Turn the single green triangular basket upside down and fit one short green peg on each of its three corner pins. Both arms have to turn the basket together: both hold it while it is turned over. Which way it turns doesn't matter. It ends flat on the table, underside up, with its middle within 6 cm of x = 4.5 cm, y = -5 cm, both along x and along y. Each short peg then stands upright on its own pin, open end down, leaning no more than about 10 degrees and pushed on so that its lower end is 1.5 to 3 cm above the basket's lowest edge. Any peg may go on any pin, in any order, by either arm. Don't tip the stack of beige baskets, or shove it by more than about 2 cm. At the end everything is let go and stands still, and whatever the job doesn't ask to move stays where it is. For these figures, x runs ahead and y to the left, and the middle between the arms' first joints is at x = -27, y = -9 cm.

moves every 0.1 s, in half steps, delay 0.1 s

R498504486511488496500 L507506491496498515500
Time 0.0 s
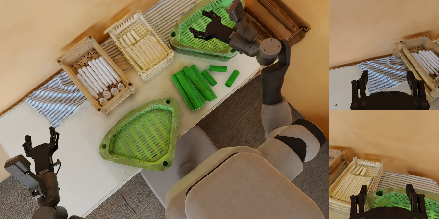C578 R526678370422525558559498581072e604705270 L398681272465527590593498537072e476706171

R495508471520476490500 L516510482491496528500
R498520463521476486500 L527522478488496531500
R499522459523476487500 L530526475490498533500
R499524456523474487500 L528532474490500533500
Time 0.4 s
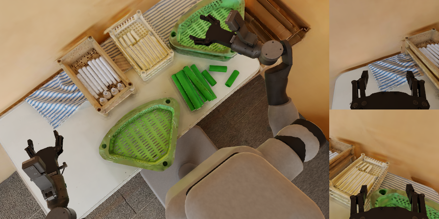C578 R525679363415522548545482588072e611702268 L401683268457523587590520539072e483704164

R499526459523474487500 L527534473491502531500
R499526459523474487500 L527534473491504531500
R501528460523474487500 L524536473491504531500
R501526460523474487500 L523536475492506532500
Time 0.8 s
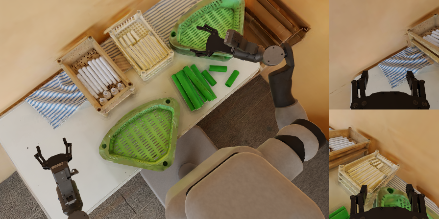C578 R524684354409522534524463589072e617698265 L405688263453517587582545536072e494700154

R500528462523476487500 L521538473492506532500
R500528462523474487462 L521540473492508529460
R499528459523474487462 L523538475493510528460
R498528460523474487475 L519538472494510531465
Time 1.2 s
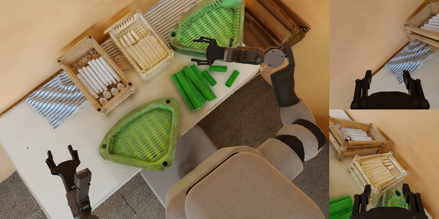C578 R524689345405525520503445584050e622695265 L410694258455509589570565529050e501694148

R497530459523474487493 L518538471494512531484
R498530460523474487500e533472513 L517538472495514529494
R499530459523474487500e536466518 L515536474495514529500
R499532459523472487500 L515536474495516529500
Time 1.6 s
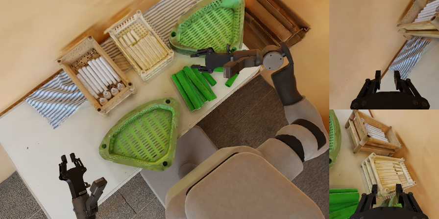C578 R523693338405530508485433573035e626692267 L414699254462502592557580521026e503691145

R498532460523472487500 L515534474496518528500
R497530462523474487500 L514534476496518528500
R497528462524474489500e521474519 L513532477496520528500
R495528461524472489500e523472523 L513532477497522526500
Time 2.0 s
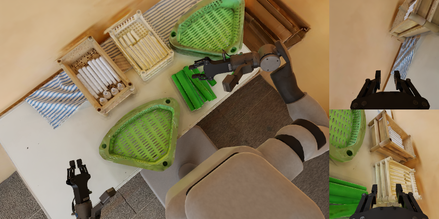C578 R523700329408540494464423552035e630688270 L419707248477498597538592511026e500691144

R495530458523472487500 L513532477497522526500
R494528459523474490500 L512530479497524523500e457502497
R494528459523472490500 L510528480498524522500e448498492
R492528461524472489500e506486525 L519534482495528519500
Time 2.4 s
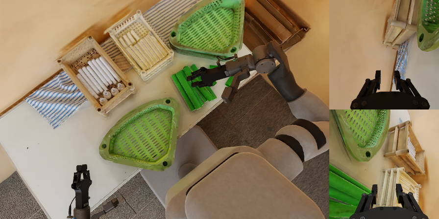C578 R523706322413548486450420532035e633684274 L422713244493497600523597505026e495693145

R491528463524472489500e506486525 L518532484496528518500
R490528461524472489500 L520534485495530519500e417466473
R490526464523474490500 L520534488494528513500e414458473
R493514477514484496500 L515524494494518508500
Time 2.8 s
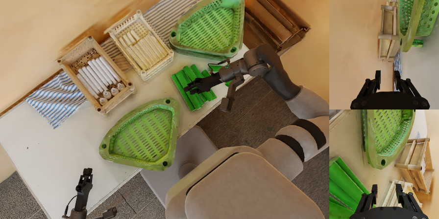C578 R521713314423560478438422504035e633683279 L427720241516500599507600498026e480688141

R492512484511486496500 L515522497493516505500
R491516483512486494500 L517520498495518506500e439462490
R491514483512486494500 L510518500497516508500e433458491
R492512484509488495500e500492520 L515520497495514503500
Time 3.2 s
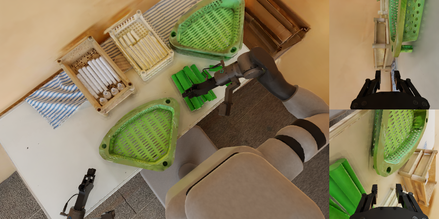C578 R520717310428565476435425490035e631683281 L430724240528505596501600495026e468682139

R495506491507492498500e503490515 L511514499496510502500
R495506493506492499500 L505506504498508503500e462474500
R493508492507492498500 L504504508498510503500e453470501
R492508494508492496500 L511508506495512503500
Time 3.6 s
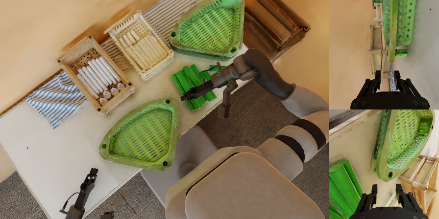C578 R519718308431568475434427483035e631682283 L431726240533507594499600493026e461678138

R492508494508490496500 L509506507496512505500
R494506495505492497500 L505504507498508503500e468482508
R497502498e501492511 L499500504e476484504
Re505492507 L503504500
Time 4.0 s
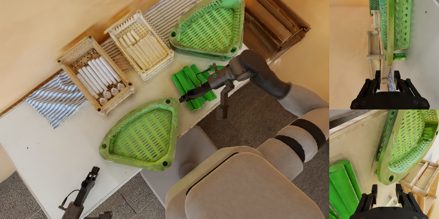C578 R518720307434571475434429475035e629683286 L433727242540510591496600491026e455674140

hold
hold
hold
R491518495 L516504525
R482534491 L530508552
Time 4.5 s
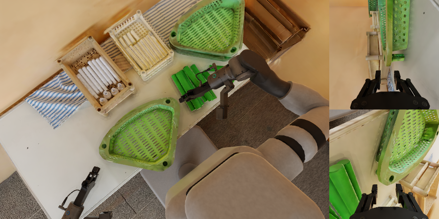C578 R517721307434571475433430475035e629683287 L433728242540511591496599490026e454674140

R486526489 L526502541
R482520491 L518498532e488500509
R475526490 L516502535e483498512
R476524489 L518504532
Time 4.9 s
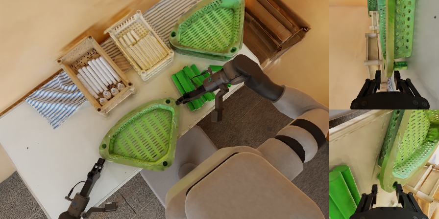C578 R514727305434571475433430475035e626687285 L438729250540511591496599490026e455677142

R481518492 L513500526
R487512494e495502503 L506500518
R491510495e501498506 L506500512
R498506499500500500495 L502500507500500500495e489494504
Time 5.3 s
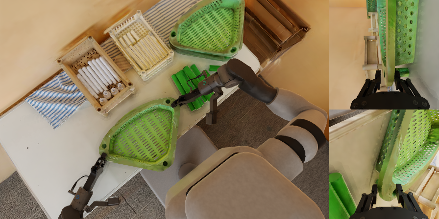C578 R510730304434571475434429475035e623689285 L440730255540511591496599490026e454678143

R500502500500500500495 L500498503501500498495e489492501
R500502500500500500492 L500500500500502500492
R500502500500500500492 L500500500500500500492
R500500500500500500492 L500500500500500500492
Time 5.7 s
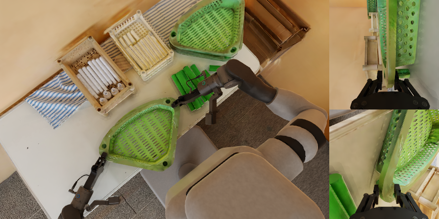C578 R510730304434571475434430475026e623689285 L440729256541510591496599490018e453678144

R500500500500500500492 L500500500500500500493
R500500500500500500492 L500500500500500500494
R500500500500500500492 L500500500500500500495
R501500498500500500493 L498500499500500500495
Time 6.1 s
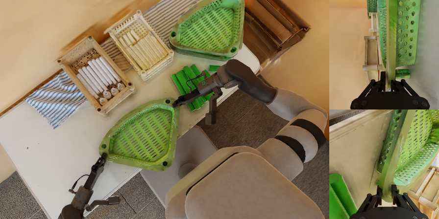C578 R510730304434571475434430475017e623689285 L441729256541510591496599490008e453677144

R500500500500500500495 L498500499500500500495
R500500500500500500495 L500500500500500500495
R500500500500500500506 L500500500500500500495
R498482499492500504500 L500482497495500496506
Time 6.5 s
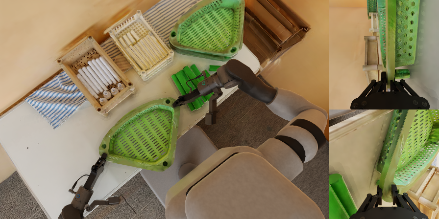C578 R510730304434571475434429475017e623689285 L441729256541510591496599490006e453677143

R500466497483498509500 L502466494491498493500
R498464499473498509500 L507464491488498486500
R498468499467500507500 L510470487485498478500e476444481
R498474499465502503506 L511476486481498475500e467432484
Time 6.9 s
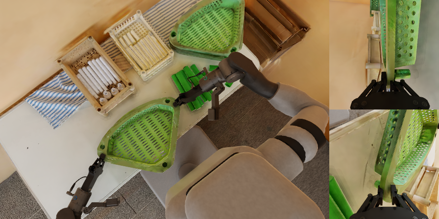C578 R510724303431562464438423486014e624687289 L440723255539513591506598484005e452671140

R500478500464502500500 L515482484480498477500
R500490503480502500506 L513492490487500487500
L508500496
R500500500500500500506
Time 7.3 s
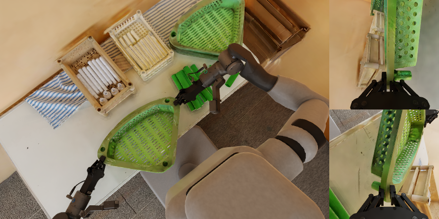C578 R509721303430554454438421502011e623684293 L442720253540517590519595474004e447661138

hold
hold
R500490497484500498500 L506492492490498490500
R501482496468502495500 L510484487480496477500
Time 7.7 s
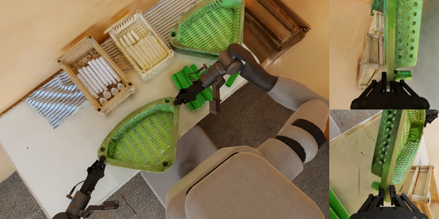C578 R509720302430553452438422504011e623684294 L442719253540518590521594473004e446659138

R501482498465504493500 L515484484477500474500
R502488497465504490500 L519486482475502473500
R503490500465506490506e498474532 L519488482477502471500
R503490500467506490500e502472530 L519488482479502471500
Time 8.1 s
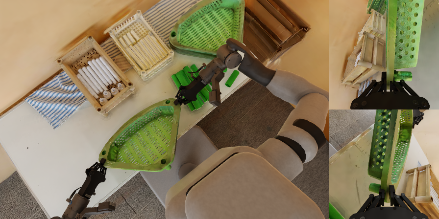C578 R510716301431542442435429526009e622681299 L444716250542525587538582458005e441647139

R504494498469506488500 L518490484479502471500
R504494498468506485500 L515490484481502470500
R504494498470508484506 L517490485481500470500
R504494498471508485500e502476520 L514492486479500471500e510502490
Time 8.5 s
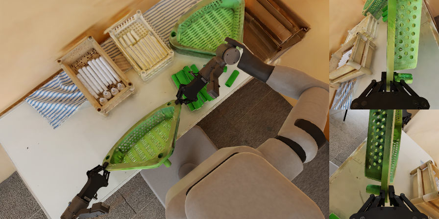C578 R510713301431534436431443545007e622678303 L448715246549528583555564446005e440643139

R504496498470508484500e503474522 L513492487479498471500e516506487
R504500498471508482500 L510492490478496473500
R504500498474508482506 L510492490478496473500
R504500498473508479500 L511494489478496473500
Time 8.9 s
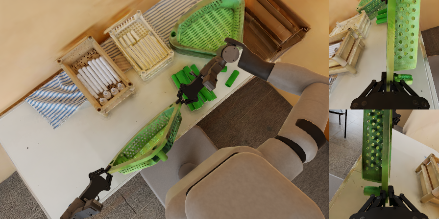C578 R510712300430528434429463560005e622674306 L451714243555531578567540437005e442643137

R504500498473508479500 L510498490477496474500e521516483
R504500498475508480500e504478514 L509498489476496476500e525522481
R503500500476510479500e506474515 L505494494479494476500
R501504498479510476506 L505496494477494474500
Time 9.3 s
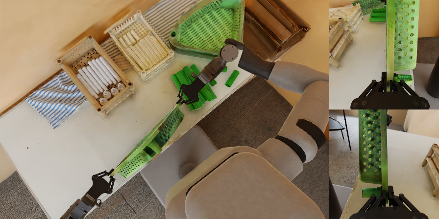C578 R511712300430525433429487569004e623672307 L454714240559533573574513434004e445645135

R500502497479510476500 L505500491474494475500e511512493
R500500497479510476500 L506500489476494476500e515516491
R497502498479510476500 L503500492479490476500
R497504498480510474500 L503504492477490474500
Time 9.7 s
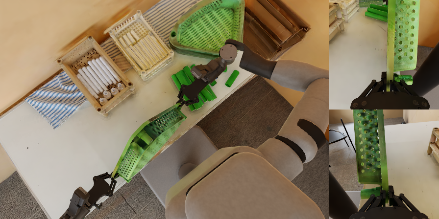C578 R511713300430528434435512575005e624669308 L456714238563535570577486438005e446646134

R497506498481510472500 L503506490476490476500
R497506495481510472506 L501508488475488477500e516510490
R495508496482512471500 L501510488475486477500e521514486
R495510496482512471500 L498508493476484479500
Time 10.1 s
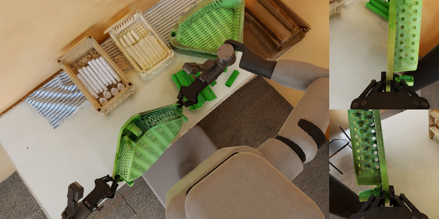C578 R510715299431533435446537576007e624668309 L457715235564536568576461449006e448646133

R497512495485510470500 L495510493474486482500
R495514493485510470506e493494509 L493514492474486482500
R495514493485510470500 L493518492472486483506
R496516492485508468500 L493520492471488482500e503508500
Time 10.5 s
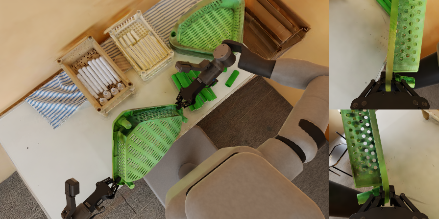C578 R510718298434541437463556574008e623668310 L457718234563540567573441466008e449647132

R495518493488508467500 L492520494470490484500e496510505
R494520495489508469500 L490522497471490485506
R494522495488508467506 L490526497471492485500
R494524495488508467500 L490528497470492484500
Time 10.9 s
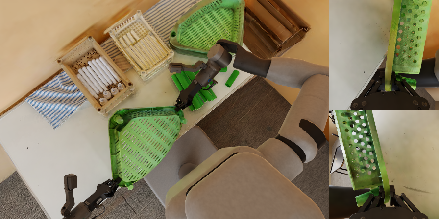C578 R509722297442551436484570570009e619670312 L456722232564546561566426487011e447647134

R492526497488506467500 L490530497468494485506
R494528498488504467500 L490532500468496485500
R493528499488504467500 L490532500469496488500
R493526499488504467500e456466547 L491532498467498490506e447470558
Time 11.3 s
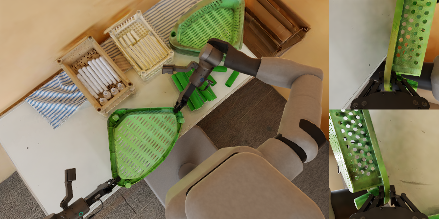C578 R509728297451558435504576565010e613674313 L455727232567550555557418505012e439644140

R496516499495502481506 L497520498481500492500
R500516500501500483500 L501518498485502493500
R500518500499500479500 L498520499482500494506
R498516499498498480500 L497520498482500496500
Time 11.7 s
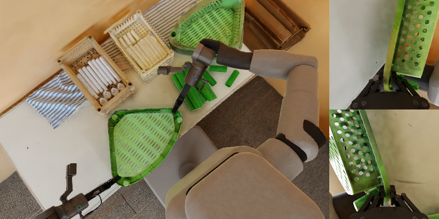C578 R508733298462564433522577561011e606668321 L454733232570555546551417521014e430638151

R500512497500498487500 L498516496488500496500e476478540
R501510498503498490500 L500514497491500495500e477476545
R498510499506500487500 L496512499491500498500
R498512499507500485500 L496514499491500498500
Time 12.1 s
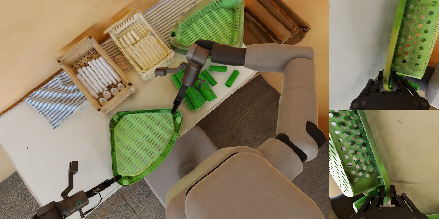C578 R508736298469568434529573561012e600663325 L454735232572556541548417528015e425635160

R501512498506498487500 L497516498490500497500
R501508498503498490500e478474515 L498512499491502498500
Re486480512 L497506500e492492519
L497502500500500500506
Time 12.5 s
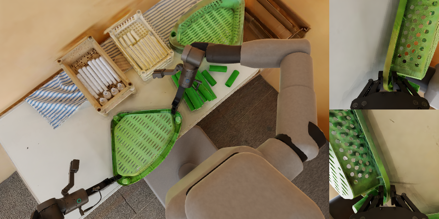C578 R509738298475573436535568564012e596659328 L454738232573556538546418533016e423634165

R496498499
R496498499
hold
hold
R498498499500500500514 L497500500499500502514
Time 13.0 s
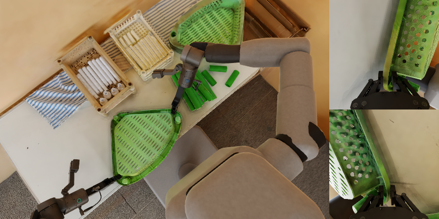C578 R508738298476573436535568564012e596658328 L454738232574556538546418533016e422633166

R498498499500500500506 L497500500499500502506
hold
hold
hold
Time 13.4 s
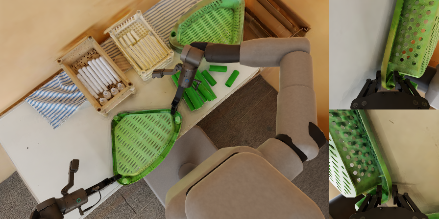C578 R508738298476573436536568564019e596658328 L454738232573557537547418533023e422633166

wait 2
R502500507 L495500496
R504500514 L488500493
R507500521 L482500491
R510502523e498474509 L480500490
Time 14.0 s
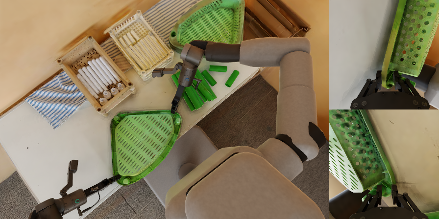C578 R508737299476573436535568564018e595657328 L452738231573557538546418533022e422633166

R511500524e497466510 L480498490
R513498528 L479496488
R512482530 L474480487
R512466533 L473464486
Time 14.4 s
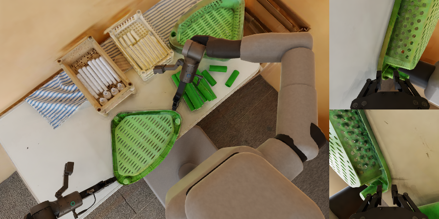C578 R510736303476572435535569564018e595653330 L449736229574557537546418533022e423634163

R517454536506506499500e522448505 L477464494508496506500
R526448535510508497500 L486470499515496510500
R538454540517512495500 L491466498523494513500
R542460541521516496500 L492458501531490519500
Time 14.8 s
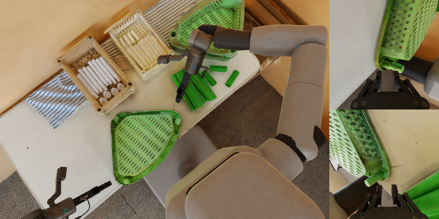C578 R514726309474576440539565565018e601644330 L446730225571559540551419530022e432639149

R548470543522518495500 L490452510537486521500e609566413
R549476541521518493500e558456475 L494458488532488520500e587516438
R552482541519516495519e556462470 L504468475528490519529
R553486542521516496519 L507474472527490521529
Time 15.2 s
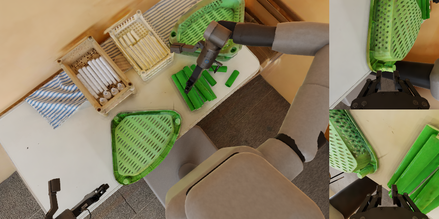C578 R522721317470583454549555568018e612636326 L444722225560557556560421515022e451652132

R553492542522518495512 L507476475528492519518
R553494539519518495500 L510480475528492519500
R553498539519518495500 L511486476527490521500
R553502539519518495500 L511486476528490519500
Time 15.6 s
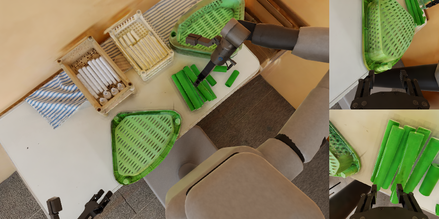C578 R534719327469591473560541568037e625634317 L446717220547550573572431502050e472654124

R553506536519518495500 L511488476528492519500e574498487
R552510538519518495500 L510492477525492520500
R531508522512510497500 L508498483513494510500
R526512518510508497500 L508500486512494507500
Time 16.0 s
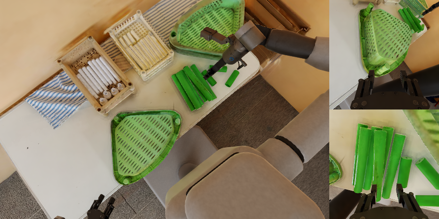C578 R544720334470595489570530565037e634637309 L448714216536541584581442494050e487655121

R528518522512510497500 L510498487516496512500
R530520521511510496500 L510500485514494511500
R523516510507506498500 L506500489509496507500e517492498
R517516508507506498500 L506500489511496506500e512490497
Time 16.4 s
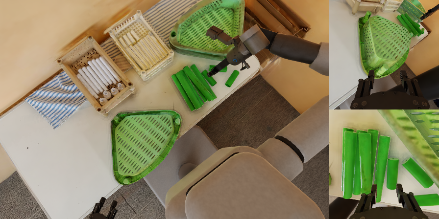C578 R548722338471596497574525563037e637638305 L450713214531535589585449490050e494656122

R511518506505508497500 L508502486511496509500
R509518505505506497500 L508502486511496509500
R509516502505504497500 L506502489509498507500
R509514502504504498500 L503502492508498506500e504492498
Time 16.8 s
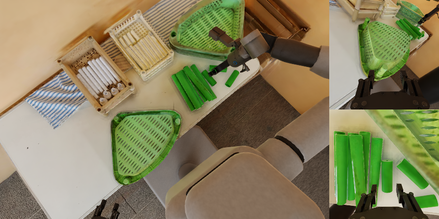C578 R550725339472596504577520560037e638639304 L451712212526528592589456488050e498656122

R507510501 L505500491514496508500e510494500
R506506499 L508502486519494512500
R504502501 L507504488517494511500
R504502501 L502504494506496505500
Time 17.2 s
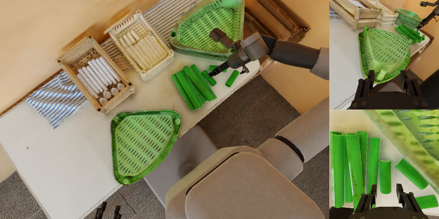C578 R551727339472596505578520560037e638639303 L452711210522519596592465486050e501657122

R503502502 Le494490495
R503502502 Le489488494
R504502501 L504504498
R504502501
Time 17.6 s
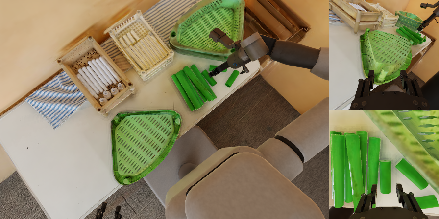C578 R551727339472596505578520560037e637639304 L452712210520518596593466486050e501657122

R503502502
R503502502
R503502502
R504502501
R504502501
R503502502
R503502502
R503502502
R498526496495498493494
R492550491489496489494
R493554492487496490500
R500548500491498493500
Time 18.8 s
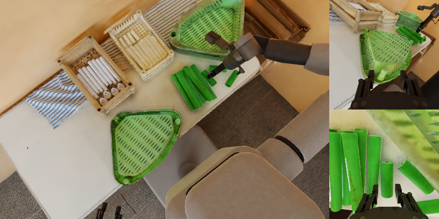C578 R549733338476597500578519560032e633637309 L453712210521518596593466486050e501656122

R505532504495498493500
R506520502497498495500
R508512503
R509508505
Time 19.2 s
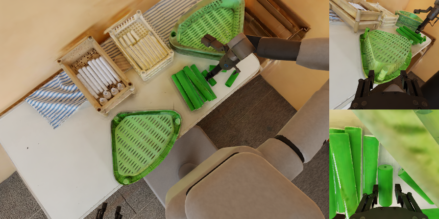C578 R549738338479598495577519561031e628637314 L453712210521518596593466486050e501656122

R509510505
R506514505
R505510504500502500469
R504504501500502500469
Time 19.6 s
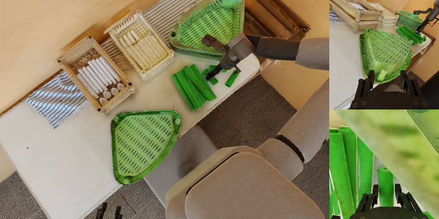C578 R550740339480598495577519560029e628637315 L453712210521518596593466486050e501656122

R504502501500500500474
R503502500500500500474
R503502500501500498474
R503478500506502502490
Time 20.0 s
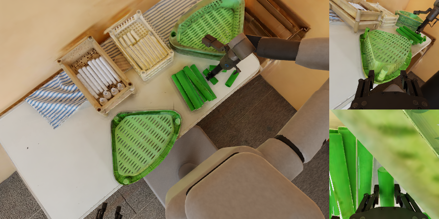C578 R550740339479598495577519560028e629637314 L453712210521518596593466486050e501656122

R504454498509502507490
R498434499511504511490
R499426502514504511490
R497454500509502507490
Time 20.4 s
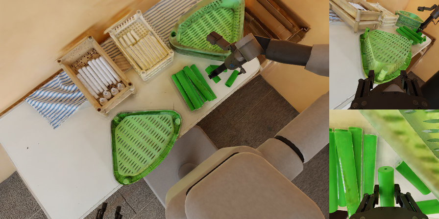C578 R551731339475597502578519560027e635638307 L453712210521518596593466486050e501656122

R497484500
hold
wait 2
R481482505
R464468510
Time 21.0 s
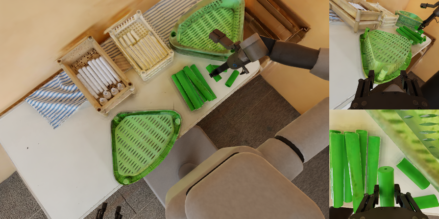C578 R550727339473596505578519560027e637639304 L453712210521518596593466486050e501656122

R446466516506500502490
R440472519510504503490
R436474513519506508490
R433476511530510513490
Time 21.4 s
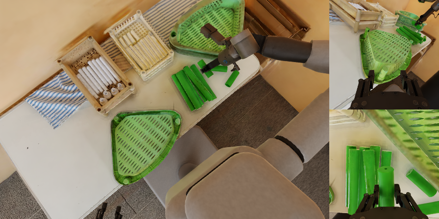C578 R541721341472596509579518559027e633637310 L453712210521518596593466486050e501656122

R432480502533508513490
R434484494531504512490
R433486488532502515490
R436488485530502516490
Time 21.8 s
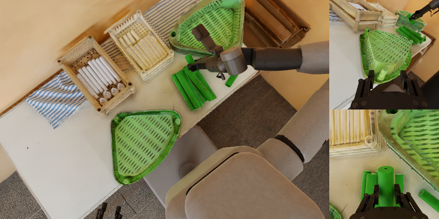C578 R526716345464587534582512556027e628635315 L453712210521518596593466486050e501656122

R436490478530498516490
R436490475530496516490e445524538
R440492463530494516490e442534535
R441492456529494518490
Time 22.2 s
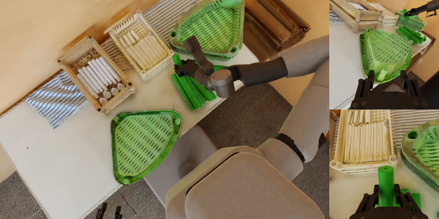C578 R511711343452567557580508559027e616638323 L453712210521518596593466486050e501656122

R450496443526490518490
R461498436526488518490
R474504429525488517490
R484506424524486519490
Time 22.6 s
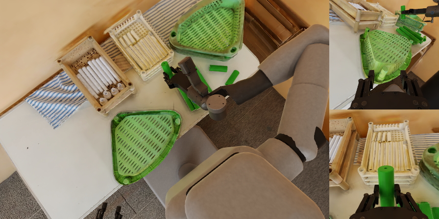C578 R501707332439544566576506565027e604647328 L453712210521518596593466486050e501656122

R498510425524484519490e528610464
R508516428522486520490
R522520433521488519490
R523520432521486519490e536564452
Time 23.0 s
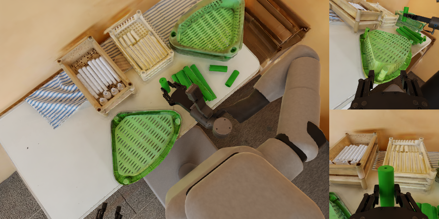C578 R499706317426519564566504575027e605664323 L453712210521518596593466486050e501656122

R526520434521484519490
R528522435521484519490
R529526437516486515490e530540455
R532528444510490510490
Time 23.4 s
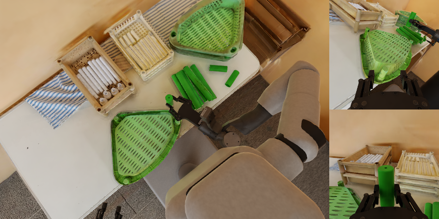C578 R503706305418498557557501582027e610673316 L453712210521518596593466486050e501656122

R522520466505496504490
R515518474
R517514472e526518464
R518516474e528516464
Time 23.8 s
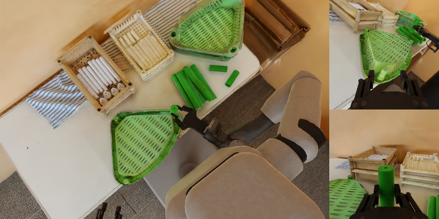C578 R508710295416491553553500585027e615678309 L453712210521518596593466486050e501656122

R516516480
R510512485
R506512489
R506512492e525508469
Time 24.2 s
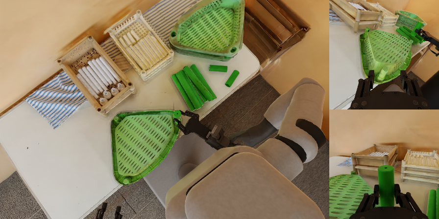C578 R510713291416491553554500584027e618681304 L453712210521518596593466486050e501656122

R506514492e530508462
R508516496
R505514494
R505512491
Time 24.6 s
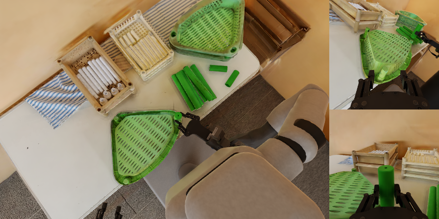C578 R511715290416491553554500584027e621682299 L453712210521518596593466486050e501656122

R504508495e521504470
R502504497e522502472
R505502504
hold
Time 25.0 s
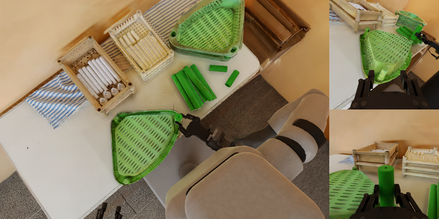C578 R512716289416491553554500584027e624683295 L453712210521518596593466486050e501656122

hold
hold
R501506496
R499512494
R499514494
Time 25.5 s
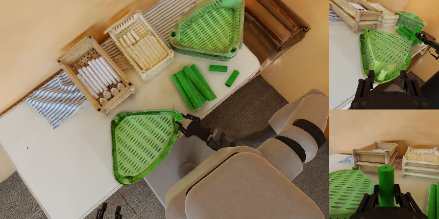C578 R512717289416491553553500585027e624683294 L453712210521518596593466486050e501656122

R501514496e515508468
R501516496e520506462
R503520502
R502522501
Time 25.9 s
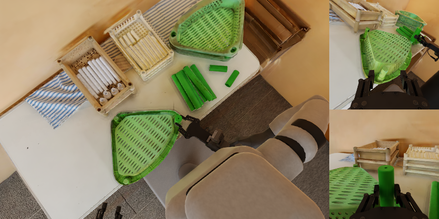C578 R512719288416491553553500585027e626684290 L453712210521518596593466486050e501656122

R500524500
R500524500e508510471
R500520500e512508466
R503518502
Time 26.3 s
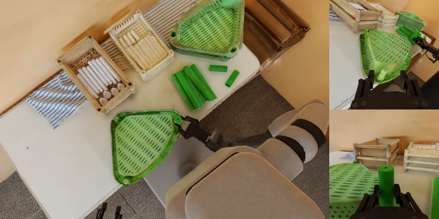C578 R511724288416491553553500585027e626686287 L453712210521518596593466486050e501656122

R500510500
R500508497
R501512498
R500516500e506506477
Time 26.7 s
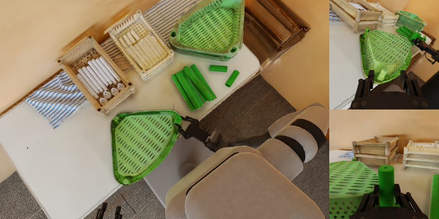C578 R512726288416491553554500584027e626687284 L453712210521518596593466486050e501656122

R500514500e507506472
R502508501
hold
hold
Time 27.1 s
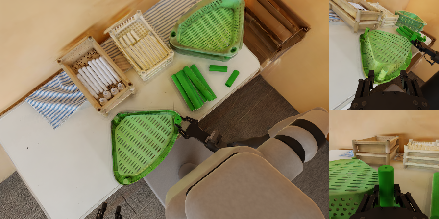C578 R512727288416491553553500585027e627688281 L453712210521518596593466486050e501656122

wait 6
R501502498500500500514
R501502498500500500513
R503502500500500500511
R500496500
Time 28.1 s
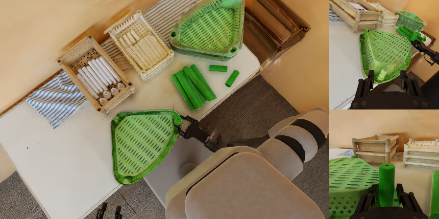C578 R512728288416492553553499585038e627688281 L453712210521518596593466486050e501656122

R499496502
R499494502
R499494502
R507476491
R518458481
R528444487
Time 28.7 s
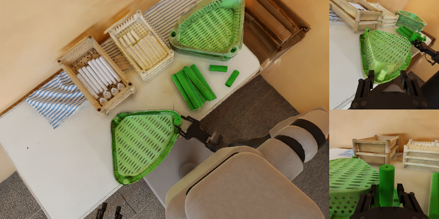C578 R513726287416492553553498584040e628686281 L453712210521518596593466486050e501656122

R536438500
R536442516e541446509
R536448526e538444510
R535458533496502505500
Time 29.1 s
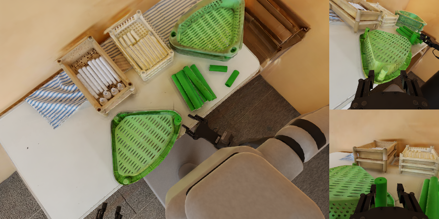C578 R520716288416492553553499585040e635677284 L453712210521518596593466486050e501656122

R530466533495500509500
R527468534490502520500
R527472537481504528500
R528478539477502530500e507486501
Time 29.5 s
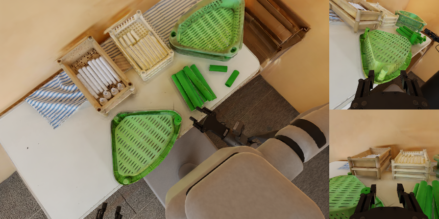C578 R527710294417487555554510584040e638670287 L453712210521518596593466486050e501656122

R526480541475500529500e508482503
R529482541473498525500
R529482538471496521500
R527482537469496516512
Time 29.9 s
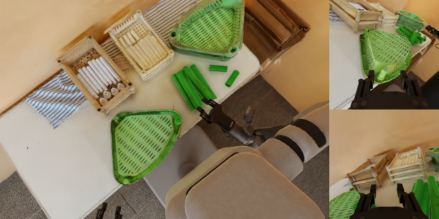C578 R533707303420484558549537579040e640666288 L453712210521518596593466486050e501656122

R530480539468496518512e545452426
R540480549462496516508e535432469
R545476556456496514500e520410520
R545474556453496511500e500390568
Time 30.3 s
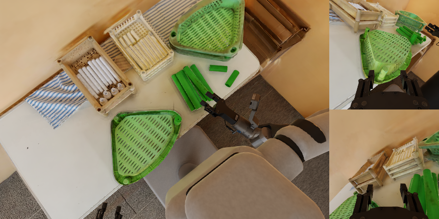C578 R537707309419491558545555571052e645658283 L453712210521518596593466486050e501656122

R540474552451494507500e479376598
R536480548452494500500e542402385
R528484542450494496500e552444256
R554482560453504491500e530466216
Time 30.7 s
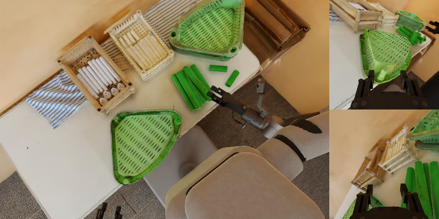C578 R542707315417506555541573554052e648644280 L453712210521518596593466486050e501656122

R568482566457506484500e500474261
R570488560458506479500e483482321
R566492552460508479500e479490384
R555496543468508480500e486496440
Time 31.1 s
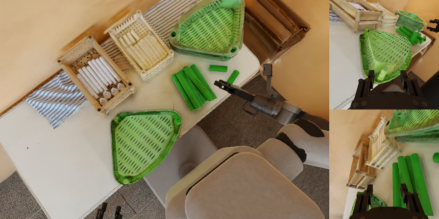C578 R552708324420531552550582529052e650640246 L453712210521518596593466486050e501656122

R540502534474508482500
R533512526475510483500
R532518520474510482500e495524491
R530522516474512482500e494538488
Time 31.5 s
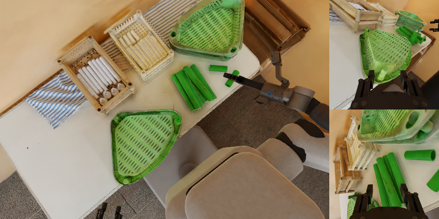C578 R561711330428550548561579508052e649639241 L453712210521518596593466486050e501656122

R530518521478516483500
R528524517478516483500
R525526517478516483500e501538521
R527528521476518481500e499554524
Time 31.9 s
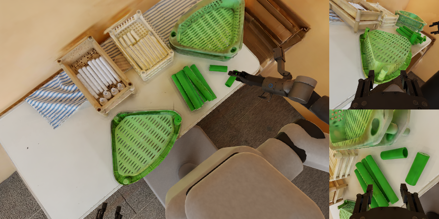C578 R570719333444572542572567482052e649644243 L453712210521518596593466486050e501656122

R521522529480520487500
R510510520489510491500
R508508519491508493500e495542519
R511510521489512491500e491554518
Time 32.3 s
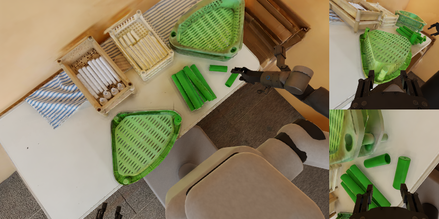C578 R574724337456582536575555465052e649651249 L453712210521518596593466486050e501656122

R504506524492512494500
R504504518495510493500
R501502511495506496500e493530509
R501502508497504498500e489538504
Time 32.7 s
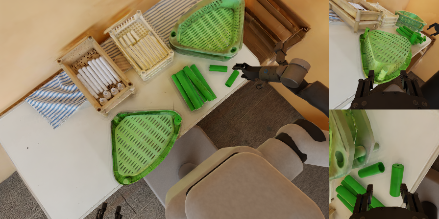C578 R577726340464587534575549456052e649657253 L453712210521518596593466486050e501656122

R500500513497506498500
R500502513495508496500
R500502513495506496500e494522518
R503502510497504498500e491526511
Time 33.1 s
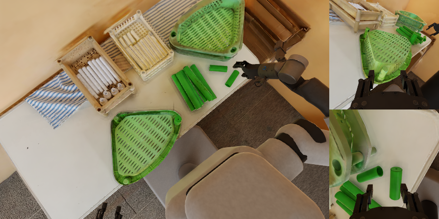C578 R578727342468589532574545451052e647661256 L453712210521518596593466486050e501656122

R497498508
R496498502
hold
hold
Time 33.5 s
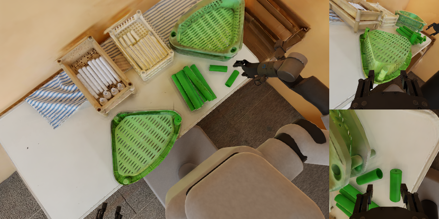C578 R578727343469589532574544449052e646664258 L453712210521518596593466486050e501656122

R500526500491500485490
R500552497483498474490
R498556499483496474493
R503552500485498478500
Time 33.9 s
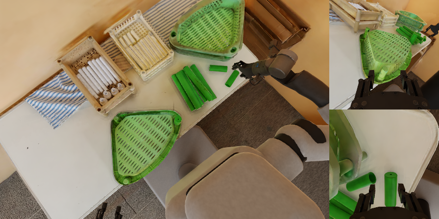C578 R578732343478594526578533447043e647662266 L453712210521518596593466486050e501656122

R503534500490500484500e490500551
R500520500495500491500e491506528
R496508502497500498460
R500502503498500499460
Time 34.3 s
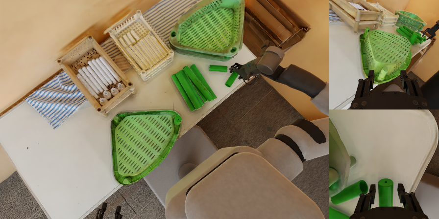C578 R578740343489598518581519445035e645661278 L453712210521518596593466486050e501656122

R502500501500500500473
R500500500500500500474
R500500500500500500474
R500500500500500500474
R497476500509500512490
R497450500515500522490
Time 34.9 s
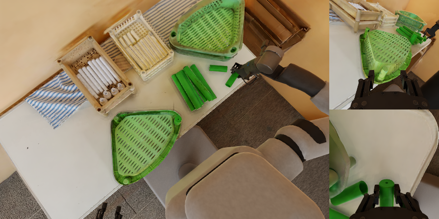C578 R578740343488597519581521445027e645662276 L453712210521518596593466486050e501656122

R498434499521502529490
R497426500524502531490
R502454501515502517490
R502484501
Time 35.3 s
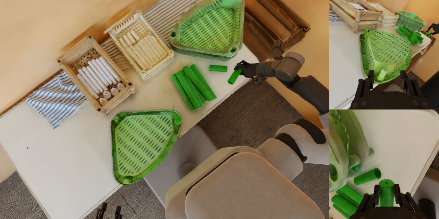C578 R577729343470591530575542449027e646665258 L453712210521518596593466486050e501656122

hold
hold
hold
R482480501505490504490
R464460500511482506490
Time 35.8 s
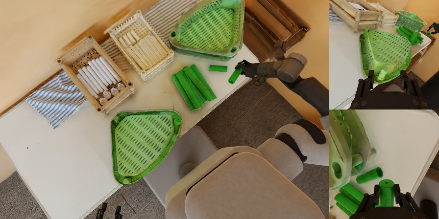C578 R577726343468589532575544451027e646666256 L453712210521518596593466486050e501656122

R451456494515476510490
R443462488516472512490
R443470485516472512490
R438472485517472511490e489522491
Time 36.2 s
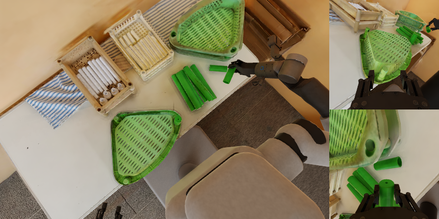C578 R567718341456583534578554470027e645666255 L453712210521518596593466486050e501656122

R436474481516470512490e488524493
R434472481516470515490
R436478481516472512490
R436480478516472512490
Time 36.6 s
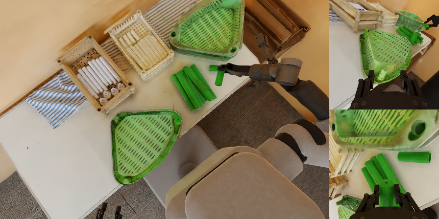C578 R554713338442574533577563494027e644670254 L453712210521518596593466486050e501656122

R435480476514470514490
R435482476514470514490
R438484479514472514490
R437486476514472514490
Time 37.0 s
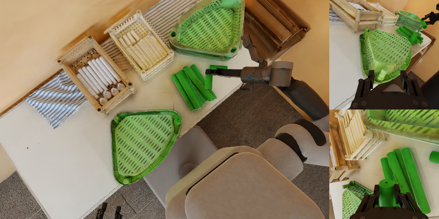C578 R542709333430566528571569515027e642672256 L453712210521518596593466486050e501656122

R437486476514470514490
R436488475513470516490
R436490478515472517490
R436490475513472516490
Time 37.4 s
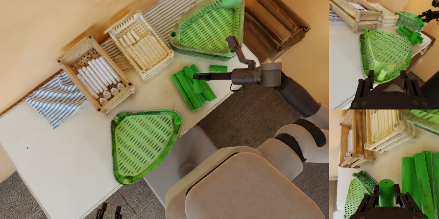C578 R529706328418555518557573537027e640677261 L453712210521518596593466486050e501656122

R437490473513472516490
R437492473516472515490
R437494473515472517490
R437494473513472516490
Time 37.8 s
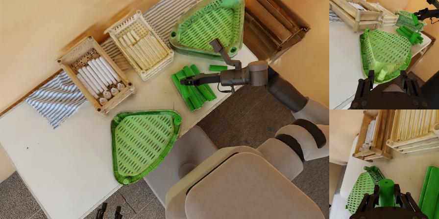C578 R514704322409542504536573558027e636680270 L453712210521518596593466486050e501656122

R439496475513474516490
R437496473516474518490
R438498472516474518490
R438500472515474520490
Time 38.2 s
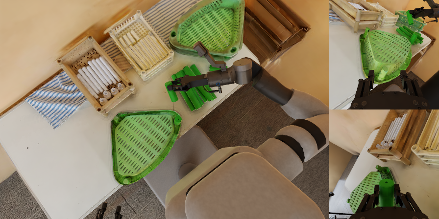C578 R501702316405530490514568572027e631683281 L453712210521518596593466486050e501656122

R437500473515476520490
R437500473515478520490
R437500471518480522490
R437502471518480522490
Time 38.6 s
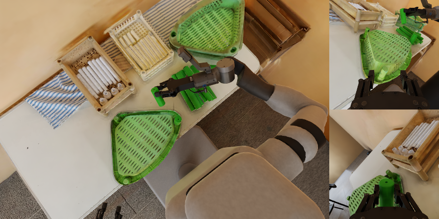C578 R488702310404518476491559580027e621689289 L453712210521518596593466486050e501656122

R437502471518482522490
R437502473520486523490e434536506
R439506470521488524490e434534499
R439506470521490524490
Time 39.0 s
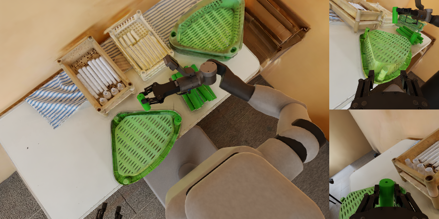C578 R475702304406505466472542586027e609695291 L453712210521518596593466486050e501656122

R439510470523492523490
R439510470525496523490
R439512470527498521490
R444512471524498519490
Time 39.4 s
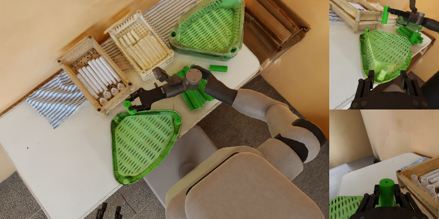C578 R462704298407496462462519591027e597700291 L453712210521518596593466486050e501656122

R464510482514500511490
R473510486511500506490
R471512488511500506490
R471510485508502506490
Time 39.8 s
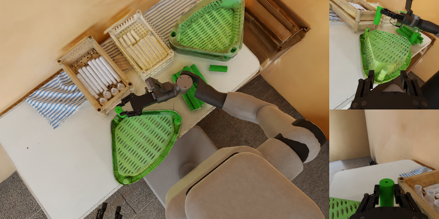C578 R455706293408492461461505592027e590702290 L453712210521518596593466486050e501656122

R476510489506502505490
R483506492
R488508496
R491510495
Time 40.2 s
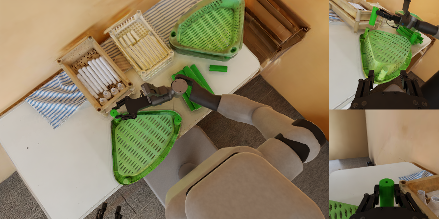C578 R451707291408491461461500592027e586703289 L453712210521518596593466486050e501656122

R491510495
R492510497
R492510497
R492510497
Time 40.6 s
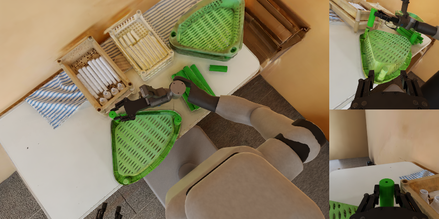C578 R449709290408491461461500592027e584704289 L453712210521518596593466486050e501656122

R494504498
hold
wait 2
R495506503
R493514505
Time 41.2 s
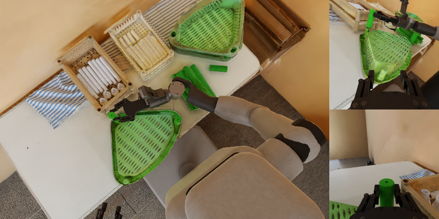C578 R448710290408491462461500592027e583704288 L453712210521518596593466486050e501656122

R496516502
R500518500
R501520498
R500524500
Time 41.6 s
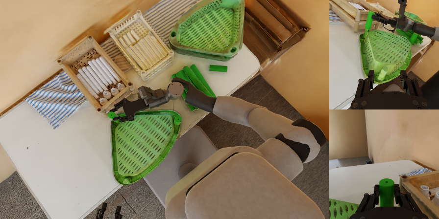C578 R448713290408491462462500592027e582704288 L453712210521518596593466486050e501656122

R500524500
R500520500
R500516500
R500508500
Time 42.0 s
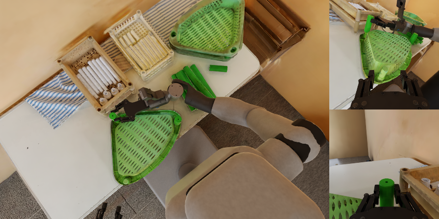C578 R448717290408491462462500592027e581704288 L453712210521518596593466486050e501656122

R501508498
R500510497
R500514497
R500514500
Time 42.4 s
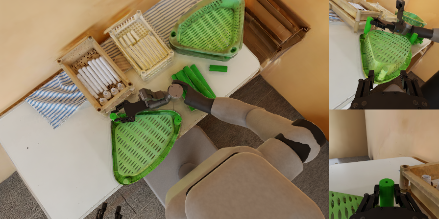C578 R447719290408491462462500592027e580704287 L453712210521518596593466486050e501656122

R500508500
hold
hold
hold
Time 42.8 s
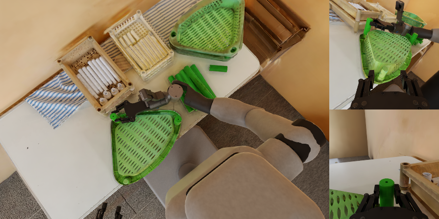C578 R447720290408491462462500592027e579704287 L453712210521518596593466486050e501656122

hold
hold
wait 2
R500502500501500498514
R500502500501500498513
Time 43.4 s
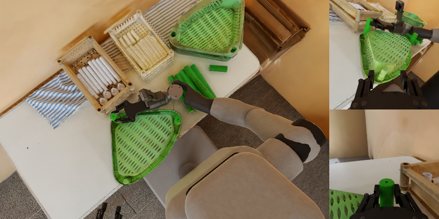C578 R447721290408491462461500592027e579704287 L453712210521518596593466486050e501656122

R502500501500500500511
R502496501
hold
hold
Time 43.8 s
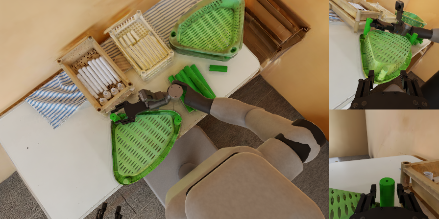C578 R447721290408492461461500592039e580704288 L453712210521518596593466486050e501656122

hold
R517476508
R532454515
R543444523503498500500
R549444526
R550454527514488496500
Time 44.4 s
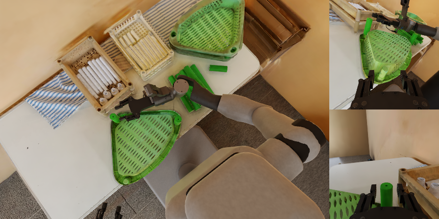C578 R454713293408493461460500592039e587703291 L453712210521518596593466486050e501656122

R550466524524478489500
R545466533529478489500
R547470534529478489500
R550480534530480488500
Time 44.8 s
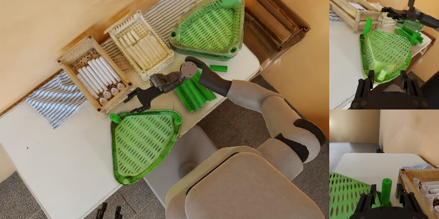C578 R465706298415507447447490584039e593696300 L453712210521518596593466486050e501656122

R548482536530480488500
R550486534530480488500
R548490536530482488500
R550494534531482486462
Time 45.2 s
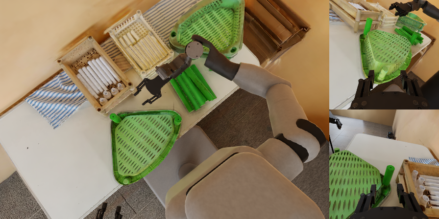C578 R476704305426527439433479572039e596687310 L453712210521518596593466486050e501656122

R550496534531482486461e518440545
R551500535531484486475e522436543
R552504534532484485495
R552506531532486485500
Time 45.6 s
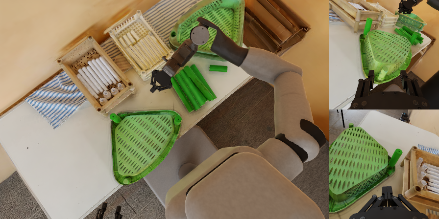C578 R487704312438548438423472557000e599676318 L453712210521518596593466486050e501656122

R551506532532488485500
R552508531532488485500e523440523
R552508531531488484500e523436523
R554514532533488480500
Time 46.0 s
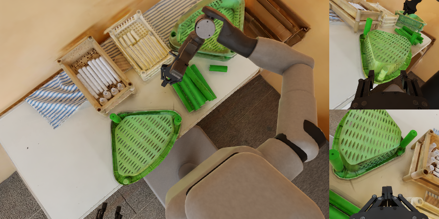C578 R498706318450568447415470543000e603667322 L453712210521518596593466486050e501656122

R552514531533490480500
R551514530530492481500
R552516531530492481500
R552518528532492479500
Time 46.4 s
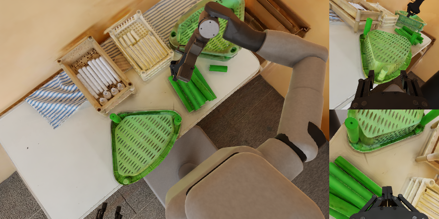C578 R509710325464585462408475530000e607657325 L453712210521518596593466486050e501656122

R552518528530492478500
R552520528530492478500
R552520531530492478500
R550522527529492477500
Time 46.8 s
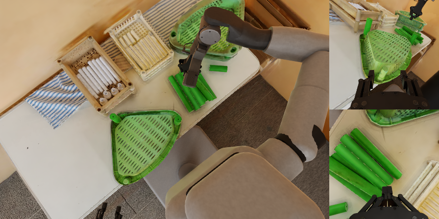C578 R520715332480596481403484521000e610648326 L453712210521518596593466486050e501656122

R550522527529494477500
R551524525529494477500
R550524527529494477500
R550526527527494475500
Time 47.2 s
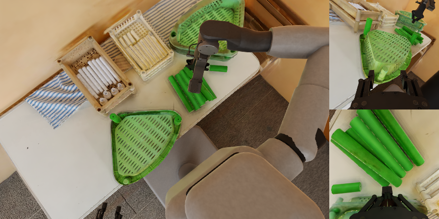C578 R529719337496600499401496515000e610641327 L453712210521518596593466486050e501656122

R545526523526494477500
R529516512517496485500
R522514507507496491500
R522514514508498493500e496478502
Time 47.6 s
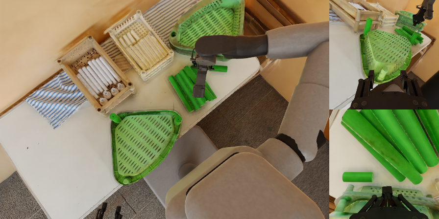C578 R539724342511598517401509512000e607636328 L453712210521518596593466486050e501656122

R523516513507498495500e496474502
R520510510504498495500
R512506507
R507506508
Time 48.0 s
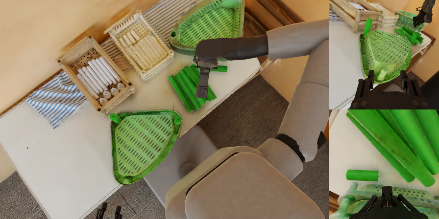C578 R543727345514597520401512511000e607633328 L453712210521518596593466486050e501656122

R508506509e494476501
R511508509e492470501
R510506513
R508506509
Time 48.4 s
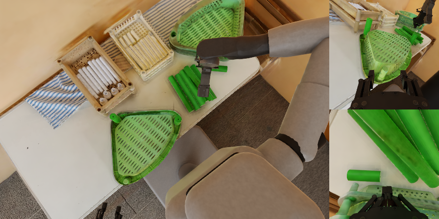C578 R545728346514597520401512511000e606630328 L453712210521518596593466486050e501656122

R505506507
R503502505
Re496490502
Re494490501
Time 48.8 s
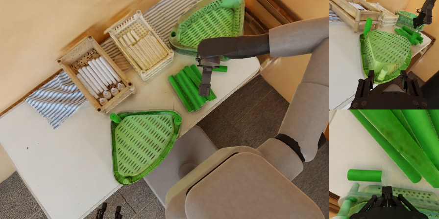C578 R546729347514597520401512511000e607629328 L453712210521518596593466486050e501656122

hold
hold
hold
R499524512
R498548522
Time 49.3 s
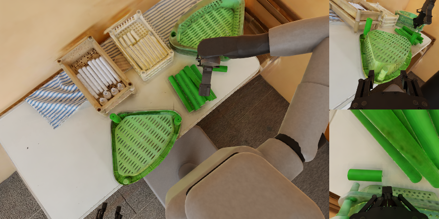C578 R545730347514597521401512511000e606629328 L453712210521518596593466486050e501656122

R506550518
R510538513
R512522507
R516512502
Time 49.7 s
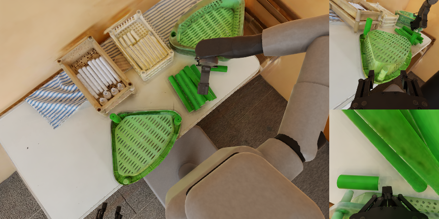C578 R546738351514597521401511512000e603631329 L453712210521518596593466486050e501656122

R528504497
R537502491
R539500490
R537500488
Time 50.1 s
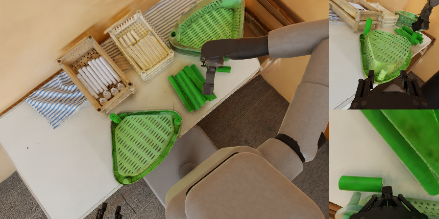C578 R551739351514597521401512512000e607631328 L453712210521518596593466486050e501656122

R537500488e546518477
R539500490e547520476
R534502489
R529500489
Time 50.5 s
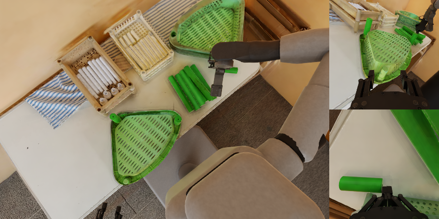C578 R559739349514597521401512512000e616634323 L453712210521518596593466486050e501656122

R522500492
R512500494
R511500496
R512498497
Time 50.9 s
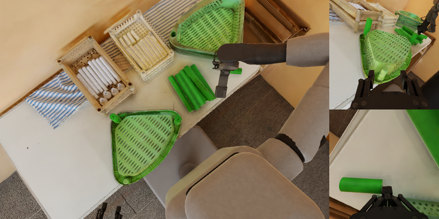C578 R563739348514597521401512512000e621635320 L453712210521518596593466486050e501656122

R514498496
R514500496
R514500496
R511500496
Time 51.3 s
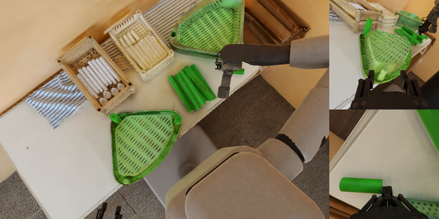C578 R566739347514597521401512512000e623635318 L453712210521518596593466486050e501656122

R507500498e511510493
Re507510495
hold
hold
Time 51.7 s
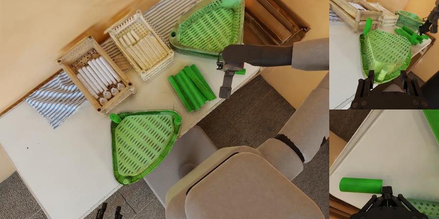C578 R567739347514597521401512512000e625636317 L453712210521518596593466486050e501656122

hold
R499490492502502501500
R496482482502504501500
R496478479501518506500
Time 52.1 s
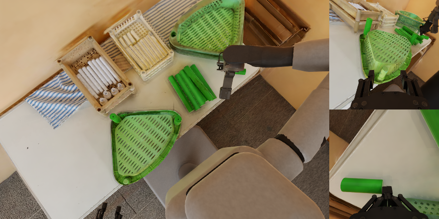C578 R568739346514597521401512513000e626636317 L453712210521518596593466486050e501656122

R497480478501530511500
R502482478501534511500
R501484476501534511500
R502484478501532511500
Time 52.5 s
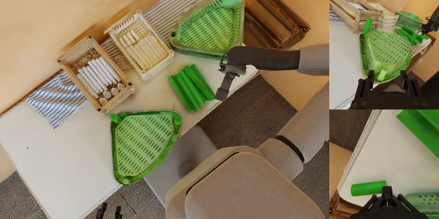C578 R568735342512597519405506531000e629637313 L453712210521518596593466486050e501656122

R505486478501532511500
R506486479501534511540
R507484478500534513540
R508484481500532513540
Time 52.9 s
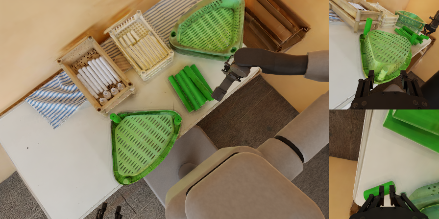C578 R569732336509598517418498557020e635638307 L453712210521518596593466486050e501656122

R510484485501532511522
R513482490501534511509
R517482495503534512500
R516484505503534512500
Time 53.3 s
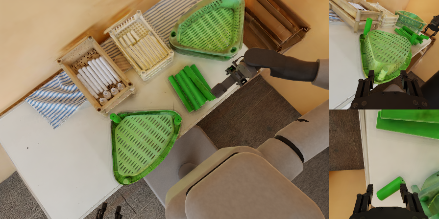C578 R572728334505599516435491575051e640640300 L453712210521518596593466486050e501656122

R514486514501534511500
R513490523501534511500e510492480
R512494527503534512500e508490486
R515496527503534510500
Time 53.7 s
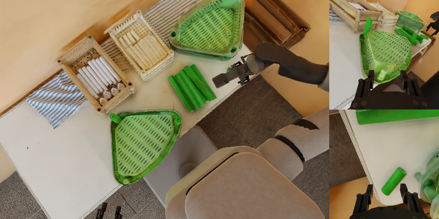C578 R575726336500599516456485589051e644641294 L453712210521518596593466486050e501656122

R513498526500536510500
R509498530501534511500
R508500529503532510500
R506502518501520506500
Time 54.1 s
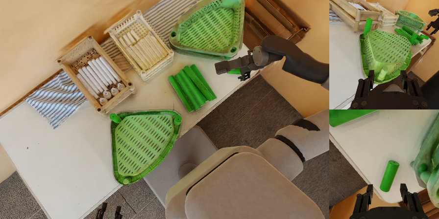C578 R577726341497598517481482597051e645641291 L453712210521518596593466486050e501656122

R504502514501516506500
R503502515501518506500
R503502515501518506500
R502502514501516506500
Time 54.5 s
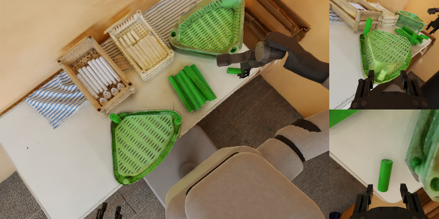C578 R577726344495598518495481598051e645642291 L453712210521518596593466486050e501656122

R503506512501518506500e499496504
R501508511501520506500e499494504
R503506510500514503500
R502502504500506500500
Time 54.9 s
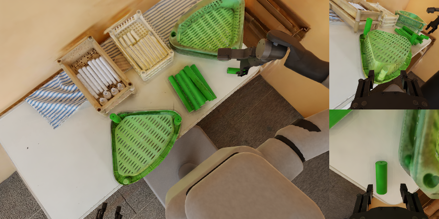C578 R577727347493598520508481598051e645642291 L453712210521518596593466486050e501656122

hold
hold
hold
R499528502499500494494
R500556500498502486494
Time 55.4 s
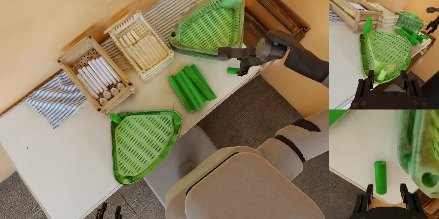C578 R577728347494598520510481598051e644641292 L453712210521518596593466486050e501656122

R502560497498502483500
R504552498498500486500
R506536499499500492500
R506522499499502494500
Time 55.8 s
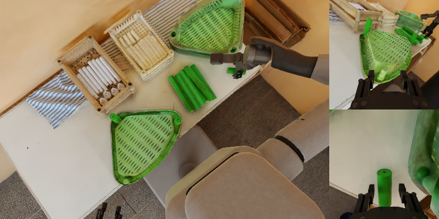C578 R577739347503598519509481598046e639640302 L453712210521518596593466486050e501656122

R503510500500502497460
R503504500498500499460
R503502500498500499469
R503502500500500500474
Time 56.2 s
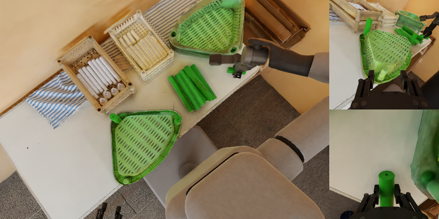C578 R578740347505598519509481598027e637639304 L453712210521518596593466486050e501656122

R503502500500500500474
R503502500500500500474
R501478498501498506490
R500454500501498511490
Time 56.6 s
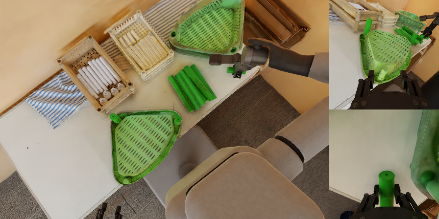C578 R578740347505598519509481598027e638639304 L453712210521518596593466486050e501656122

R493434502502498517490
R493426502502498520490e532496444
R496456502501500511490e518490468
R503486502
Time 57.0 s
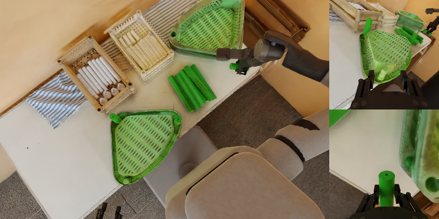C578 R577729347494598519509481598027e644641293 L453712210521518596593466486050e501656122

hold
hold
hold
R486478489499496502490
R470456477495492503490
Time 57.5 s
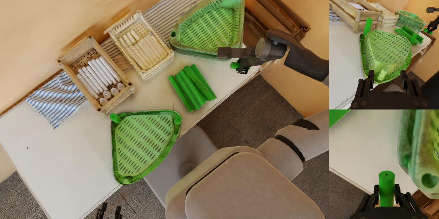C578 R577726347493598519509482598027e645640292 L453712210521518596593466486050e501656122

R458454467492488507490
R456462463489486507490
R452470457489484507490
R452472457489484507490
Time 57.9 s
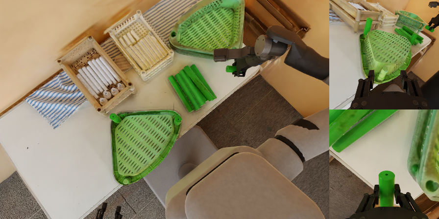C578 R569718339488599511501489599027e644640293 L453712210521518596593466486050e501656122

R450476453488486509490
R449478455488486509490
R451480452487486510490
R451480452487486510490
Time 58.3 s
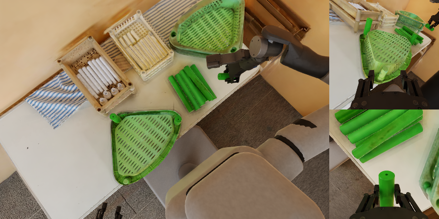C578 R559714329481598500491498600027e642639297 L453712210521518596593466486050e501656122

R450482450487486510490e487488523
R450486450487488510490
R453490450487488510490
R451490449487488510490
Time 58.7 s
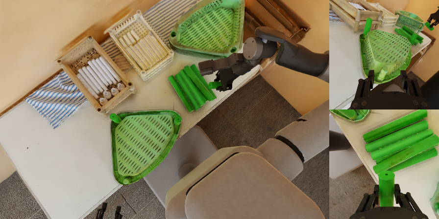C578 R549710319474596488482507598027e640638301 L453712210521518596593466486050e501656122

R450490450486490512490
R450490450487490513490
R453494450487490513490
R454494449487490513490
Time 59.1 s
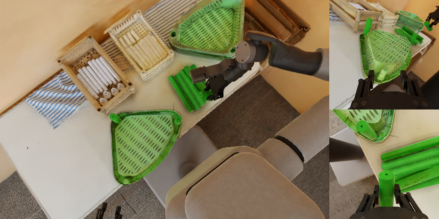C578 R538708308467591477474515595027e636638306 L453712210521518596593466486050e501656122

R454496449487492513490
R452496447487492513490
R452498447486492514490
R452500447486492514490
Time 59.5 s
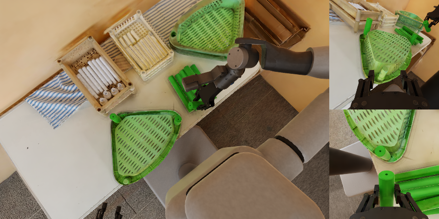C578 R527706298459585467467520592027e632637311 L453712210521518596593466486050e501656122

R455500447486494514490
R454500449488496516490
R452502447488496516490
R454502446488496516490e477524520
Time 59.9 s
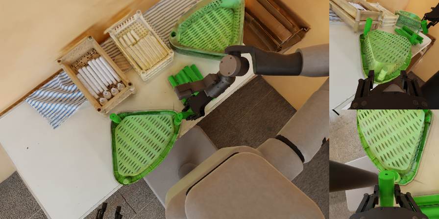C578 R517706288450576458461524589027e627639315 L453712210521518596593466486050e501656122

R455504447490498515490e476528517
R452500444491498518490
R453502443491498518490
R454504446491500518490
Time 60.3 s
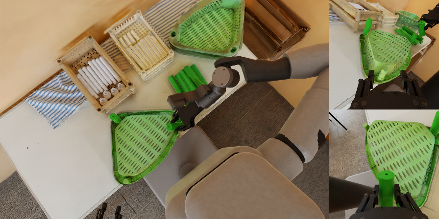C578 R506706277441566453456524587027e622643319 L453712210521518596593466486050e501656122

R455506444491500518490
R455506444492500519490
R455508447494500518490
R454510449494502518490
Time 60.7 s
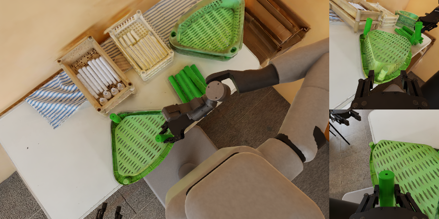C578 R496706267432554450453521586027e614649323 L453712210521518596593466486050e501656122

R454510449495502519490e461558505
R455510447496502518490e460562499
R451508449495504519490
R454510449497504520490
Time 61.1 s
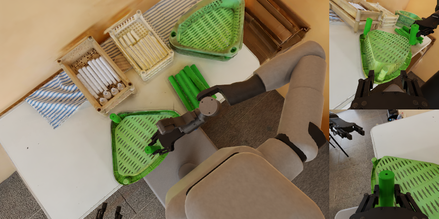C578 R485707256424542450452516586027e605660324 L453712210521518596593466486050e501656122

R456514450498502519490
R454514449499502517490
R453516450499504517490
R455516447498502519490e455566470
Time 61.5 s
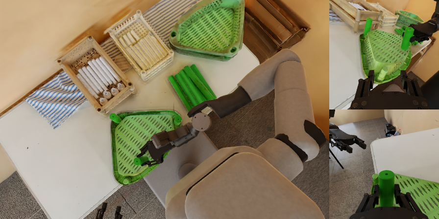C578 R475709246417529452452509587027e595671323 L453712210521518596593466486050e501656122

R457518448501502518490e457566464
R456516455499504517490
R472512471499502512490
R480516477499502504490
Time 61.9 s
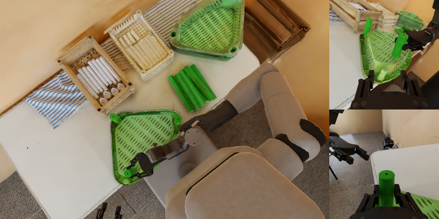C578 R466711236414518453453502588027e585683317 L453712210521518596593466486050e501656122

R479512476501502506490
R478510473
R483512479500500503490
R490508487
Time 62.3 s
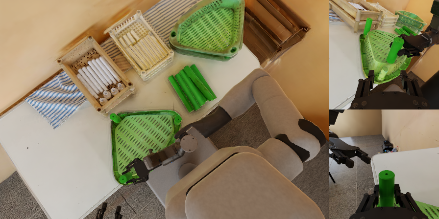C578 R462713232413515454453500588027e581687313 L453712210521518596593466486050e501656122

R493508489
R493506489
R494508488
R493508489e498514486
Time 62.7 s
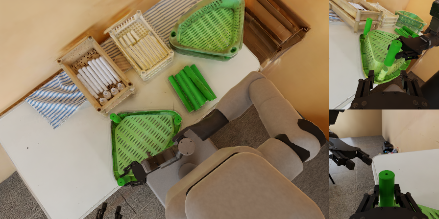C578 R460714229413514454453500588027e578689312 L453712210521518596593466486050e501656122

R493508489e498514486
R493506489
R495504493
hold
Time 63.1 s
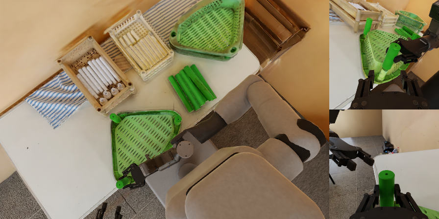C578 R459715227413514453453500588027e577691310 L453712210521518596593466486050e501656122

hold
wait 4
R500506497
R499510494
R501514496
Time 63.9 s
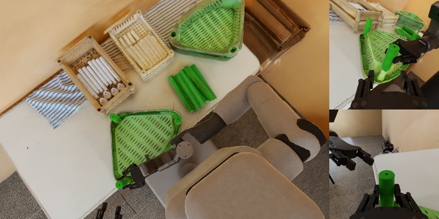C578 R459716227412514454453500588027e577691309 L453712210521518596593466486050e501656122

R501516498
R501520498
R502522497
R503524500
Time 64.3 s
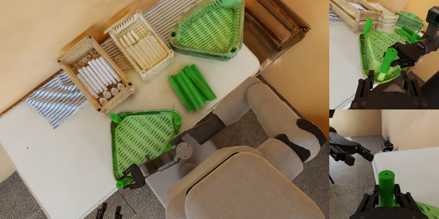C578 R459719227412514454454500589027e577692308 L453712210521518596593466486050e501656122

R503520500
R501516498
R502508497
R502508497
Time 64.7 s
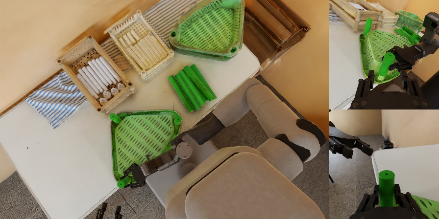C578 R459723227412514454454500589027e577693307 L453712210521518596593466486050e501656122

R501510498
R501514498
R503512500
R502508497
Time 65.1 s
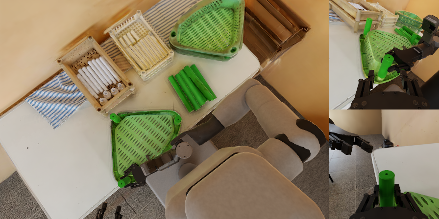C578 R459725227412514454454500589027e577693307 L453712210521518596593466486050e501656122

R501502498e506506492
hold
hold
hold
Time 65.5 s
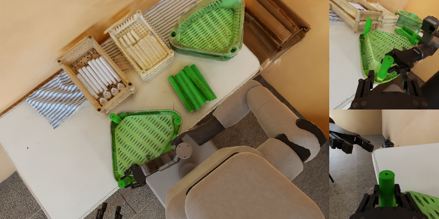C578 R459725226412514454453500588027e577694306 L453712210521518596593466486050e501656122

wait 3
R503502500500500500514
R501502498500500500513
R500502500500500500511
hold
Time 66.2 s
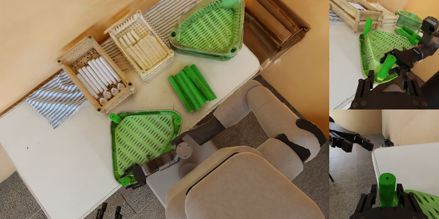C578 R459726227412514454453500588038e578694306 L453712210521518596593466486050e501656122

hold
hold
hold
R510484503
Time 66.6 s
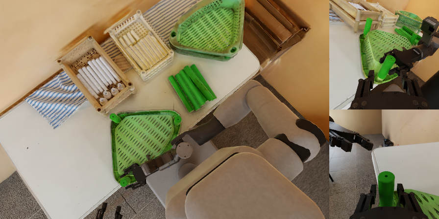C578 R459726227412514454453500588040e578694306 L453712210521518596593466486050e501656122

R523470510
R535456517
R538450520
R540446521
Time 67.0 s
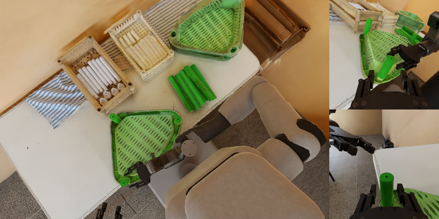C578 R463721229413515454453500588040e582691309 L453712210521518596593466486050e501656122

R540444521
R523464513e532486508
R506486505e515500497
hold
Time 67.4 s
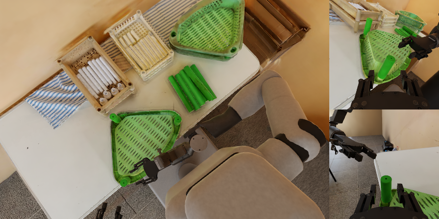C578 R471712232413514454453500588040e590686313 L453712210521518596593466486050e501656122

hold
hold
hold
hold
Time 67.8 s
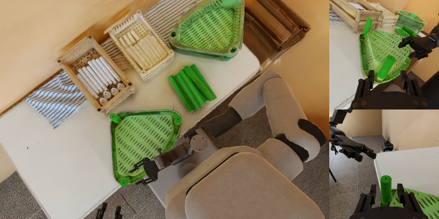C578 R471712233412514454453500588040e591687312 L453712210521518596593466486050e501656122

hold
hold
hold
hold
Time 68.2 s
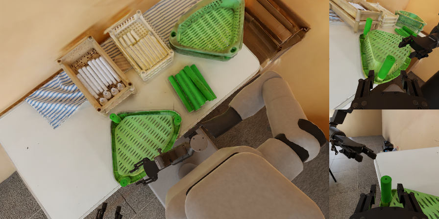C578 R471712232412514454453500588040e591687312 L453712210521518596593466486050e501656122

hold
hold
hold
hold
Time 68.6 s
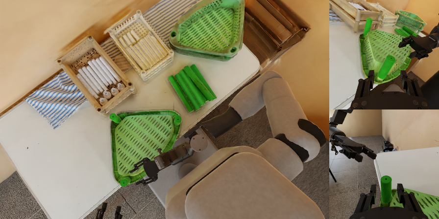C578 R471712232412514454453500588040e591687312 L453712210521518596593466486050e501656122

done
